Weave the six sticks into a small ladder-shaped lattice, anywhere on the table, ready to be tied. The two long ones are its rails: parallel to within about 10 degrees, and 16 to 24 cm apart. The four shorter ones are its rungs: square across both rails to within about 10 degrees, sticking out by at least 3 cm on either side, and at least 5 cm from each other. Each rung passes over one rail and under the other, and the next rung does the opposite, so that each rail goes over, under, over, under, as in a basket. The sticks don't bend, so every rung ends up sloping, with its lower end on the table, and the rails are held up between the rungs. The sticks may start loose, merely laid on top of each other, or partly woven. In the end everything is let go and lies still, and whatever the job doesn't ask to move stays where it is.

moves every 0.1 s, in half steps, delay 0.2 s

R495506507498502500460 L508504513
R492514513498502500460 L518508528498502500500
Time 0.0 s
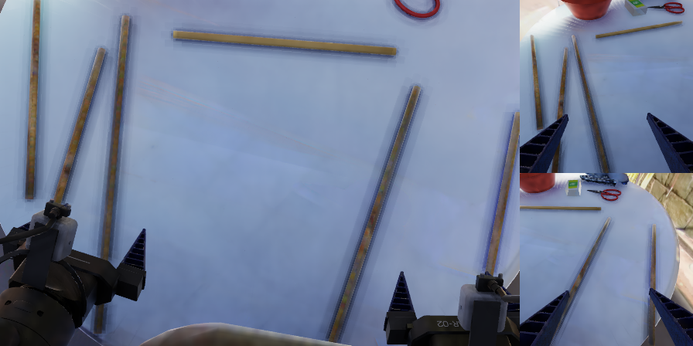C576 R554701267501560580600499500104e551636150 L448701285526559576595500468104e414638174

R485520520496502501460 L533510548
R481526523494504501467 L539512559500504500500
R480522525496504503480 L539512555498504500500e497554563
R483522521496504503493e500528526 L537512557498504502500e492550568
R485522520496504501500e506526525 L543514558500506502500
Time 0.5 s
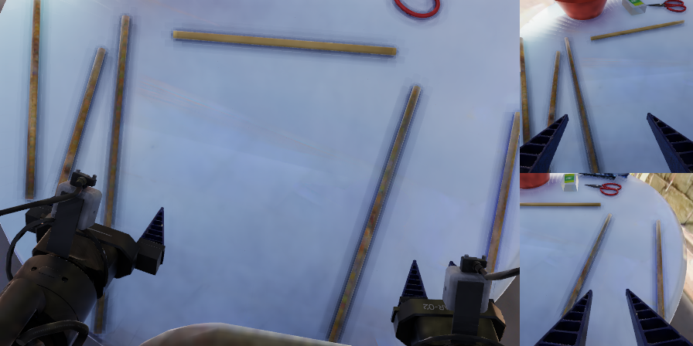C576 R551706272503563578600500496039e547642154 L455705295526562574594499467104e417648183

R481524521494502501500 L544514562500506500500
R486514514 L528510538e492526554
R490512512498502500500 L526508541500502500500e489522558
R488516514496504501500e513518522 L536516551498504502500
R484518517494504503500e522522527 L544512562498506502500
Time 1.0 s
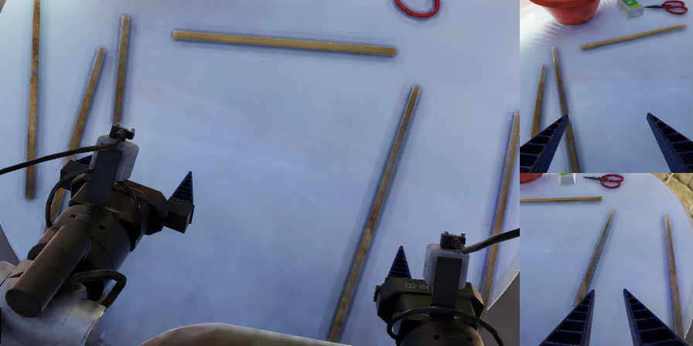C576 R548710276505565576600500493038e546648160 L463709307528563572593500464104e417657199

R490510512 L528508538
R491510509496502501500 L528506538e493510560
R490514512494504501500 L536514551498502500500e494512578
R488514514496504501500e522518527 L542514562498506502500
R493508509e541512520 L526508539
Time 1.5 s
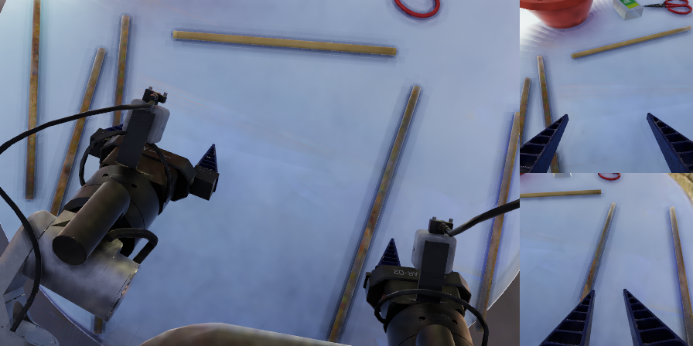C576 R546714279507569572599501490038e547651165 L471712320529565571592500462104e418662214

R491508507496500501500 L528508538498504500500
R491510509494504501500 L536514551e509500573
R490512512494504501500 L542512562498504502500e513496585
R490512512494504503500e525514531 L540514561499506504500
R492512511494506503500e535514533 L540514561498506502500
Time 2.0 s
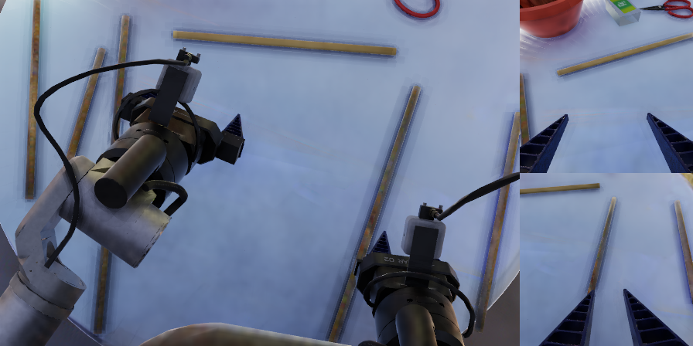C576 R544717281509572569599501486038e550655171 L480716332531567568591500459104e422663231

R494506511 L533510548
R491508509494504501500 L531510546498504502500e514484565
R493512507492506501500 L536512549496506503500e515476575
R492508511494506501500e522514539 L530506550499508504500
R495510509492508501500e533512542 L526508541496506503500
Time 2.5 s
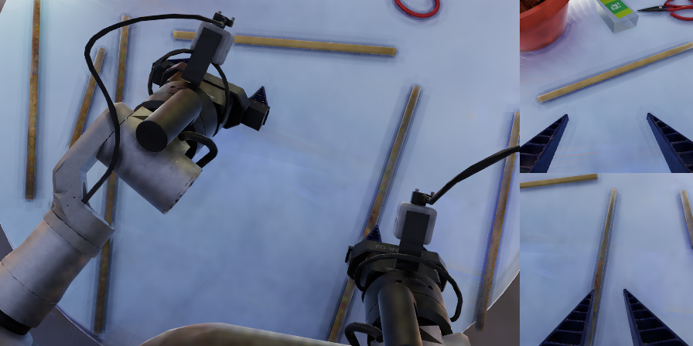C576 R542719284511575565598502481038e552658178 L489720345533569565589500455104e427660248

R494506511492504499500 L521508533496504503500
R493506507492506501500 L523504531496506503500
R495508507492506501500e516508536 L520504523496506503500e509474545
R497508507492506501500e526508541 L515500522498506502500e506474542
R495506507492504501500 L507502521498508502500
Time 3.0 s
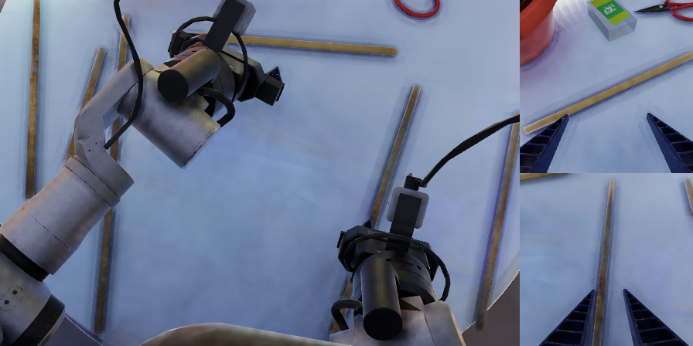C576 R541722285514580558597502474038e553661186 L494723352534572560587500451104e432655260

R495506505492506501500 L509502519496506503500
R499506506492508501500 L507500517496504503500
R499506506494506501500e522502537 L510498515498504502500
R499504504496504501500e535500533 L510498511
R499504504496502499500 L510498511498504500500
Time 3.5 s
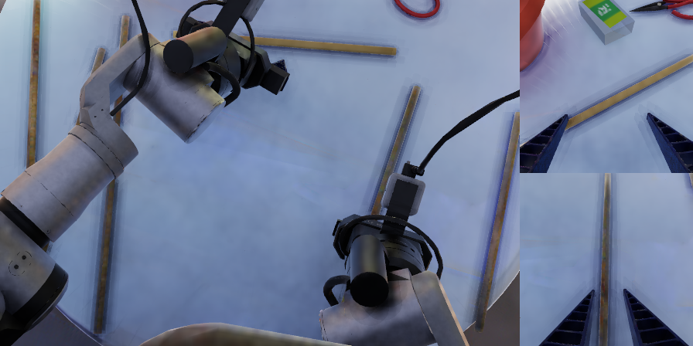C576 R540723287516584551595501468038e555663194 L495724356535575556584500446104e434650267

R497506505494504501500 L510500511498506500500e508478525
R498504502496504501500 L508496511
R501502504498504500500e522498525 L501498510501502504500
R500502502496504501500e529496528 L503498510498502502500
L507496507
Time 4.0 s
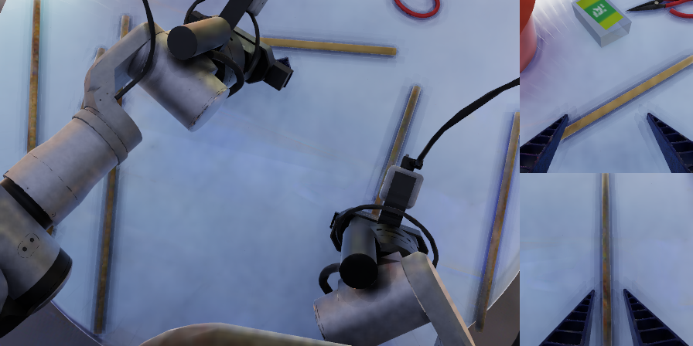C576 R539725287517586548594501465038e558663200 L497725357536576554583500444104e436647270

L505494505
L504494501
L504494501
L504496501
hold
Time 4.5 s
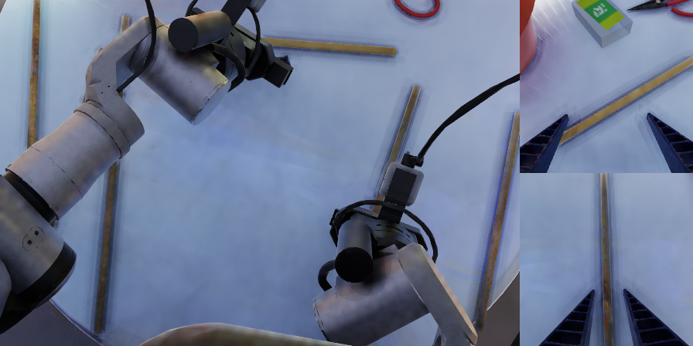C576 R539724288518587547594500465038e561663203 L497725358536577553582500443104e437646272

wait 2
R500504500 L500502502
R500510500 L500508502
R498510502 L502510500
R498508500e517496507 L504510499
R498508502e520496511 L504510501
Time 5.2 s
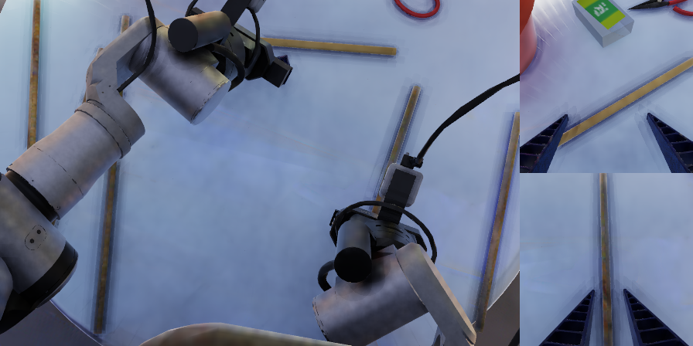C576 R539726287518587546594500465038e561662203 L497726358536577553583500444104e438646272

R501508504 L504508499
R498508502 L502508500
R498510500 L504510499
R500510500 L504510499
R500510500e513496506 L504508499e503492508
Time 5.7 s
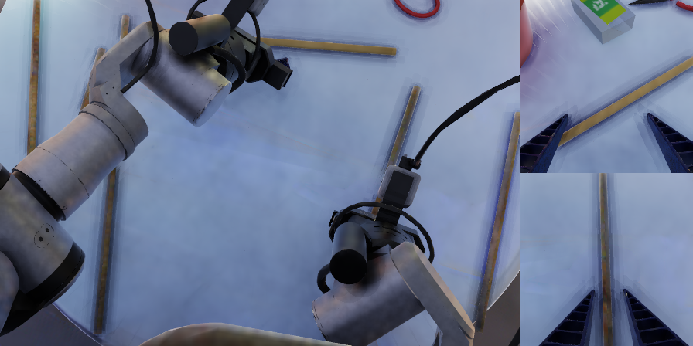C576 R539728287518587546594500465038e563662204 L497729358536577553583500444104e440646272

R500510500e513496506 L502510500e501490510
R499508504 L497510505
R498510502 L496510503
R500500500 L500500500
R500500500 L500500500
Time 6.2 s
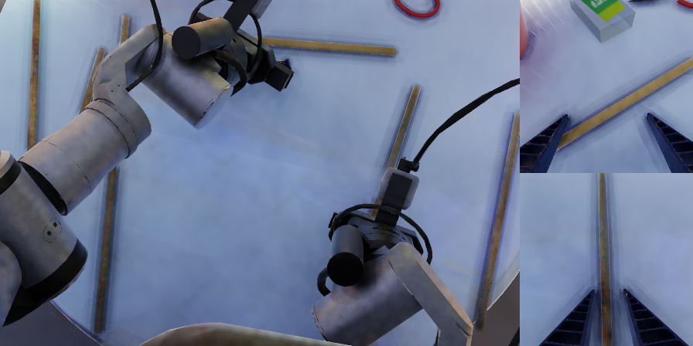C576 R540731288518587547594500465038e565662205 L498730359537576553582500443104e441644273

L500500500
hold
hold
hold
R500500500500500500461 L502500500502500500472
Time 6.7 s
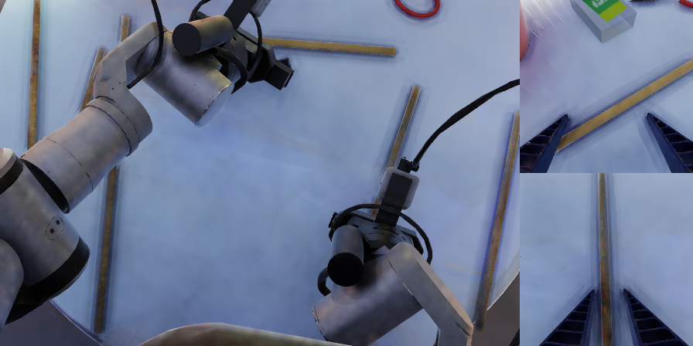C576 R540731288518587546594500465038e565662205 L498730359536577553582500443104e442644274

R500500500500500500461 L502500500502500500472
R500500500500500500477 L502502498500500498485
R500500500500500500489 L499504496
R500500500500500500489 L496504499
R500500500500500500489 L496504499
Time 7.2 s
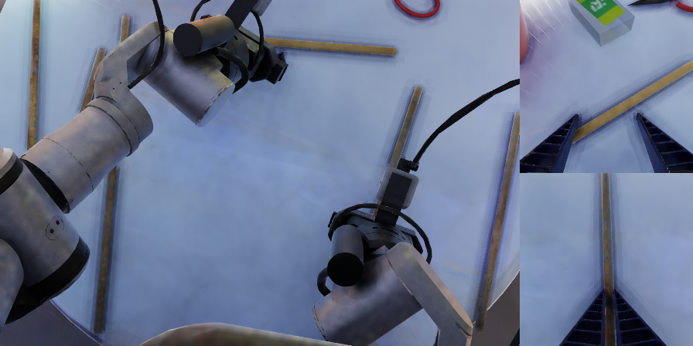C576 R539731288518587547594500465011e565662205 L498730359537576553582500443077e442644274

hold
R500498500 L498500498
R500494500 L497498496500502500500
R498488500 L491496491500506500500
R496484503500496500490 L485496484498508500500
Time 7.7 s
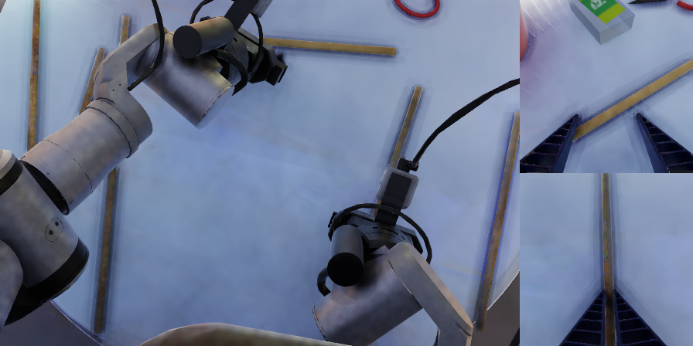C576 R539730288518587546594500465011e565662205 L498730359537576553582500443077e440645273

R489486506500490500490 L482500474496512503500
R485486508502486500490 L483500470496516503500
R479492507502482500490 L486500464496522503500
R477496508502480502490e518494513 L487502457497526505500
R475500508500482502490 L491502451495530507500
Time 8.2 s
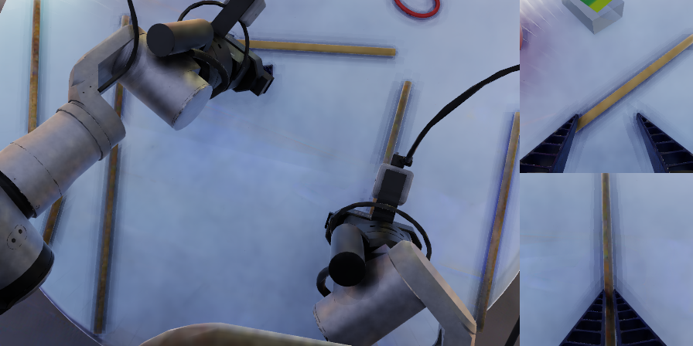C576 R537728288514587548597499474011e566661206 L494729353543578546574500432077e431645272

R477500510500482500490 L492502449495532507500
R481504507502486500490 L495500454497532507500
R491506505502492500490 L496502458497528505500
R494504503 L497502468497520505500
R496504503 L496502474497516505500
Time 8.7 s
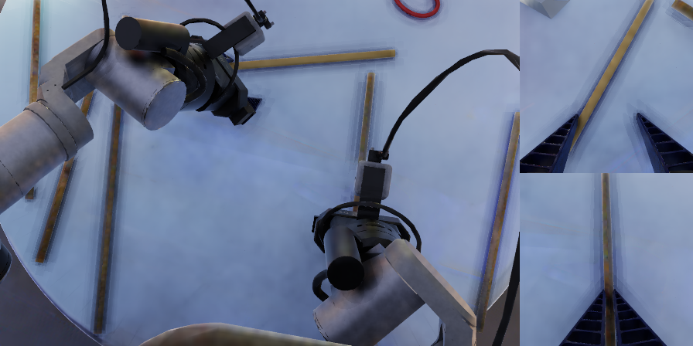C576 R532729290506587549599500487011e568660209 L493729341550581530552500415077e423644272

R494504501 L499500478498514502500
R494502503 L498498484500512502500
R496502503 L498500484498510502500
L498502484498508502500
L499500490500506502500
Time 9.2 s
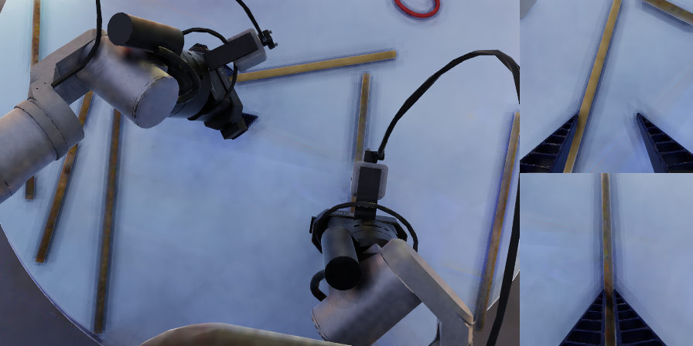C576 R531730290506587549599500487011e568660209 L492730335551583523541500409077e421643272

R496502501 L499502490498506502500
R496502501 L498502488498508502500
R496502501 L499500490498508502500
L499498494
hold
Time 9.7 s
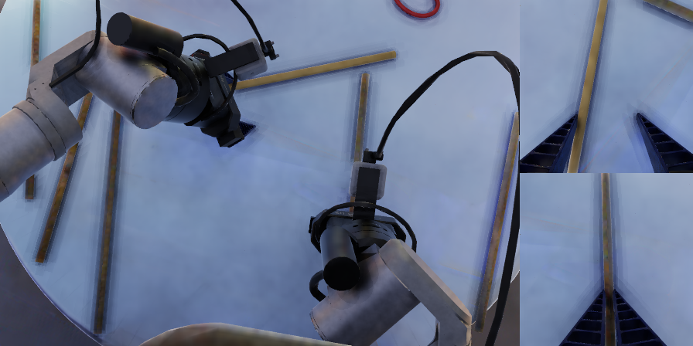C576 R531730290506587550599500487011e568660209 L492730332551584519536500407077e421643273

L501496504
L500496502
L500496502
L501496504
L503496504
L501498504
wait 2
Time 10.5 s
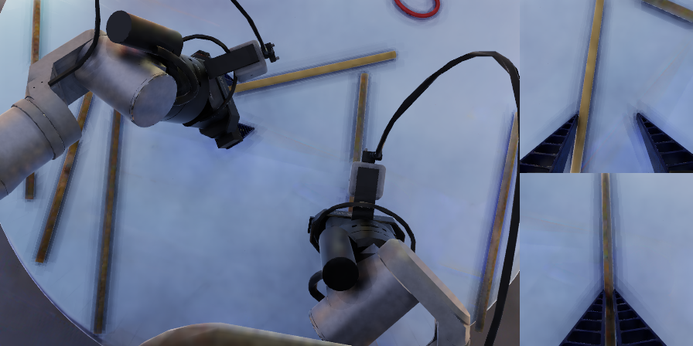C576 R531730290506587550599500487011e568660209 L492730332550584519535500406077e421642273

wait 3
R500500500500500500527 L502500500500500500460
R500500500500500500527 L502500500500500500460
R500500500500500500520 L502500500500500500460
L500500500500500500460
L500500500500500500469
L500500500500500500488
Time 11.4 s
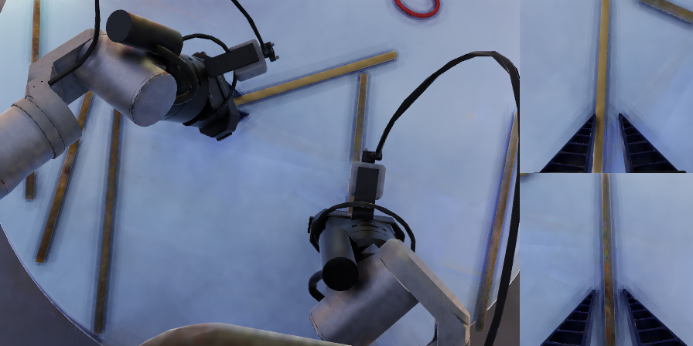C576 R531730290506587550599500487037e568660209 L492730332550584519535500406012e421642273

L500500500500500500490
L500500500500500500490
L500500500500500500490
R504492499 L500496500
R506482499 L500492500
R532472495 L500484498
R555464492 L498480500
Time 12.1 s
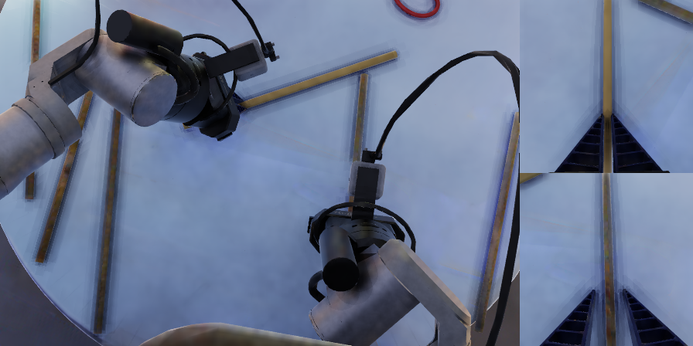C576 R531729290506587550599500487037e570660208 L492729332551584518535499406011e420642273

R571474489500504498500 L499480496502504500490
R571486489 L499482492
R571492489500504500500 L496484488500504500490
R547494493 L496494488
R547496493 L493498483498506500490
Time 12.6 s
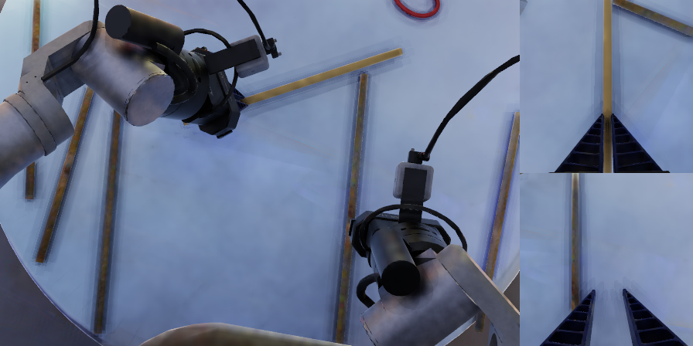C576 R547723288507587550599500485037e579655204 L493724331551584518533501405011e417641273

R561496489 L494496475498510500490
R573498489500504498500e530476469 L492498471498508500490
R567498490e524478470 L492502463498510500490
R571498487500504500500 L491508455498514500490
R551498490 L493508469498510500490
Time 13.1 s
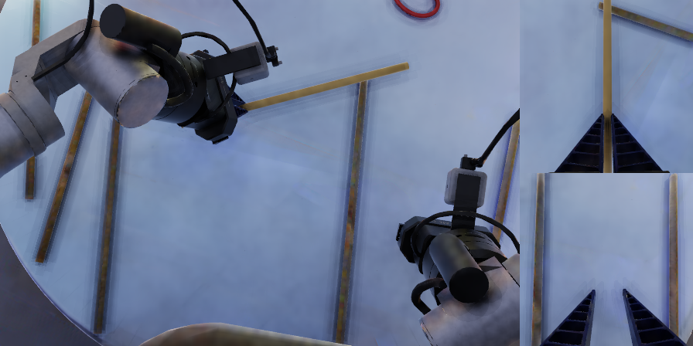C576 R561722286507587550599501484037e587649198 L492722327553584514525501403011e414640273

R541500492500504498500 L491510467498508500490
R545498491498504500500 L492510459498512500490
R549498493498504498500 L491512451498514500490
R542498494500504498500 L493510451498514500490
R533502493500504500500 L493510451498516500490
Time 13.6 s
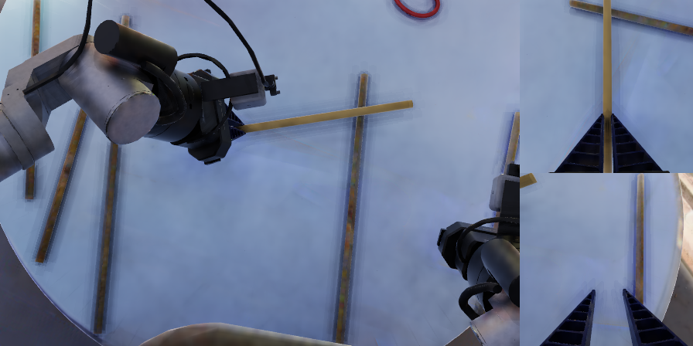C576 R574722284510587549598500481037e593644194 L492722319554584509514501401011e410640270

R531504493500506500500 L493510451498516500490
R523506494 L491512453498514500490
R519508495500504500500 L491512455498514500490
R514506496 L491510469498508500490
R512504496 L492512475498506498490
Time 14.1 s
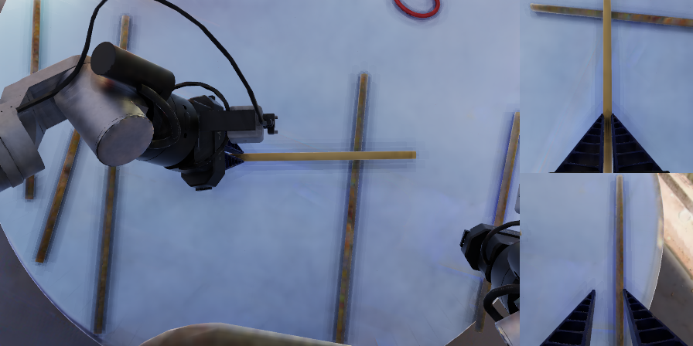C576 R580723283511586549597501477037e595642193 L491724308555583501499502400011e407640268

R514504498500504498500 L492514475498508498490
R514506496 L492516477498508500490
R510506497 L491516483498506500490
R510504497498502500500 L494516485498506498490
R510504497 L496516484498506498490
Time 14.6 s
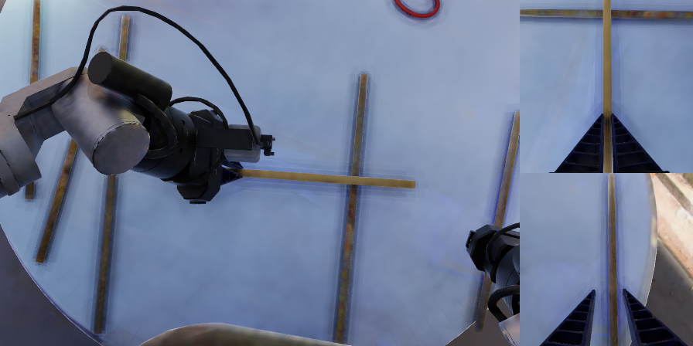C576 R582724282512586549597500475037e594642192 L491725304556583497492502400011e406641267

R512502498500502500500 L496514486
R510502500 L496514486498502498490
R508502499 L496514486498504498490
R506502497 L494512489e499494506
R504500499 L497506490e497492507
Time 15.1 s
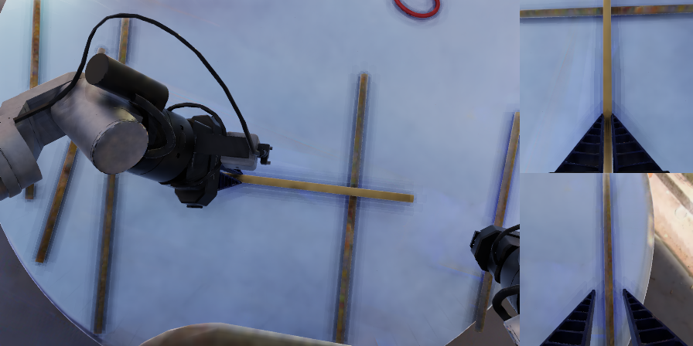C576 R583725282512587548597501474037e595642192 L491728303557582494487502401011e407641267

R506500497 L494500503
R504500497
hold
hold
hold
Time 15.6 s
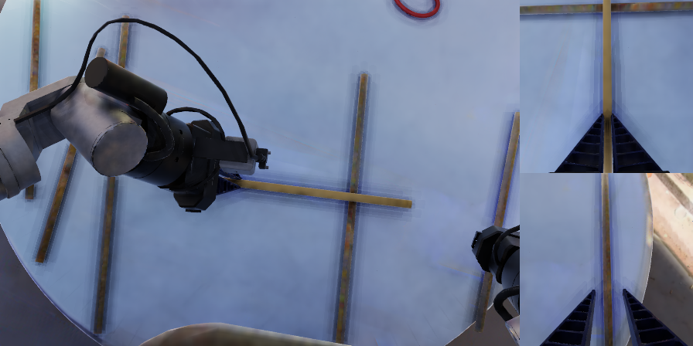C576 R584725282513587548597500474037e595642192 L490729301557582493487501401011e407641267

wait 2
R500504500
R500508500
R500510500500502500500
R498512500
R496512501
R496510503
R496510503
R496512503
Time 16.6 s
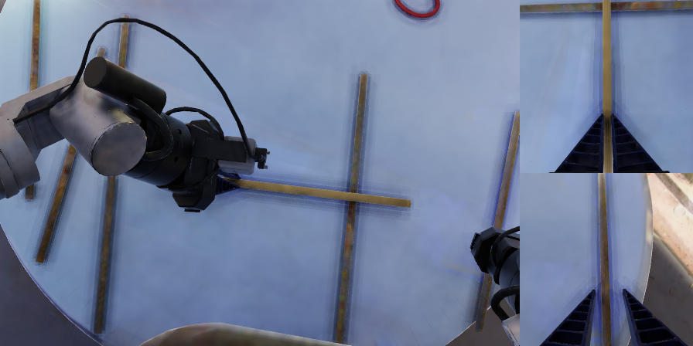C576 R584728282513587548596500473037e593643192 L490728302557582493487501401011e406641267

R498512500
R498510500
R498510500
R496512503
R496512503
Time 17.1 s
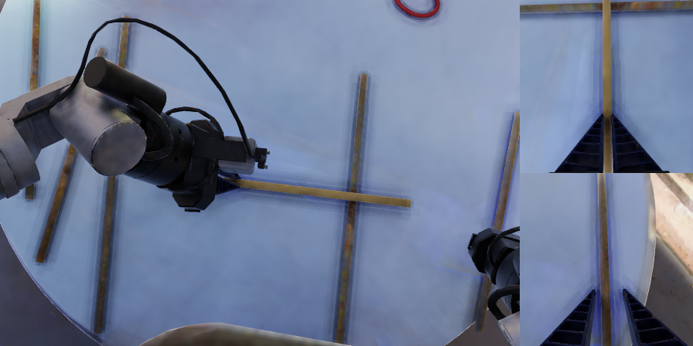C576 R584730281513587548596500473037e593644192 L490728302557582493487501401011e406641267

R500500500
R500500500
hold
hold
hold
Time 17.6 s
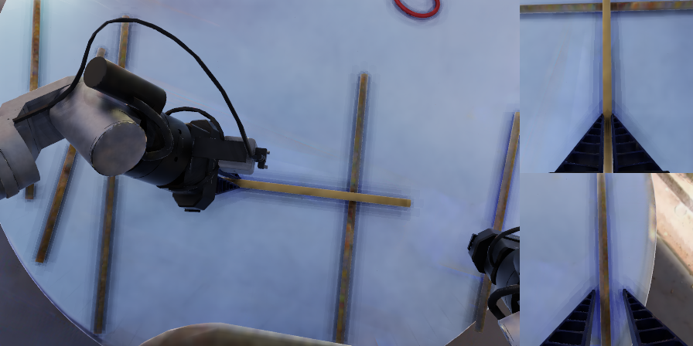C576 R584730282513587548596500473037e593644192 L490728302557582493487501401011e406641267

hold
R500500500500500500462 L500500500500500500528
R500500500500500500462 L500500500500500500528
R500500500500500500477 L500500500500500500520
R500500500500500500489
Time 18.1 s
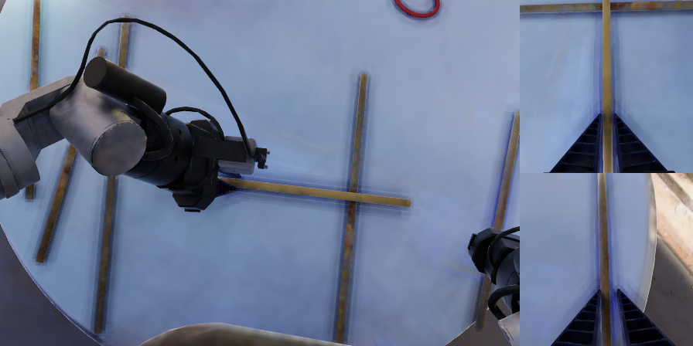C576 R584730282513587548596500473011e593644192 L490728302557582493487501401034e406641267

R500500500500500500489
R500500500500500500489
hold
R498492500 L498492498
R496484501500498500490 L496484499
R488470498502488500490 L478474503498490502500
R479460493500480498490 L463466508496482503500
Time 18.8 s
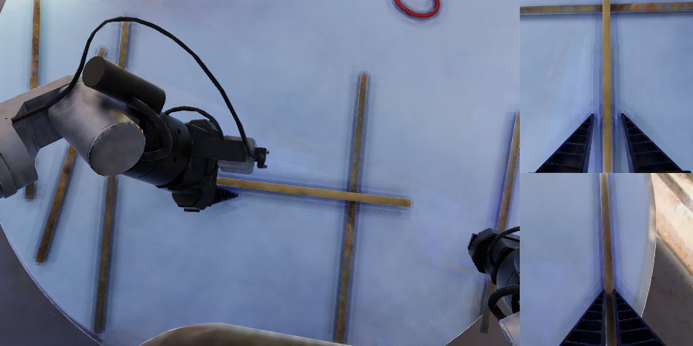C576 R584729282513587548597500474011e594642192 L490727301557582493488501401037e404639267

R469460493500474500490 L444478504496476503500
R465464493500470500490 L431494500495472505500
R472476492500476500490 L443500498496478503500
R466482491500476500490 L446502502496476503500
R457484486500470500490 L434506502494468503500
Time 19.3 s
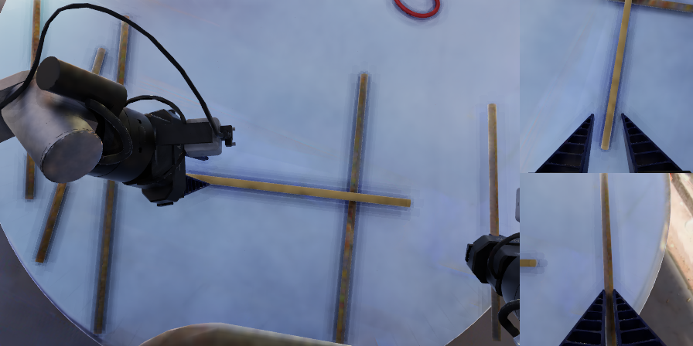C576 R577719280503587550600499495011e600636191 L477721305555583504508499400037e394634263

R466488491500476502490 L449506500496478503500
R464498489500476500490 L455508497495476505500
R450504487500466500490 L446506502495466505500
R439506485498462500490 L441506501495464505500
R441506485500464500490 L451506497494464503500
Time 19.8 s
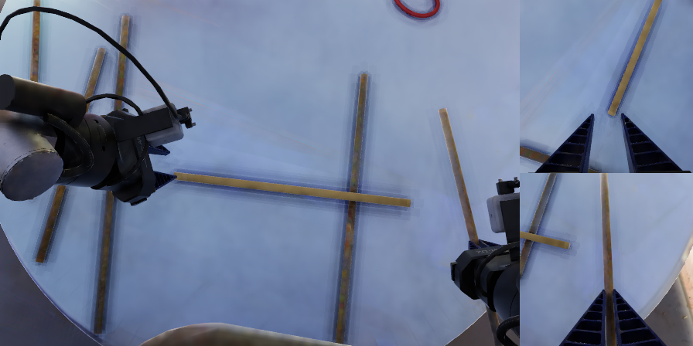C576 R567717277490587549598499522011e603631193 L463721308550586515535497406037e387630258

R437508485500464500490 L459506498494464503500
R441510483498462500490 L461506496493462505500
R439508485500462500490 L467506495493464505500
R443508484500464500490e497510519 L471506494495464505500
R439508483500464502490 L477506493495464505500
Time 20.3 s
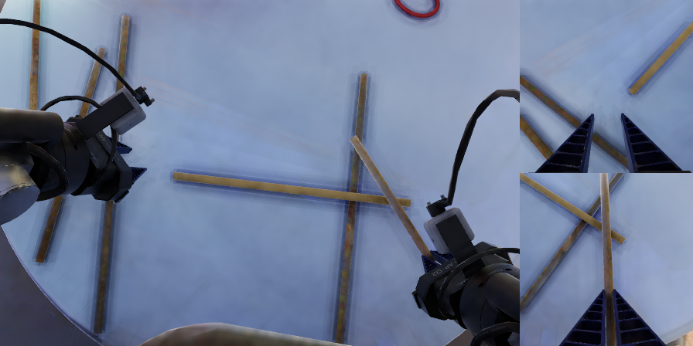C576 R551719273475587542584499554011e604631198 L452721309539588527565495424037e383630252

R443510484500464500490 L481506493492464503500
R441510485498464500490 L483508494492462503500
R441510485498464500490 L485512494495462505500
R443510484500462500490 L489512492495464505500
R443510484500462500490 L488512490493464505500
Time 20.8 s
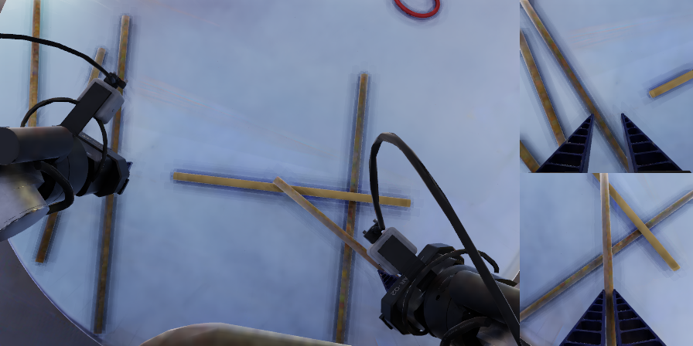C576 R536721269462587530561499579011e603634205 L447722310524591535587496451037e385635248

R443510484500464498490 L489512492492462503500
R443508484500464498490 L489512494494462503500
R445510484498468500490 L487512494495466505500
R454512487498474498490 L489512492495472505500
R468510489500480498490 L491508495496480503500
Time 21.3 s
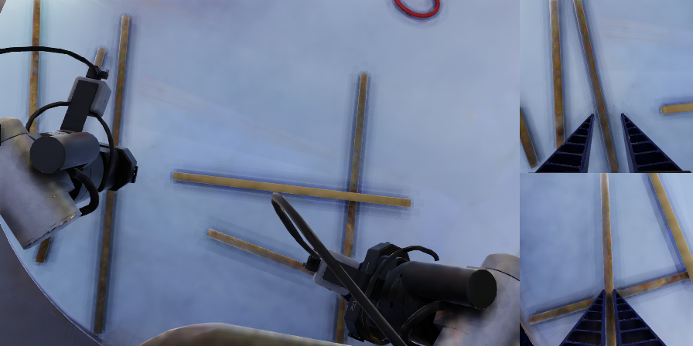C576 R521723265454588515531499595011e599638215 L444724310508593536599498483037e390642246

R474510492500486500490 L496504499498488500500
R479512493500490498490 L496502501498492500500
R479510493500490498490 L496504501498492502500
R483508494500492498490 L498502502500494502500e509512495
R487506496500494498490 L498502500500496500500
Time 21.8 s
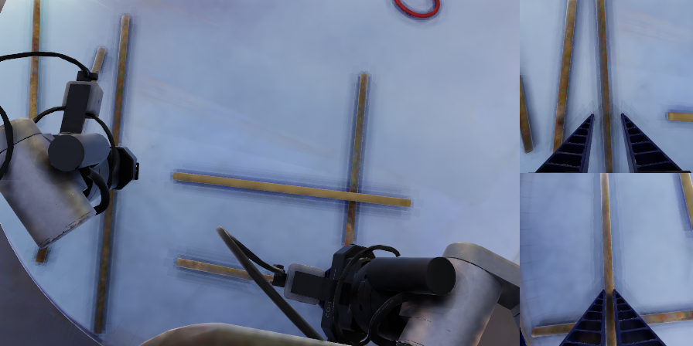C576 R514726262454588509518499598011e595641220 L443725309502594535600499495037e393645246

R491504497 L495504495
R491506497500496500490 L495508491
R491508497500496498490 L495506491
R489506496500496498490 L497506490
R489504496 L497506492
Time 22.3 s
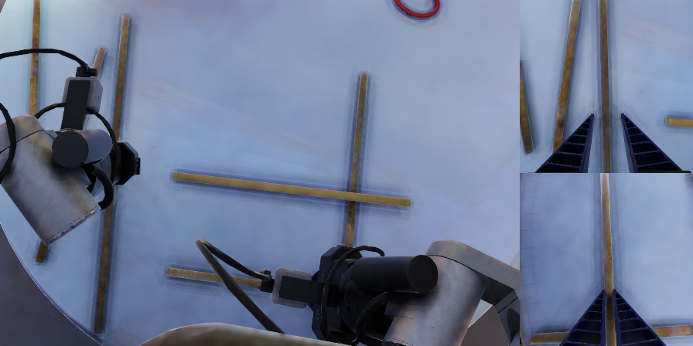C576 R511727262455589507514499599011e592643222 L443725310502593536600499496037e394646246

R496504499 L499504496
hold
hold
hold
hold
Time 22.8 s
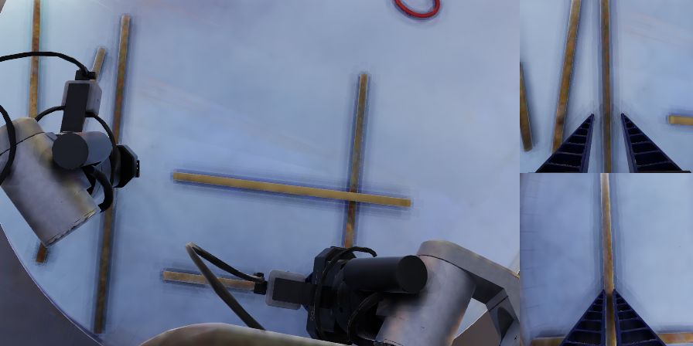C576 R510728261455589507513499599011e591644222 L443725310502594535600499496037e394646245

L500504502
L500508502
L500510502
L500510502
L500510502
L502510502
L502510502
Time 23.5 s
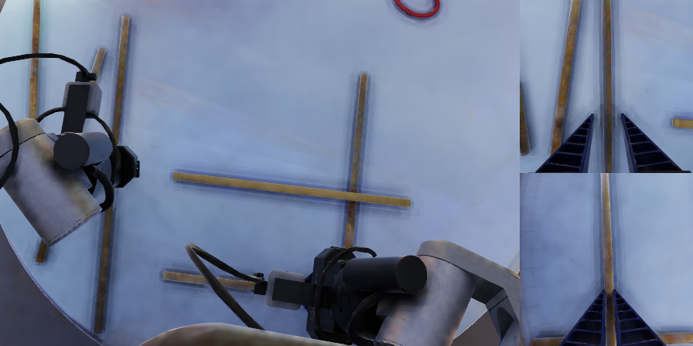C576 R510728261455589507513499599011e591644223 L442728310502594535600499497037e394647245

L502510502
L502508502
L502508502
L502510502
L502510502
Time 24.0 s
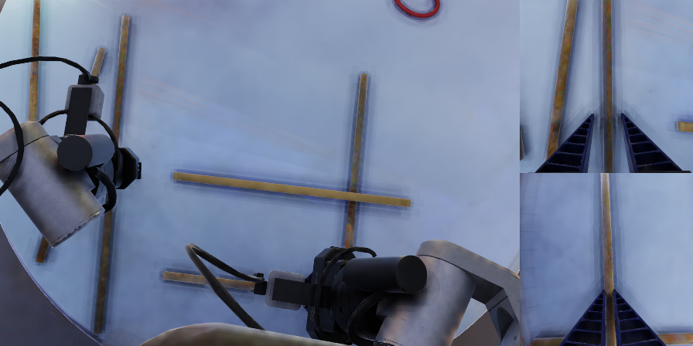C576 R510728261455589507513499599011e591644223 L442730310502594535600499497037e395647245

L502512500
L500500500
L500500500
hold
hold
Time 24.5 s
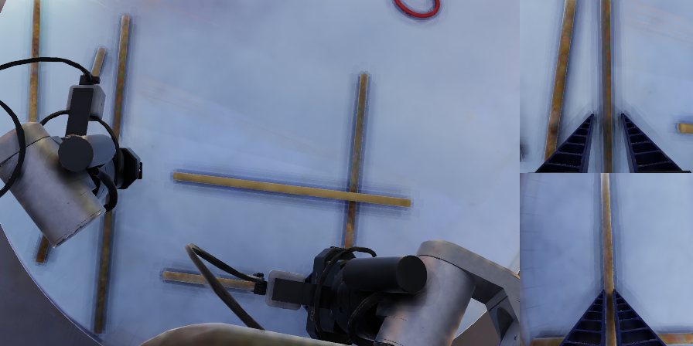C576 R510728261455589507513499599011e591644223 L442731310502594535600499497037e396648245

R500500500500498500527 L500498502502500500463
R500500500500498500527 L500498502502500500463
R500500500500500500520 L502498502502500500478
L500500500500500500489
L500500500500500500490
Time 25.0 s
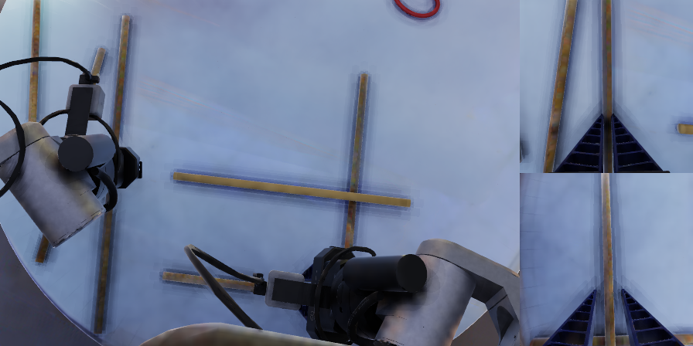C576 R510728261455589506513499599036e591644223 L442730311502593536600499497011e396648245

L500500502500500500490
hold
R500492500 L500496500
R502484500500502500500 L500492500
R511474506500512500500 L504484499
R518470513500518500500 L506478501
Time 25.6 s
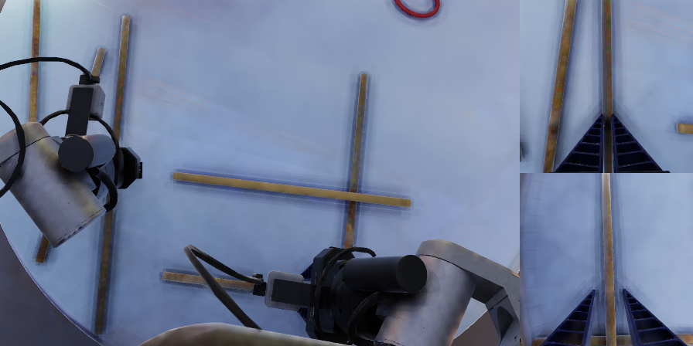C576 R510726261455589506513500599037e592643222 L443730310502594535600499497011e396648245

R525474516500528500500 L518474497
R531478520502536500500 L527474494
R535482517500536500500 L541478492
R535484519500536500500 L549482489
R536486523502538500500 L551486486
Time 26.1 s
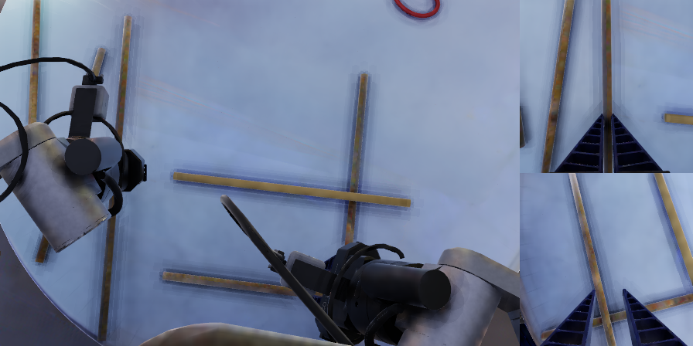C576 R516720265458589518540500592037e595642216 L447725307501594535600500498011e397648245

R535486519500538500500 L551490486
R537486519500538500500 L551494486
R538486523502538500500 L551494486
R536486521500538500500 L551492486
R533484519500538502500 L550492484
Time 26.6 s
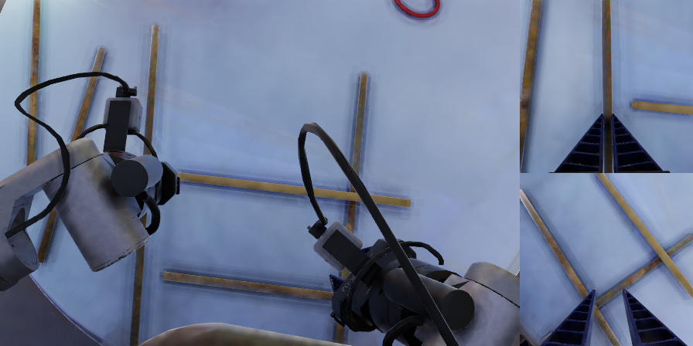C576 R526717271467589533570499572037e595643209 L458724303501594535600500498011e403653246

R536484521502538500500e486514472 L551492486
R538486521502538500500e482518474 L551494486
R536486521500538502500 L549494487502502502490
R537486519500538500500 L546496485
R536484521502538500500 L546496485
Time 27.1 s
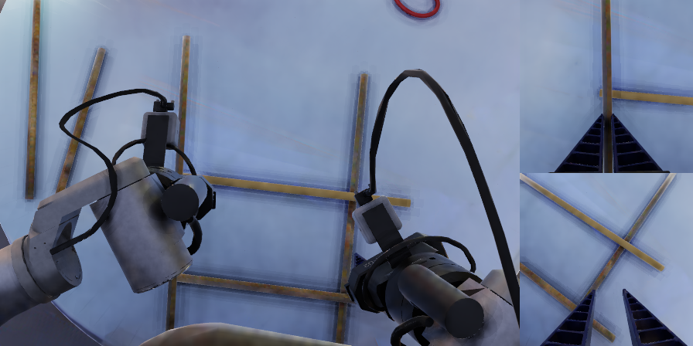C576 R535713277480588543591500542037e592646203 L470723298501593535600500497011e412656246

R535486519500538500500 L543496487
R522492513500522500500 L527498494
R518492511502518500500 L520502497500506500490
R524490513500526500500 L518504499502506500490
R522490511500524500500 L522502499502506498490
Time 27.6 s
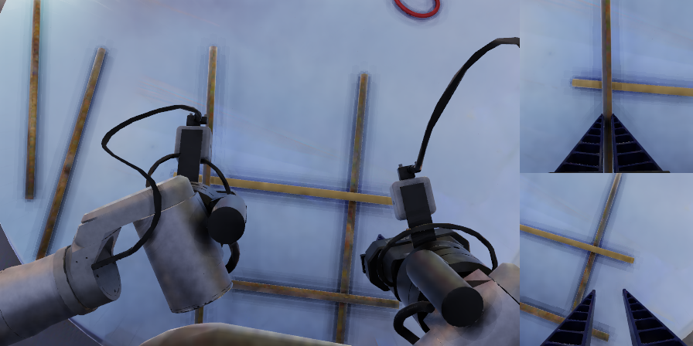C576 R542710281493588547599499516037e588649202 L478724294501594535600501495011e418659247

R518490513502520500500 L516502500500506500490
R516492510500518500500 L512502500500506500490
R513494508500514500500 L512502502
R511494508500512500500 L510502502502504500490
R511494506500512500500 L510502502502506500490
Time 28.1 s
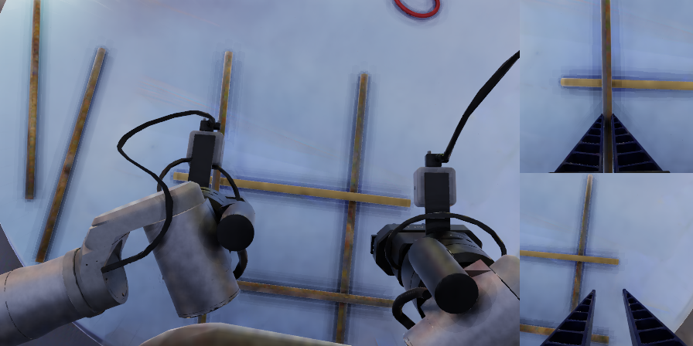C576 R547708283501588548600500498037e585652203 L481725293503594535600500491011e419659247

R511494506502512500500 L512502502
R513494506500514500500 L510502502502504498490
R509496503500510500500 L509500503
R505498503 L503498504
hold
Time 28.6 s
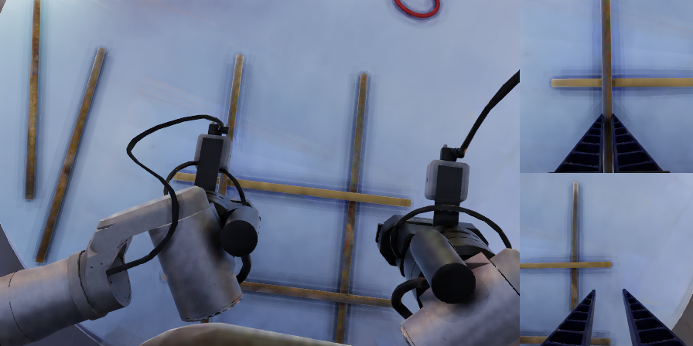C576 R549707284506588548599500487037e583653204 L483726292505593536599500488011e420659247

hold
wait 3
R496504501 L502496502500500500527
R490508501 L500494502500500500527
R480518503 L491482505500500500520
R473524506 L481472509
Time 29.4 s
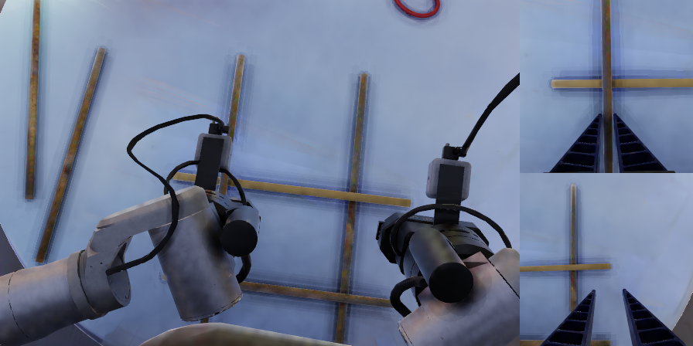C576 R548708284507588548599500487037e582654204 L483726292505593536599500487034e419659247

R472522504 L459472520504498501500
R476518504 L443476527
R483514505 L446484518502496500500
R486514504 L446496516504496499500
R486512504 L436502520
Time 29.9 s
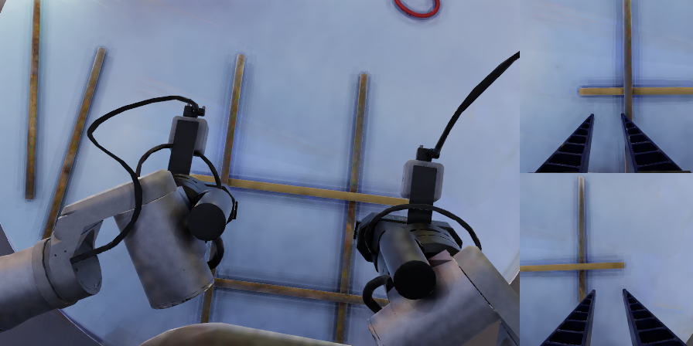C576 R542713285506588548599500487037e578656205 L473719298504592539599501488037e411656248

R486512502 L428504521502496500500
R490508501 L455504513
R492506503 L455508509
R490508503 L442506517502498500500
R488510504 L425508524504494501500
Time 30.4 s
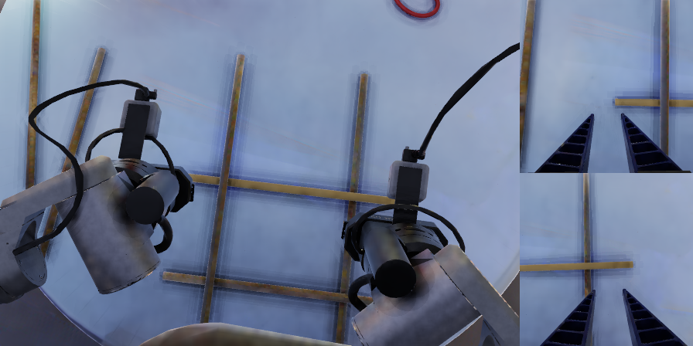C576 R539716286506588548599500487037e575658206 L461719304505591541599499489037e401651246

R492506501 L453510507
R492504503 L449508510500496502500
R492506503 L440508517502496500500
R490508503 L423510524502494502500
R494506501 L453510509
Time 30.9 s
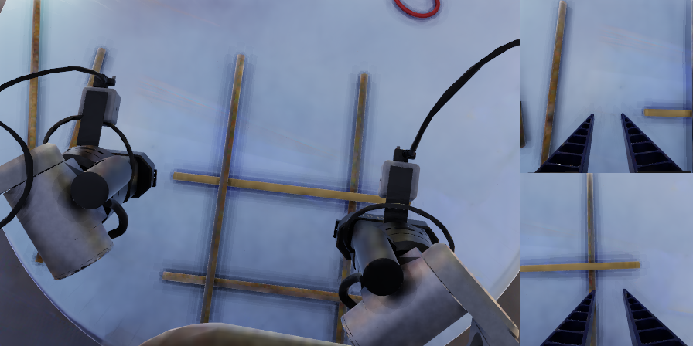C576 R537717286506588548599500487037e574658207 L446719310504589545600500492037e392645244

R492504501 L451508509500496502500
R492506503502500500500 L440508515502498500500
R492506503 L434510516502496502500
R492508501 L441510513502494502500e485490478
R490510500 L438510515504494501500e485490478
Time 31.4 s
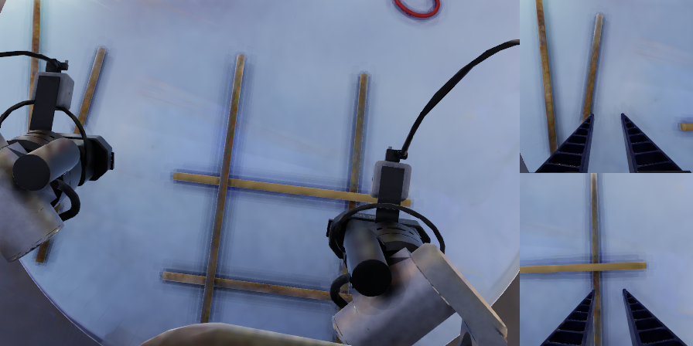C576 R535719287507587549599500487037e572659207 L433720316503588548600500493037e386639241

R490508501 L437510514504494501500
R492506501 L445508510504494501500
R492506503 L457510509504494499500
R492506503 L460512506504494501500
R494506503 L464512501504494501500
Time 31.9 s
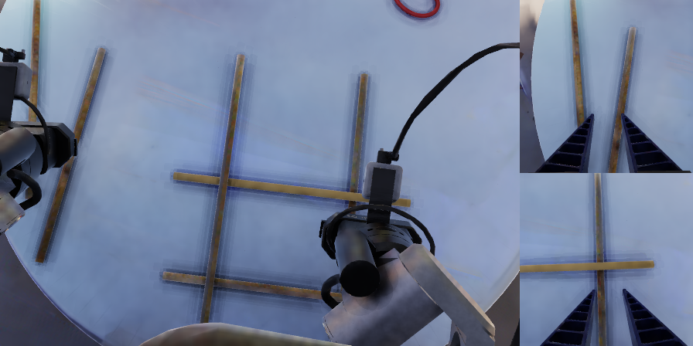C576 R533721287507587548599500487037e570660207 L421720321502585553600500497037e382637238

R494506503 L471512498504494499500
R494506503502500500500 L475514498504494499500
R494506503 L478514499506494501500
R496508499 L481514497504494501500
R496508499 L483512494502496500500
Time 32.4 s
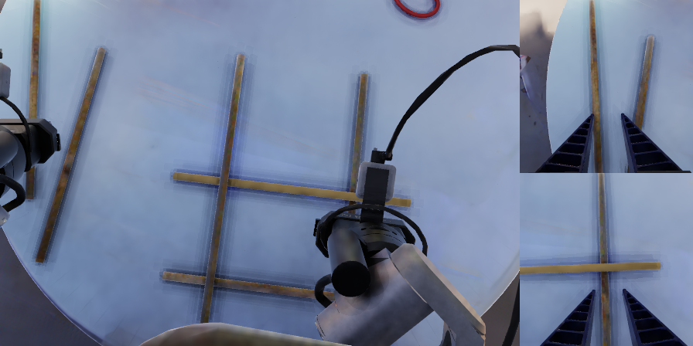C576 R532722288507587549599500487037e569660208 L415721324500582558600500500037e382637235

R498506498 L487510496502496500500
R498506500 L485510494502496500500
R498506500 L487510494502496500500
R496504501 L485512492
R496502501 L489510494502496498500
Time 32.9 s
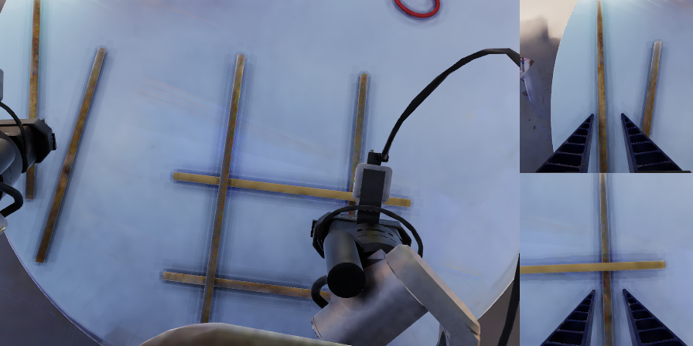C576 R531724288507587549599500487037e568660207 L412722325498579562600501503037e382638233

R498502500 L489510494
L491510491
L493508491
L495506491
L495506491
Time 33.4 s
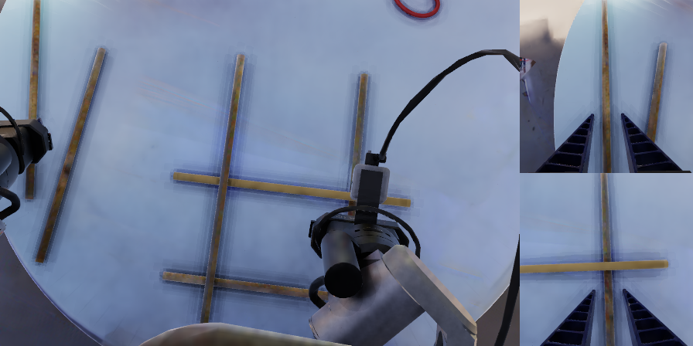C576 R531724288507587549599500487037e568660207 L412723325498578563600499504037e383639231

L495506493
L497504494
L497504496
hold
hold
hold
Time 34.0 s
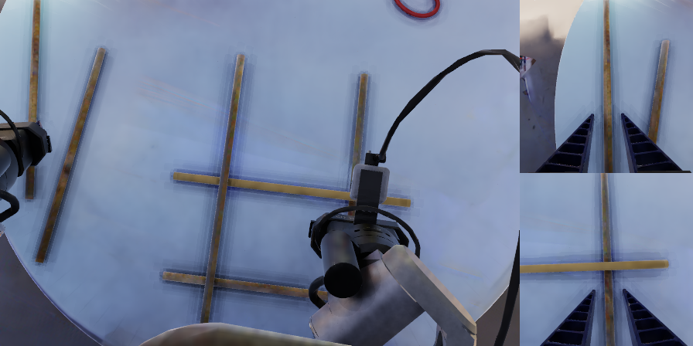C576 R531724288507587549599500487037e568660207 L411724324498578562600500505037e383639231

hold
R500506500 L500504500
R500510500 L500508500
R500512498 L502510502
R500508498 L504506501
R500508498 L505504503
R500510498 L505504505
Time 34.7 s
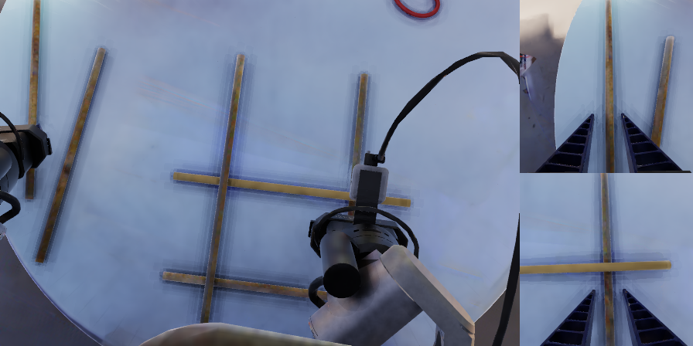C576 R531726288507587550599500487037e568660207 L410726323497579562600500505037e383640231

R500512498 L505506505
R500508498 L505502507
R500508498 L505502509
R500510498 L507502509
R499512496 L507504509
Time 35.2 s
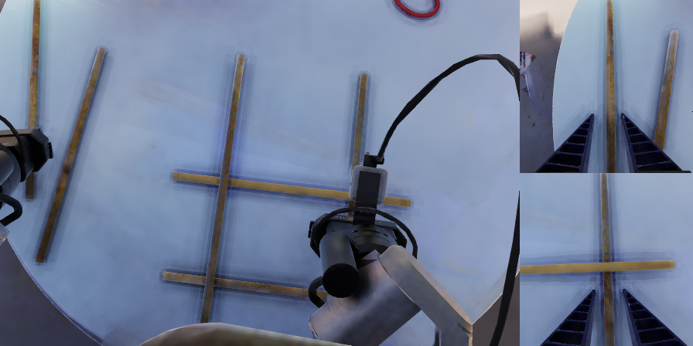C576 R531728288507587550599500487037e568661207 L410728323497579561600500505037e384641230

R499508496 L507500509
R499504496 L505500509
L506504511
L508506511
L507506509
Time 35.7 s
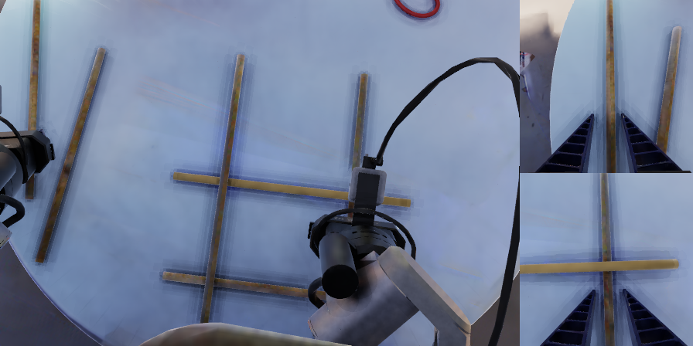C576 R531730288507587549599500487037e568661207 L410730323497579561600500505037e385641230

L500500500
L500500500
hold
hold
hold
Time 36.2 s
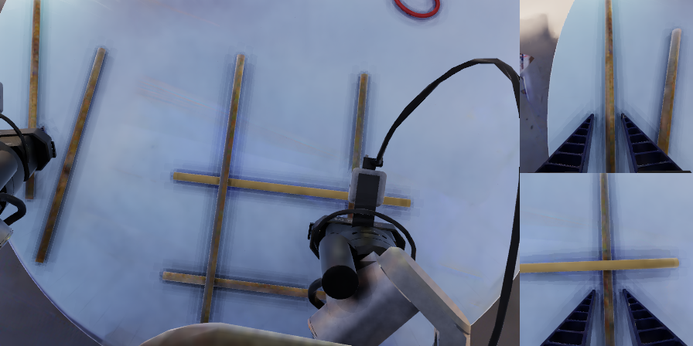C576 R531730288507587549599500487037e568661207 L410730324497578562600499505037e385642231

R500500500500500500463 L502500500500500500463
R500500500500500500463 L500500500500500500463
R500500500500500500478 L502500502500500500477
R500500500500500500489 L502500502500500500489
R500500500500500500489 L502500500500500500489
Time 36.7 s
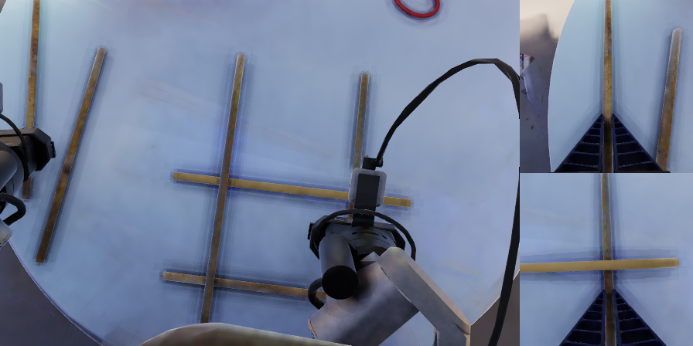C576 R531730288507587549599500487011e568661207 L410730324497578562600500505011e385642231

R500500500500500500489 L502500500500500500489
L504492499
L504484499500504500490
R500496500 L514472496500514500490
R500492500 L519464489500522502490
R500486500 L530466481500530502490
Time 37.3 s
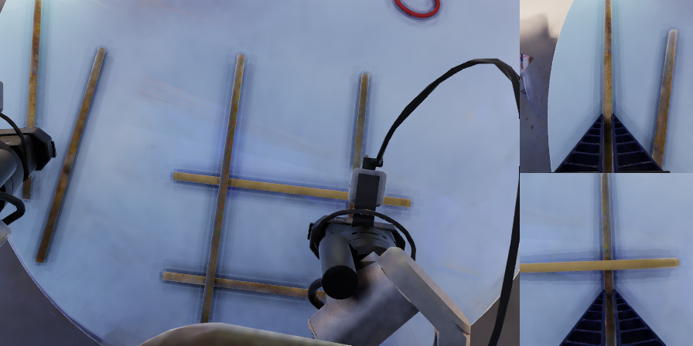C576 R531730288507587549599500487011e568661207 L411727324500579562600500501011e383639231

R502480502 L535470477500536502490
R503476504 L538474472498538502490
R503474504 L540478472498538500490
R503474504 L544482473500540500490
R503476504 L545482477500540502490
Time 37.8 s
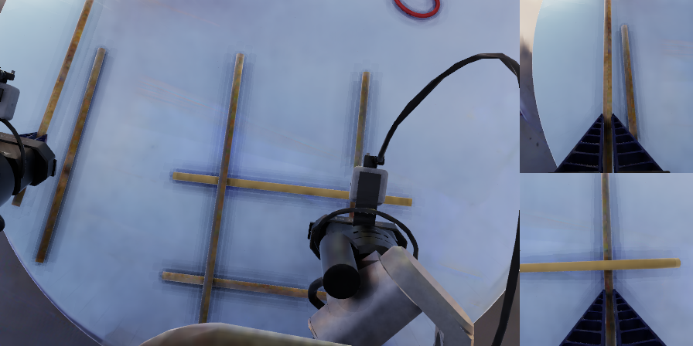C576 R530725287506587549599500487011e568660207 L420721317518580557595501470011e376627234

R503480504 L549480478500540502490
R503486504 L550480480502540500490
R503492504 L549480478502538500490
R502496502 L547480479500538502490
L549480478500540500490
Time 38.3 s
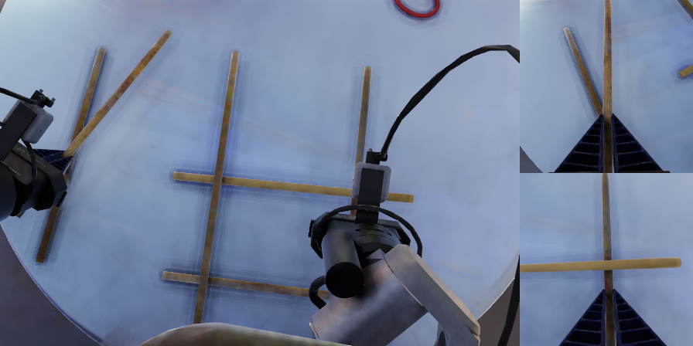C576 R530721288506587549599500487011e568660208 L431718309535581547578502438011e373616241

L548480481500540500490
L547482479500540500490
L550480480502540500490
L545482479502538502490e511478535
L547480479500538500490
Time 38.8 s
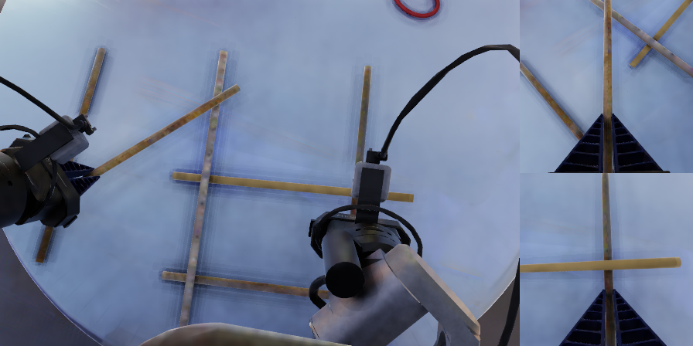C576 R530721287506587549599500487011e568660208 L443715301549582530551501414011e375608252

L547482477500538500490
L544480483502538502490
L547482477500540502490
L551482476500540500490
L547492477500536502490
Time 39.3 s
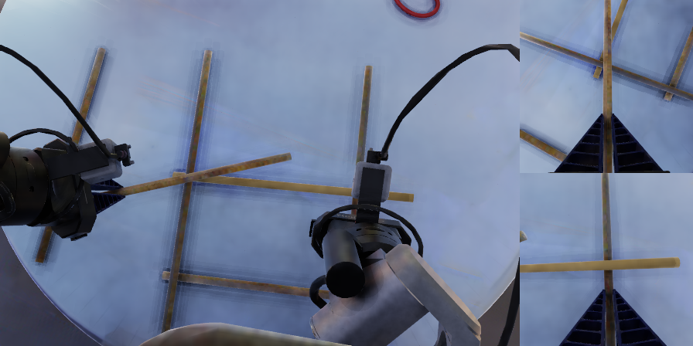C576 R530721288506587549599500487011e568660208 L454712294554583510517500402011e379605260

L540500482501528506490
L527500492501518504490
L523504494503512504490e512518510
L517510495503510508490e512522510
L521510489501508506490
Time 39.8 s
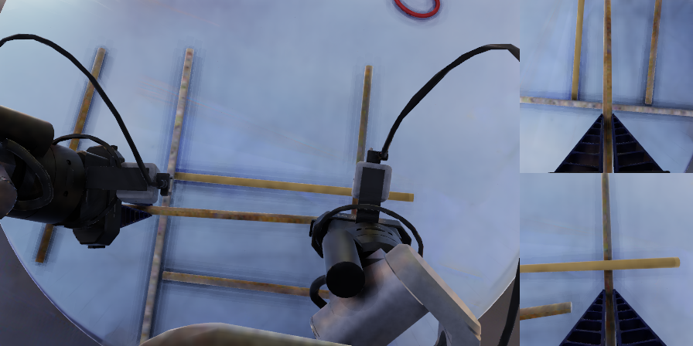C576 R531721288507587549599500487011e568660208 L461712289551586498495500400011e383608265

L515510490501506504490
L513506494500506502490
L512502498500506502490
L510502502503504504490
L510502502
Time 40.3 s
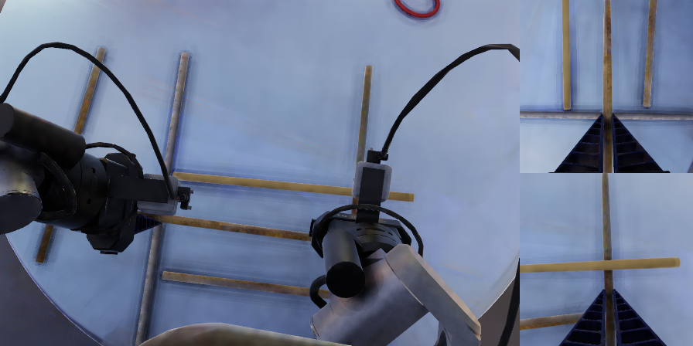C576 R531721288507587549599500487011e568660208 L464715286547588494490499401011e385612268

L512502498502506502490
L512502498503506504490
L510500502
L509496503
L505496503
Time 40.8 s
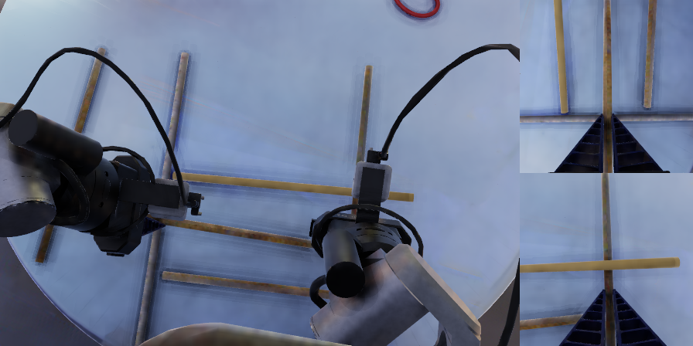C576 R531721288507587549599500487011e568660208 L465717286543590494488499401011e387614269

L505496503
L505494505
L505496503
L502498502
hold
hold
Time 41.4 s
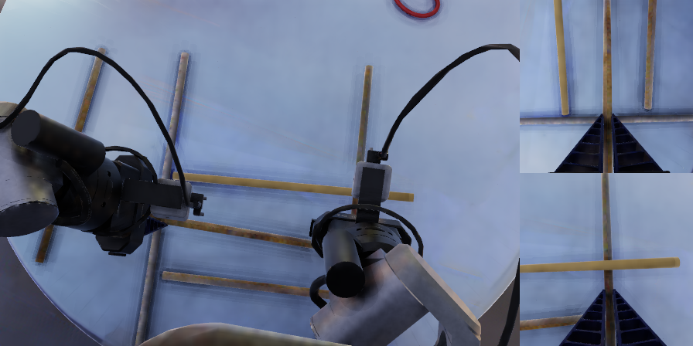C576 R531721288507587549599500487011e568660208 L466717286544590494487500401011e388615269

L506512501499500492490
L512524500498500486490
L513548492496498484490
L516556487493498483490
L506542489494496489490
L509526493497496496490
L523516490
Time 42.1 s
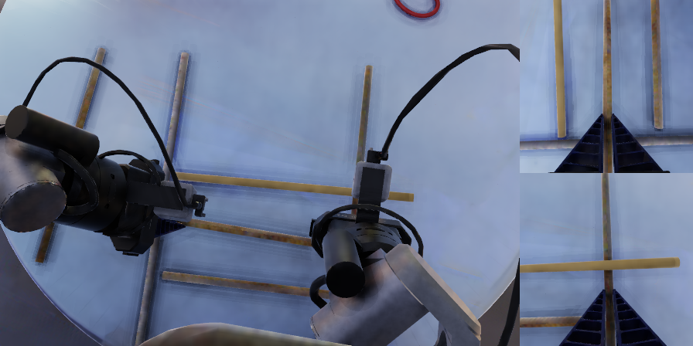C576 R531721288507587549599500487011e568660208 L471724286556582493486501401011e390620268

L525512490497500496490
L519508493
L510508499
L510506497
L510506497
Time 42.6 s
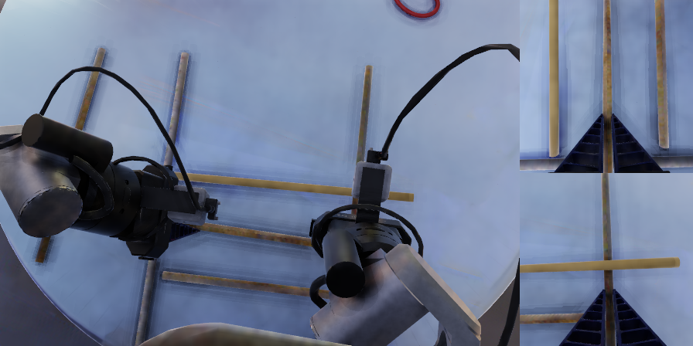C576 R531721288507587549599500487011e568660208 L477726285558581492487500401011e392624269

L512504496
L512502498
L508502499
L504504499
L500506498
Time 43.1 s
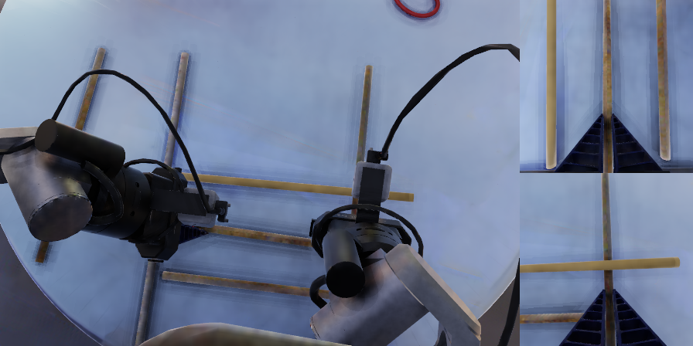C576 R531721288507587549599500487011e568660208 L479727285558581492487500401011e393626269

L498506498
L498506500
L498506500
L498504498
hold
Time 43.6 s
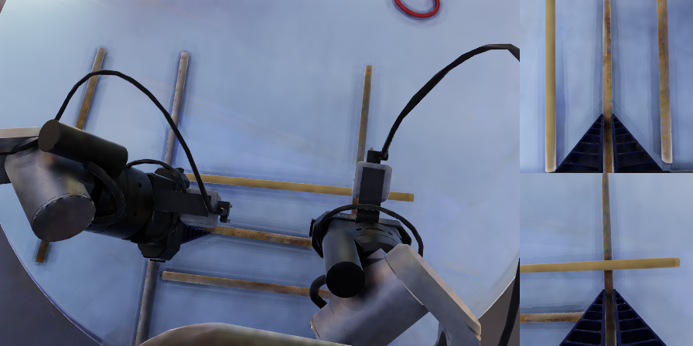C576 R531721288507587549599500487011e568660208 L480728285558581492487500401011e394626269

hold
L500502498
L500502498
L494500499
L490498500
L478496503
L474496502
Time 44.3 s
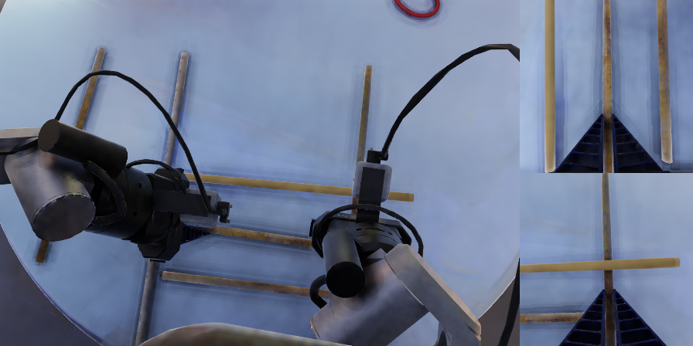C576 R531721288507587549599500487011e568660208 L479728285558581492487500401011e394626269

L476500502
L482502499498500500490
L482502499
L480504499
L482504499
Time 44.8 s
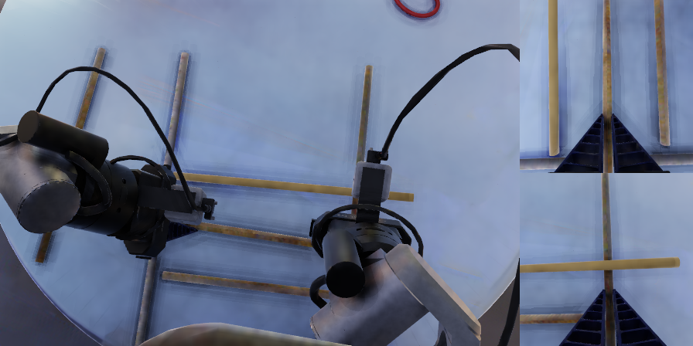C576 R531721288507587549599500487011e568660208 L474727286559581492486500401011e391624268

L484504498
L484506498
L484508498
L488506498
L491504497
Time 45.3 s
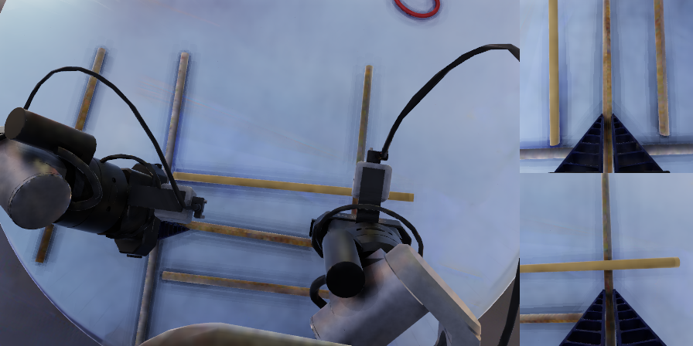C576 R531721288507587549599500487011e568660208 L472727286559581492486500401011e390624267

L493502497
L493502497
L493502497
L495502497
L498502498
hold
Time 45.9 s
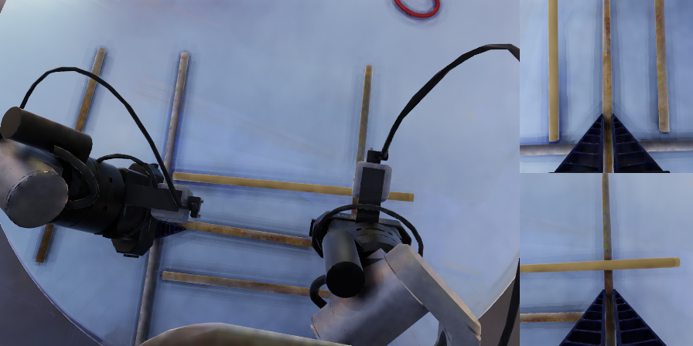C576 R531721288507587549599500487011e568660208 L471727286558581492486500401011e390623267

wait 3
L500498500500502500527
L500494498500502500527
L491482505500496500520
L483468511500492500500
L465468523502484502500
L452474531502478502500
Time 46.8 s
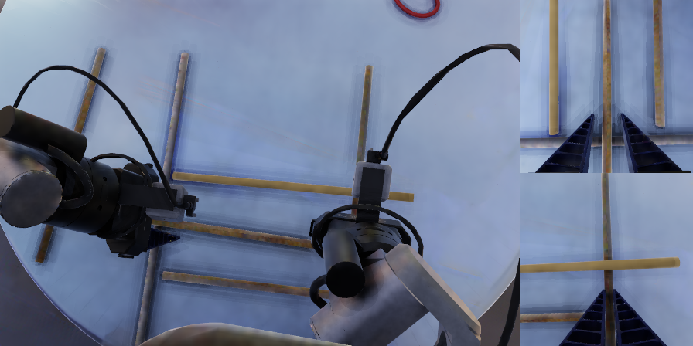C576 R531721288507587549599500487011e568660208 L468725287558581493490499401037e387621265

L457482525500482500500e474482474
L455492521498480500500e477492471
L446498528498474500500
L444500531500476502500
L442502531500472502500
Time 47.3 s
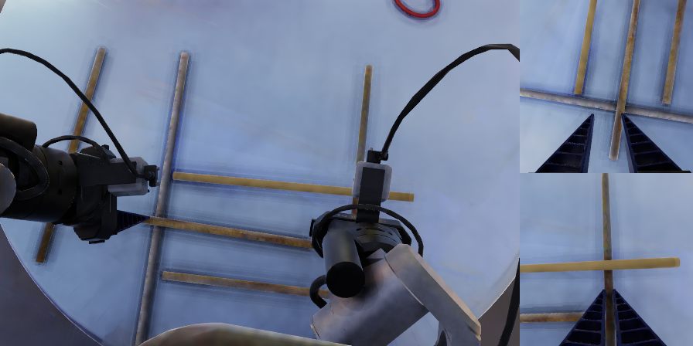C576 R531721288507587549599500487011e568660208 L455721294557582505510498401037e381615260

L440502533498466502500
L457502521498478502500
L466502517500478502500e489496483
L457502523500466502500e489492483
L459500520498462502500
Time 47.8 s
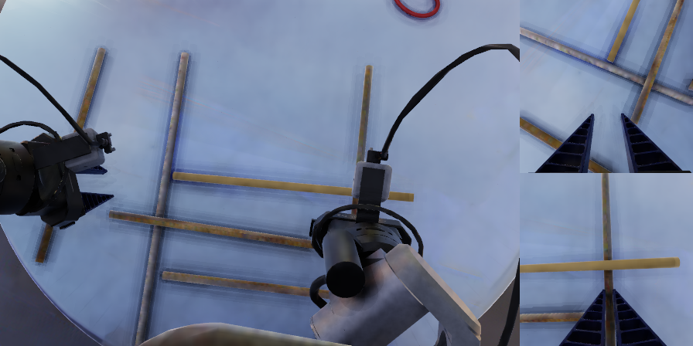C576 R531721288507587549599500487011e568660208 L442721302552583518535498406037e377612256

L466500517498464502500
L478498515500466500500
L480498513500464500500
L484504504498464502500
L491502505498464500500
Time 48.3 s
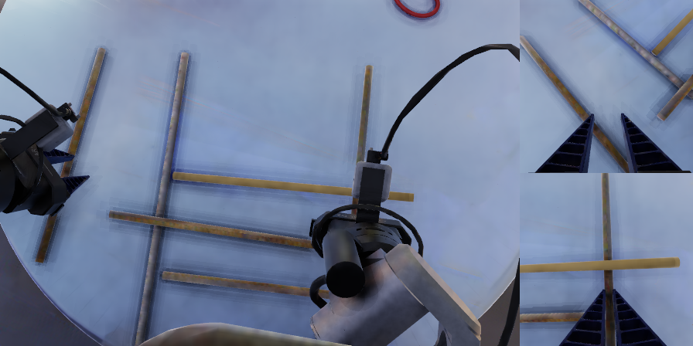C576 R531721288507587549599500487011e568660208 L432722307541585535566499425037e375612251

L493504505498464500500
L491506505498464502500
L496506503498464500500
L496504503500468500500
L500502502500478500500
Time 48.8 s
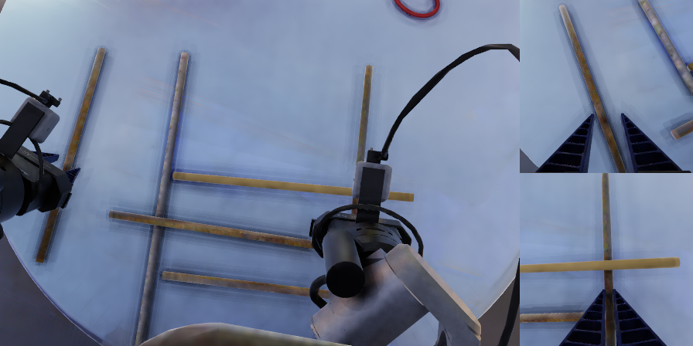C576 R531721288507587549599500487011e568660208 L428723309524586545588500453037e375622241

L498504502498478500500
L497504505498472500500
L500502500500482500500
L502502500500490500500
L500502500500488500500
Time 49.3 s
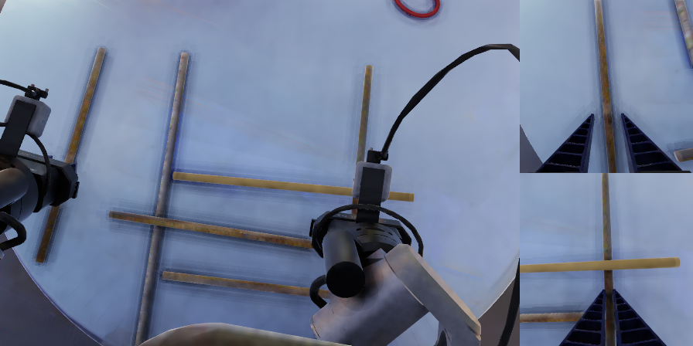C576 R531721288507587549599500487011e568660208 L426724310513586549596500473037e377629237

L504500501500492500500
L506500499
L504498501
L506498501
L506498501
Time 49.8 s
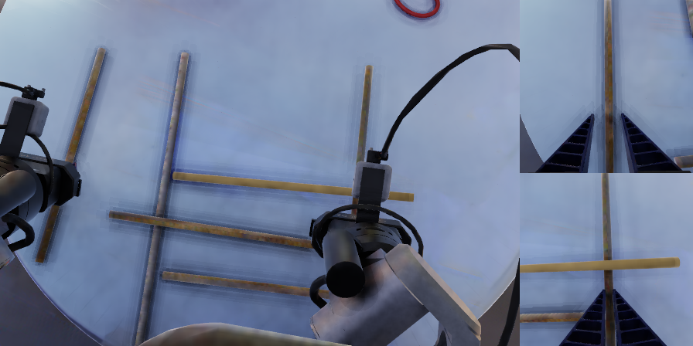C576 R531721288507587549599500487011e568660208 L425725310510587549598501479037e379632236

L504498501
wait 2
L502504502
L502510502
L500510502
L500510502
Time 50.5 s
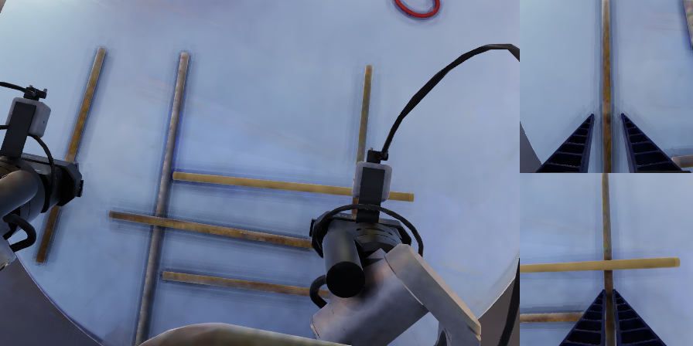C576 R531721288507587549599500487011e568660208 L426726309510587549598501479037e379632236

L501510504
L501508504
L501508504
L501510504
L501510504
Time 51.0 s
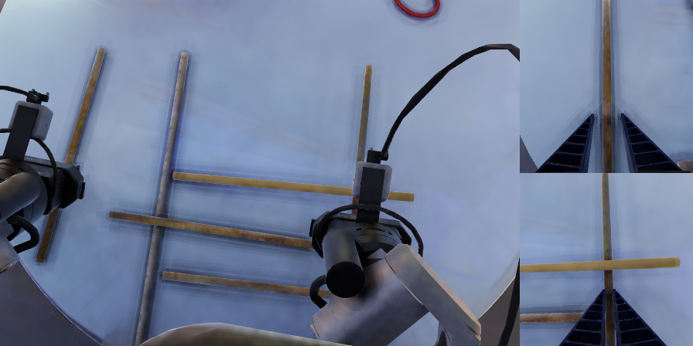C576 R531721288507587549599500487011e568660208 L426728309510587549598501479037e380634235

L501508504
L503510504
L503510504
L501510504
L498514498
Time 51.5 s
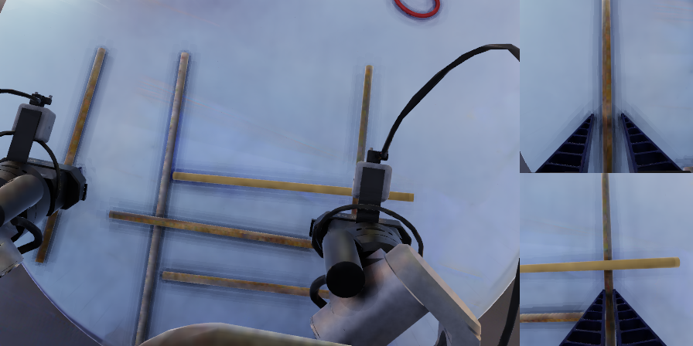C576 R531721288507587549599500487011e568660208 L426730310510586549598500479037e381635235

L495518495
L500500500500500500500
L500500500
L495510495
L495506497
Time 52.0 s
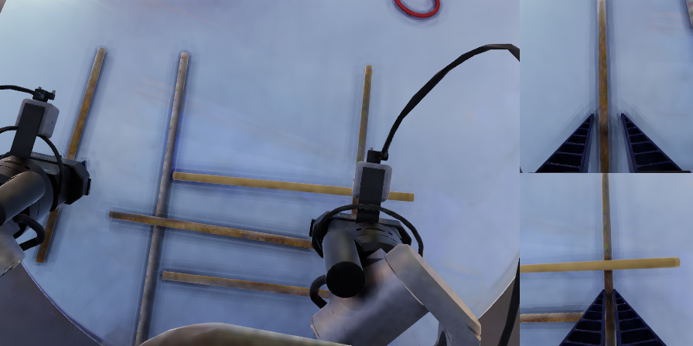C576 R531721288507587549599500487011e568660208 L427730311511585551598500478037e381636236

hold
hold
L498502498500500500463
L498502498500500500463
L498502498500500500478
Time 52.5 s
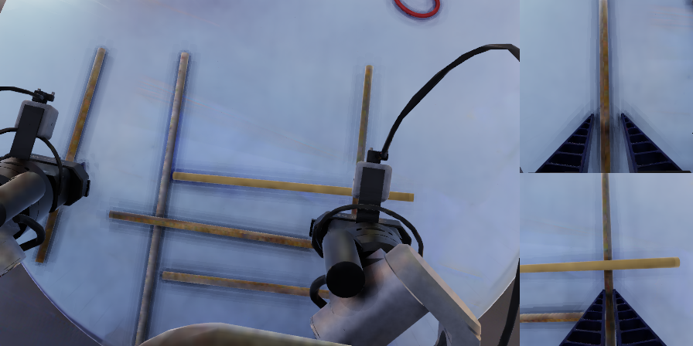C576 R531721288507587549599500487011e568660208 L427730311511586550598500478022e381636235

L500502498500500500490
L500502498500500500490
L500502498500500500490
L502494498
L504486499500504500490
L516476502500514500490
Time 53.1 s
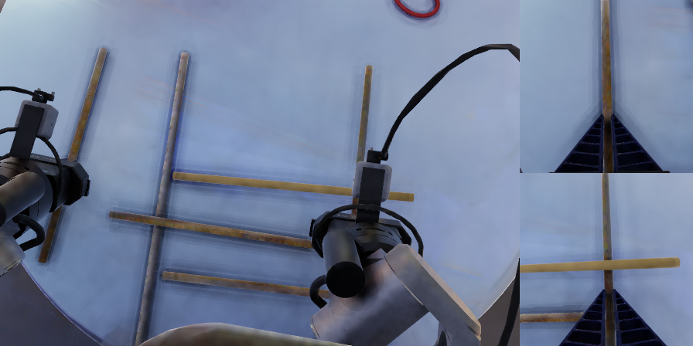C576 R531721288507587549599500487011e568660208 L427730311511586550598500478011e381635236

L527470506500522500490
L547470517502530500490
L556476520502538500490
L559482517502540500490
L554486520502538502490
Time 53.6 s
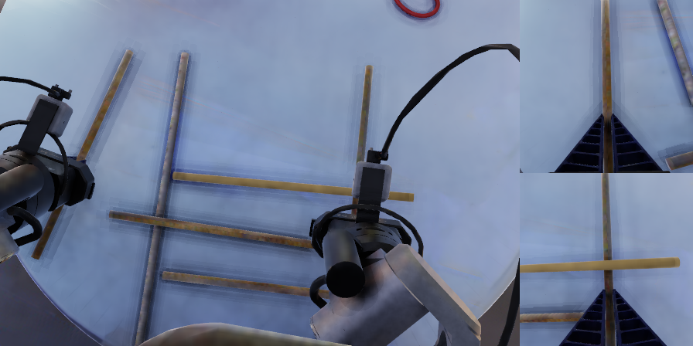C576 R531721288507587549599500487011e568660208 L433726311520586546592500461011e380631240

L555488518502538500490
L554488520502538500490
L554490520502538500490
L556488522504538499490
L554490520502538500490
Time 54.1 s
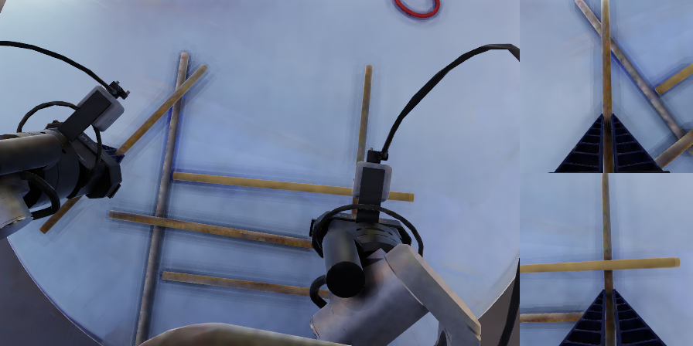C576 R531721288507587549599500487011e568660208 L449724313537587534569499428011e383628253

L557490518502538500490
L558490522502538500490
L559490517502538500490
L556490520502538502490e540510536
L555490518502538500490
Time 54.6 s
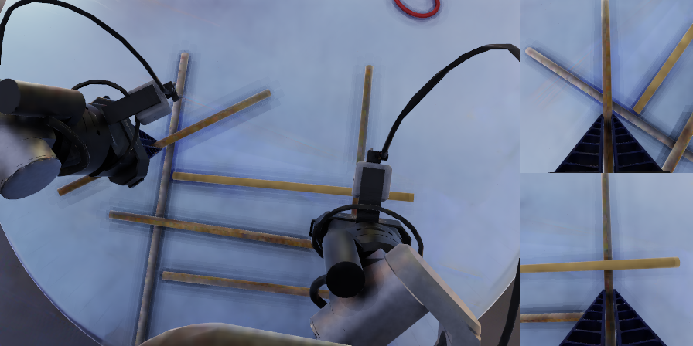C576 R531721288507587549599500487011e568660208 L463723316546587519539500408011e391627265

L558488522502536498490
L554488520502536500490
L553496516500534502490
L547502517500528502490
L532502513502518500490
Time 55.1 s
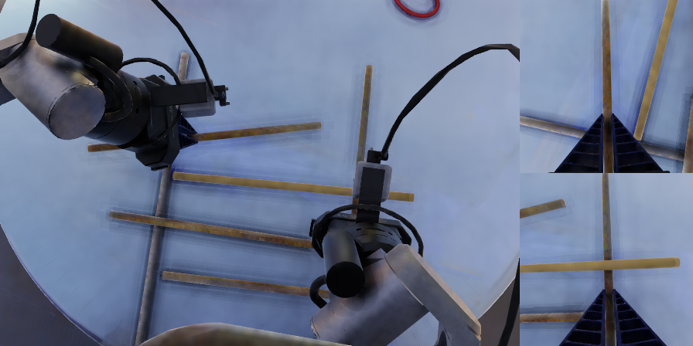C576 R531721288507587549599500487011e568660208 L477723318550587501504499400011e403630273

L520506511502510502490
L520510509500510502490
L524508509500510502490
L516506510502506502490
L513504508502506500490
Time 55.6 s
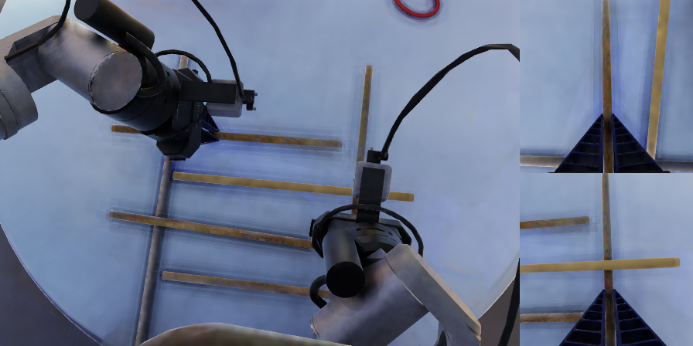C576 R531721288507587549599500487011e568660208 L483726319548588495492499400011e412633277

L509500507
L511498506502502500490
L513500506502504500490
L515502506502506500490
L511502506
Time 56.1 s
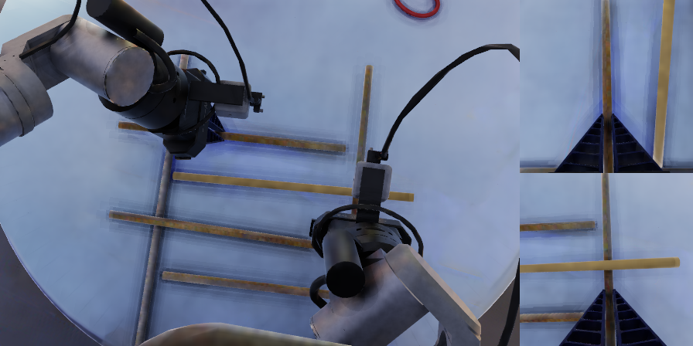C576 R531721288507587549599500487011e568660208 L485728319548588494489500401011e416634278

L509500505
L505498503
L503498504
L503498504
L503498504
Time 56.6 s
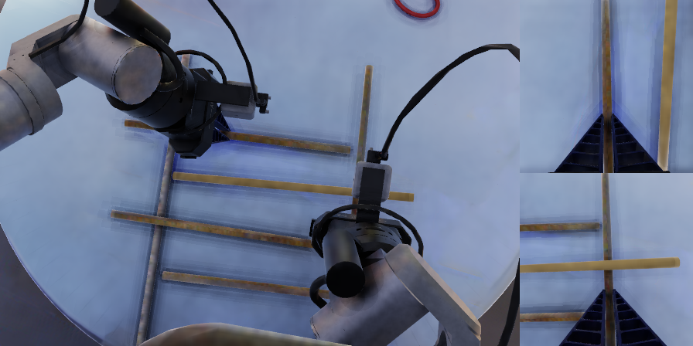C576 R531721288507587549599500487011e568660208 L486728320548588494488500401011e418634279

L503498504
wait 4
L502496502500500500527
L502494500500500500527
L495482495500496500520
L488470490500492500500
L476470475498484500500
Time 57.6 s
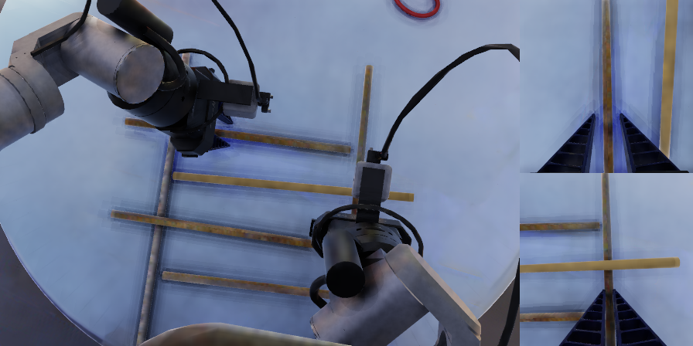C576 R531721288507587549599500487011e568660208 L486727320547588495489500401037e415633278

L465478455496476501500
L455492444496470503500
L457500442496466503500
L461506445494466501500
L466508450494466501500
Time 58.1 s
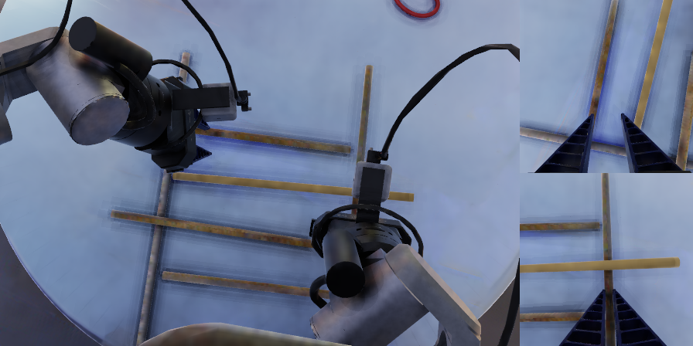C576 R531721288507587549599500487011e568660208 L477721313545589507515500401037e401628274

L469506458496464503500
L474502461496466503500
L477504465494466501500
L477504469494464501500e482524460
L478504473496464503500e486528460
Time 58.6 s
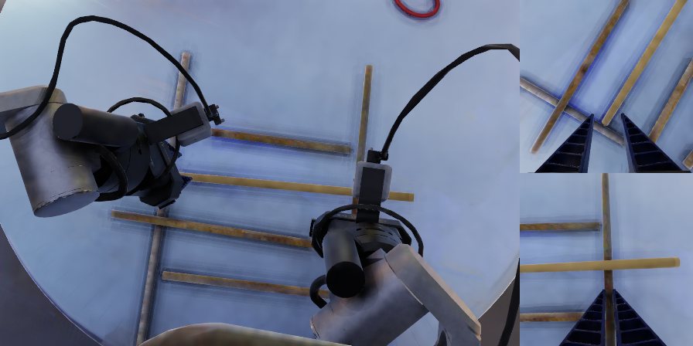C576 R531721288507587549599500487011e568660208 L470721305539590519547498412037e392629265

L486504474496464503500
L488504475494464503500
L490504477494464501500
L491506481496464501500
L489506481496462503500
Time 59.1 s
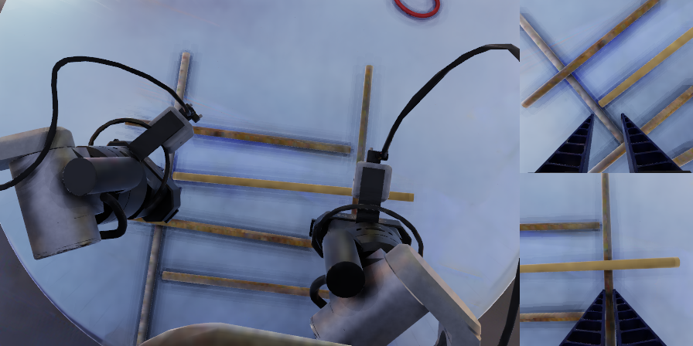C576 R531721288507587549599500487011e568660208 L465722301528591529574498433037e391635258

L491508481494462503500
L494510485494464501500
L492510487496464503500
L492510485496464503500
L493510483496466501500
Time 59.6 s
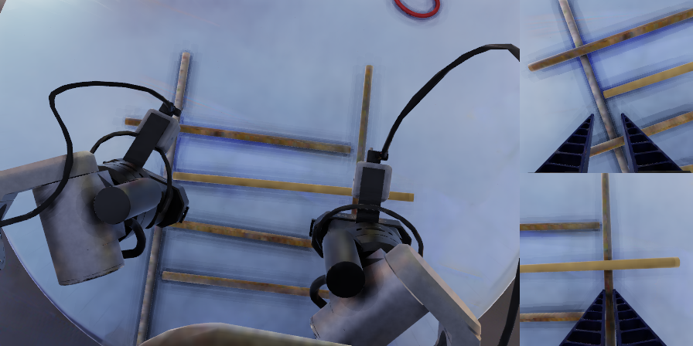C576 R531721288507587549599500487011e568660208 L463723300515593534593499463037e395642254

L492512485496466503500e525534476
L492510487496474503500e521526479
L492508489496484501500
L491506493498492500500
L495506493
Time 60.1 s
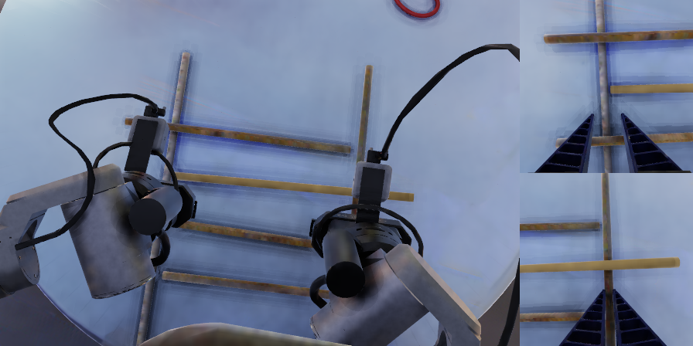C576 R531721288507587549599500487011e568660208 L462724298505593535599500487037e400648251

L497504492
L497504492
L495504493
L497502496
hold
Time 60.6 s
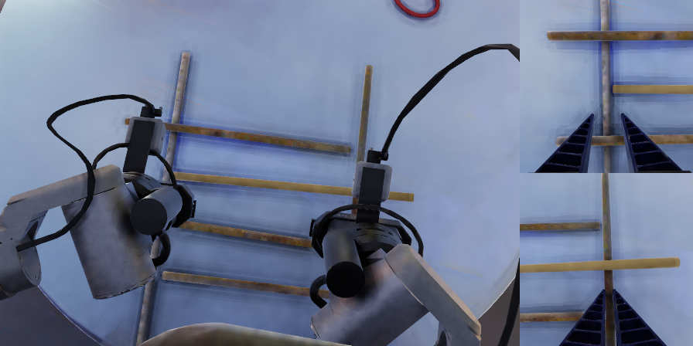C576 R531721288507587549599500487011e568660208 L462725297505594535599500488037e400649250

hold
L500506498
L500510498
L500512500
L502512500
L502514498
L502512498
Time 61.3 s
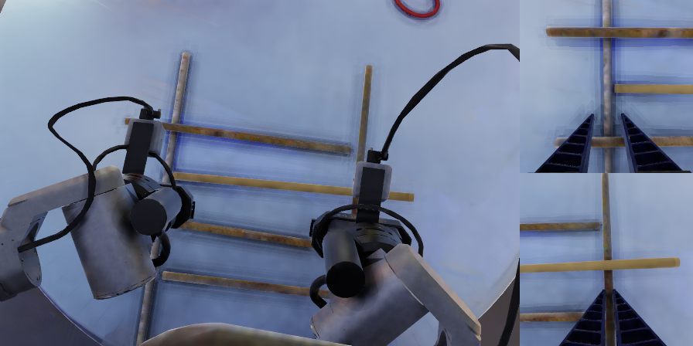C576 R531721288507587549599500487011e568660208 L462727297505594535599500488037e400649249

L500512498
L500512500
L500512498
L502512498
L502512498
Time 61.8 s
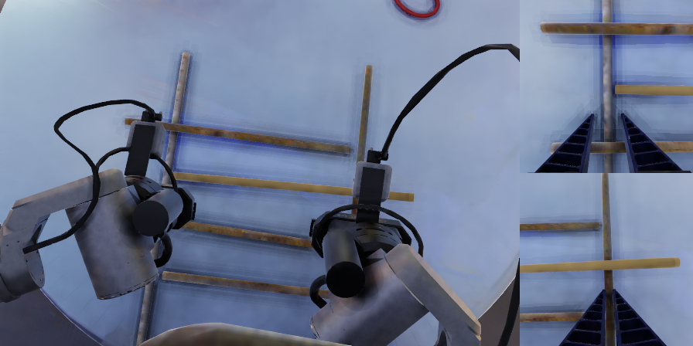C576 R531721288507587549599500487011e568660208 L461729297505594535599500488037e401650249

L502512498
L500512498
L500500500
L500500500500500500500
L500500500
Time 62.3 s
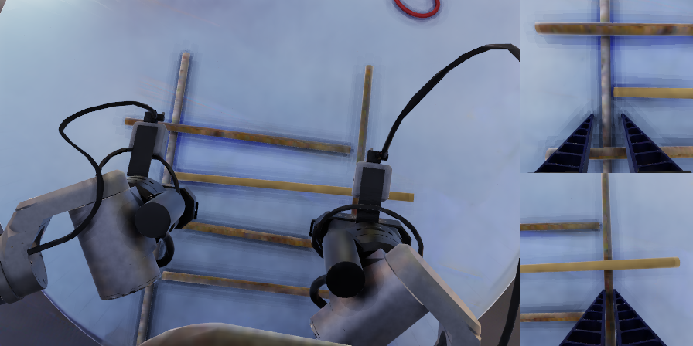C576 R531721288507587549599500487011e568660208 L462731298505593536599499488037e401650249

hold
hold
L500500500500500500462
L500500500500500500462
L500500500500500500478
L500500500500500500490
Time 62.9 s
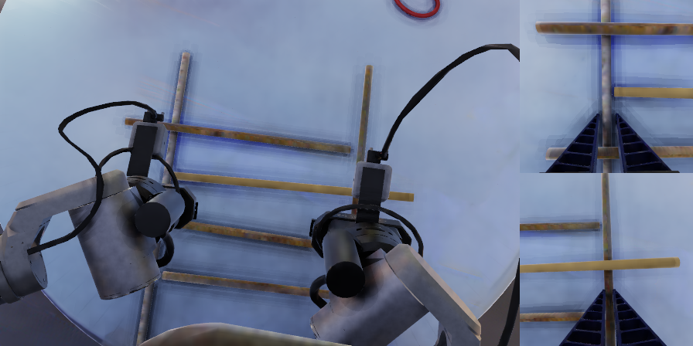C576 R531721288507587549599500487011e568660208 L462731298505593536599499488011e401650249

L500500500500500500490
L500500500500500500490
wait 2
L500494500
L500490500
L502482502
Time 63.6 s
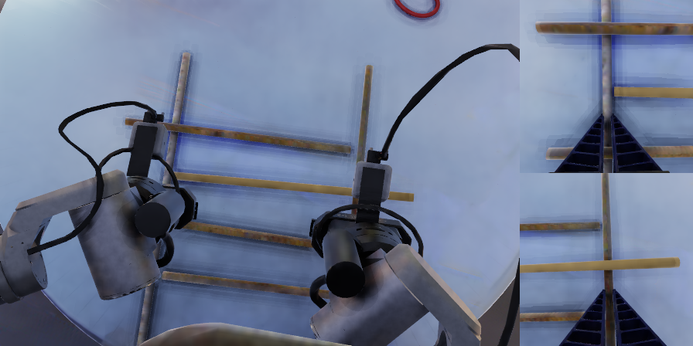C576 R531721288507587549599500487011e568660208 L462730298505593536599499488011e401650249

L503474504
L511470506
L520470509
L533476507
L543482504
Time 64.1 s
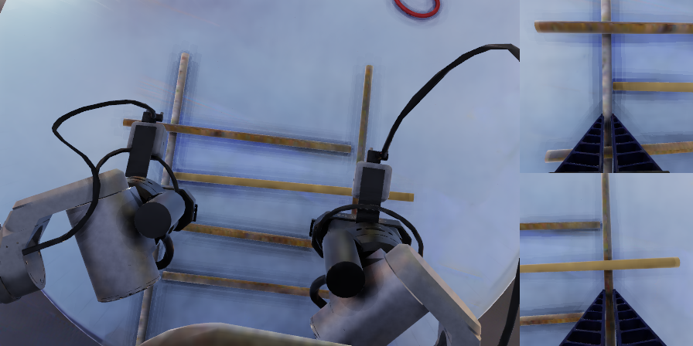C576 R531721288507587549599500487011e568660208 L463726296504594535599500489011e402650250

L547486501502504500490
L545490501
L543492504
L539492504
L529494504
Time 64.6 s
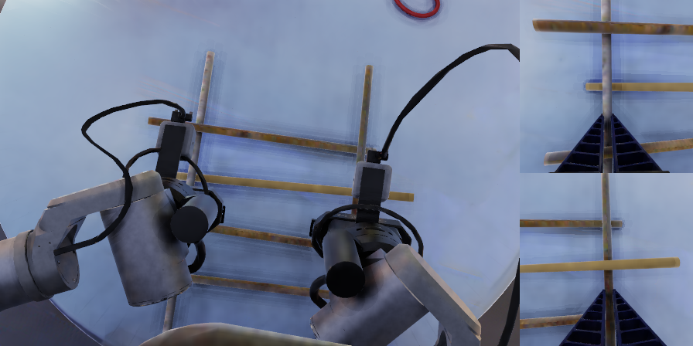C576 R531721288507587549599500487011e568660208 L474724295505594535599499487011e409653252

L523494505
L521494505
L521494507
L517496506
L515494506
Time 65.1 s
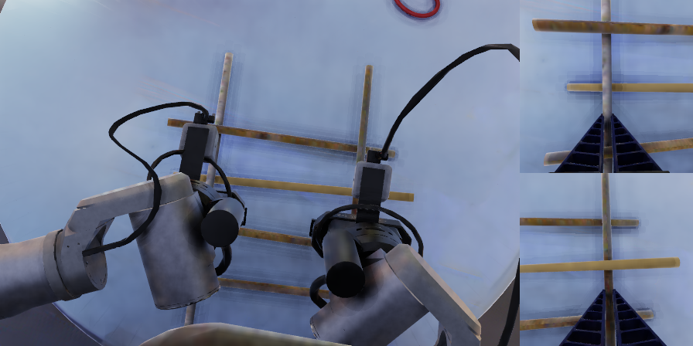C576 R531721288507587549599500487011e568660208 L479723294505594535599499487011e415655253

L511494506
L511494506
L513496504
L515494506
L509494507
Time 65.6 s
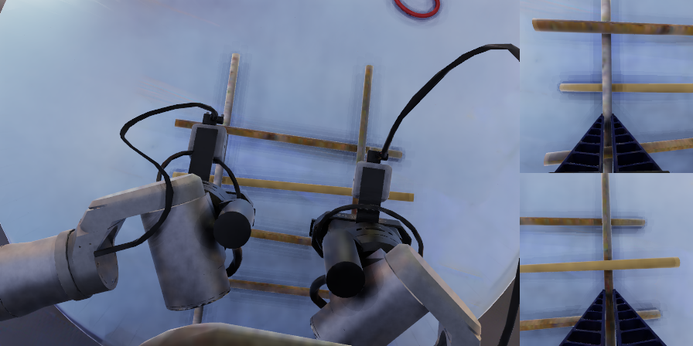C576 R531721288507587549599500487011e568660208 L482723294505594535599499487011e417655254

L505494507
L503496506
L503496506
L503498506
L501498504
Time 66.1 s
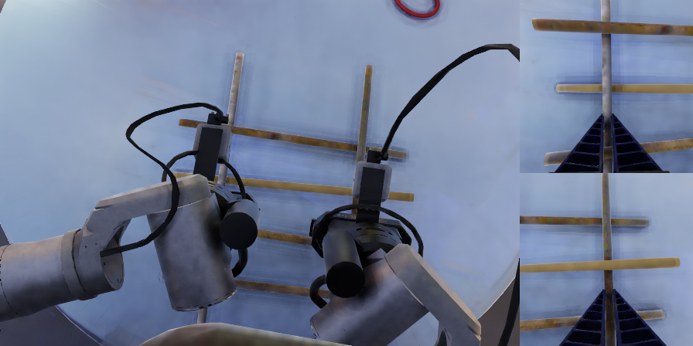C576 R531721288507587549599500487011e568660208 L483723294505593535599500487011e418655254

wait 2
R500504500 L500502500
R500506500 L500504500
R500508500 L500508500
R500512500 L500510500
R500510498 L500508498
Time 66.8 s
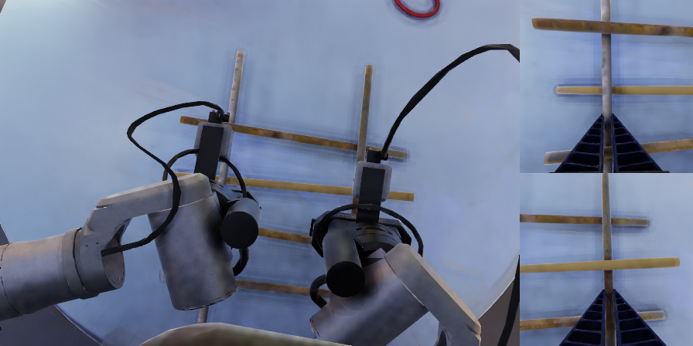C576 R531722288507587549599500487011e568660208 L483723295505593536599500487011e418655254

R500508498 L500508498
R498508498 L499508496
R498506498 L499506496
L499506496
L499504496
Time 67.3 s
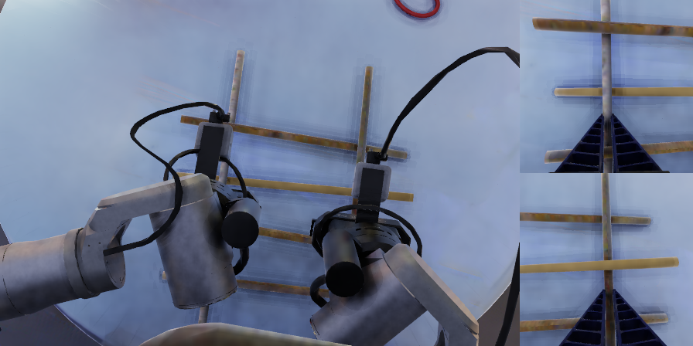C576 R531724288507587549599500487011e568660208 L483724296505593536599500487011e418656254

L499504494
L499504494
L497504496
L497502496
L497502496
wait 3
R500498500500500500527 L500498500500500500528
R500498500500500500527 L500496500500500500528
R502488500500500500520 L494484501500500502520
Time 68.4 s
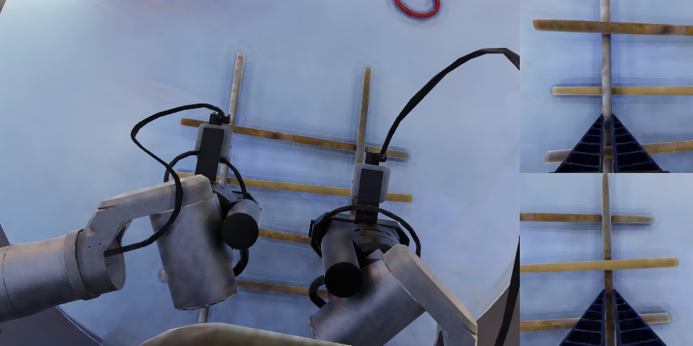C576 R531724288507587549599500487017e568660208 L483724295505593536599499487017e418655254

R504478499 L488472504502500502500
R520462499 L471454510506500499500
R534450497 L453442513508500497500
R552446496 L435438514510500499500
R562448493 L427438515512500498500
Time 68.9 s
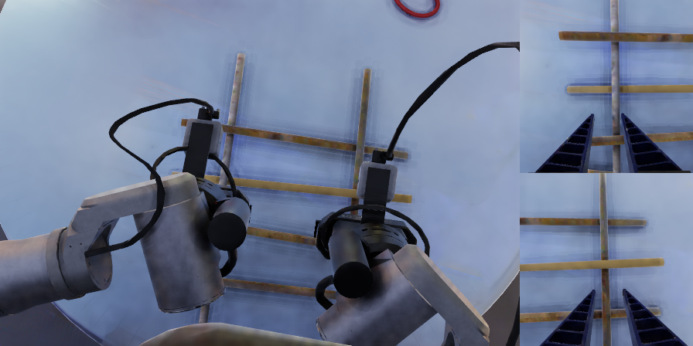C576 R534717287506587549599500487037e572659207 L477716296505592538599500487037e412653254

R566450492 L431442512512500498500
R560452493 L437444512510500499500
R544466495 L457460509508502497500
R530476497 L473472508506500499500
R514488498 L488488500
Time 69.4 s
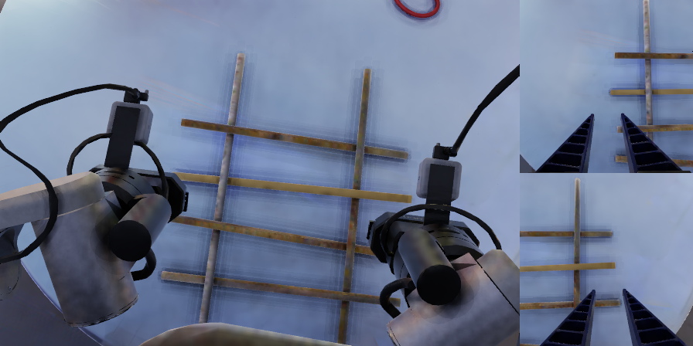C576 R548705285506587549599500487037e581654204 L460702299506588547599500487037e396645252

R506494499 L496496501e493488505
Le493490505
L503496506
L505494507
L505494507
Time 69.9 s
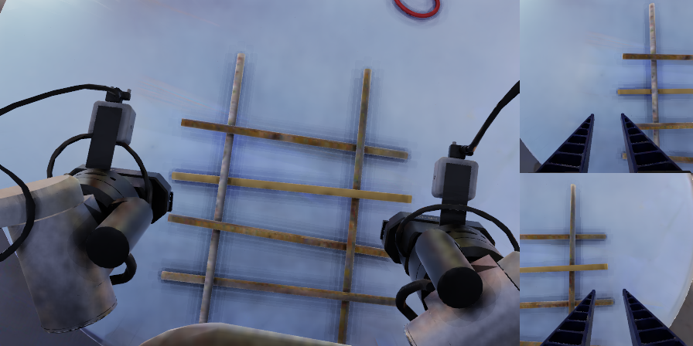C576 R549704285506587549599500487037e583653203 L458701299505588547599500488037e393642251

L503496506
hold
hold
hold
hold
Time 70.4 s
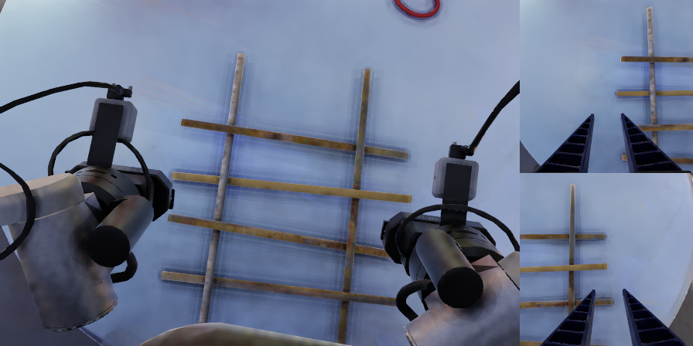C576 R550704285507587549599500487037e583653203 L458700299506588547599500487037e393642252

hold
hold
hold
hold
hold
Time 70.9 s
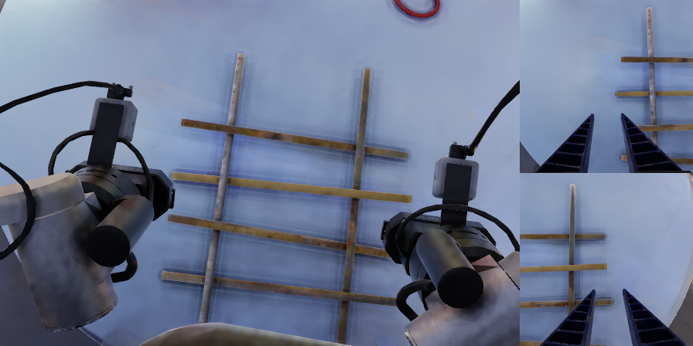C576 R550704285507587549599500487037e583653203 L459700299506588547599500487037e393642252

hold
hold
hold
hold
hold
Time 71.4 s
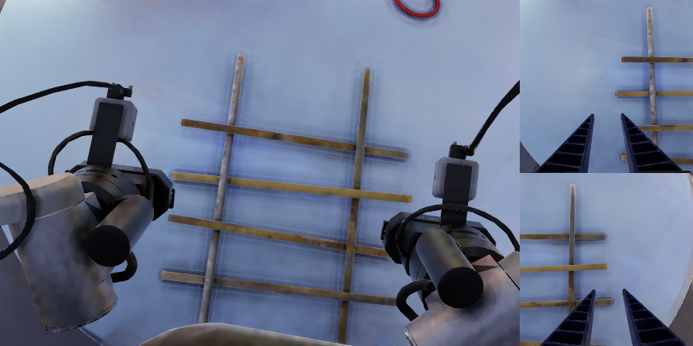C576 R550704285507587549599500487037e583653203 L458700299506588547599500487037e393642252

done
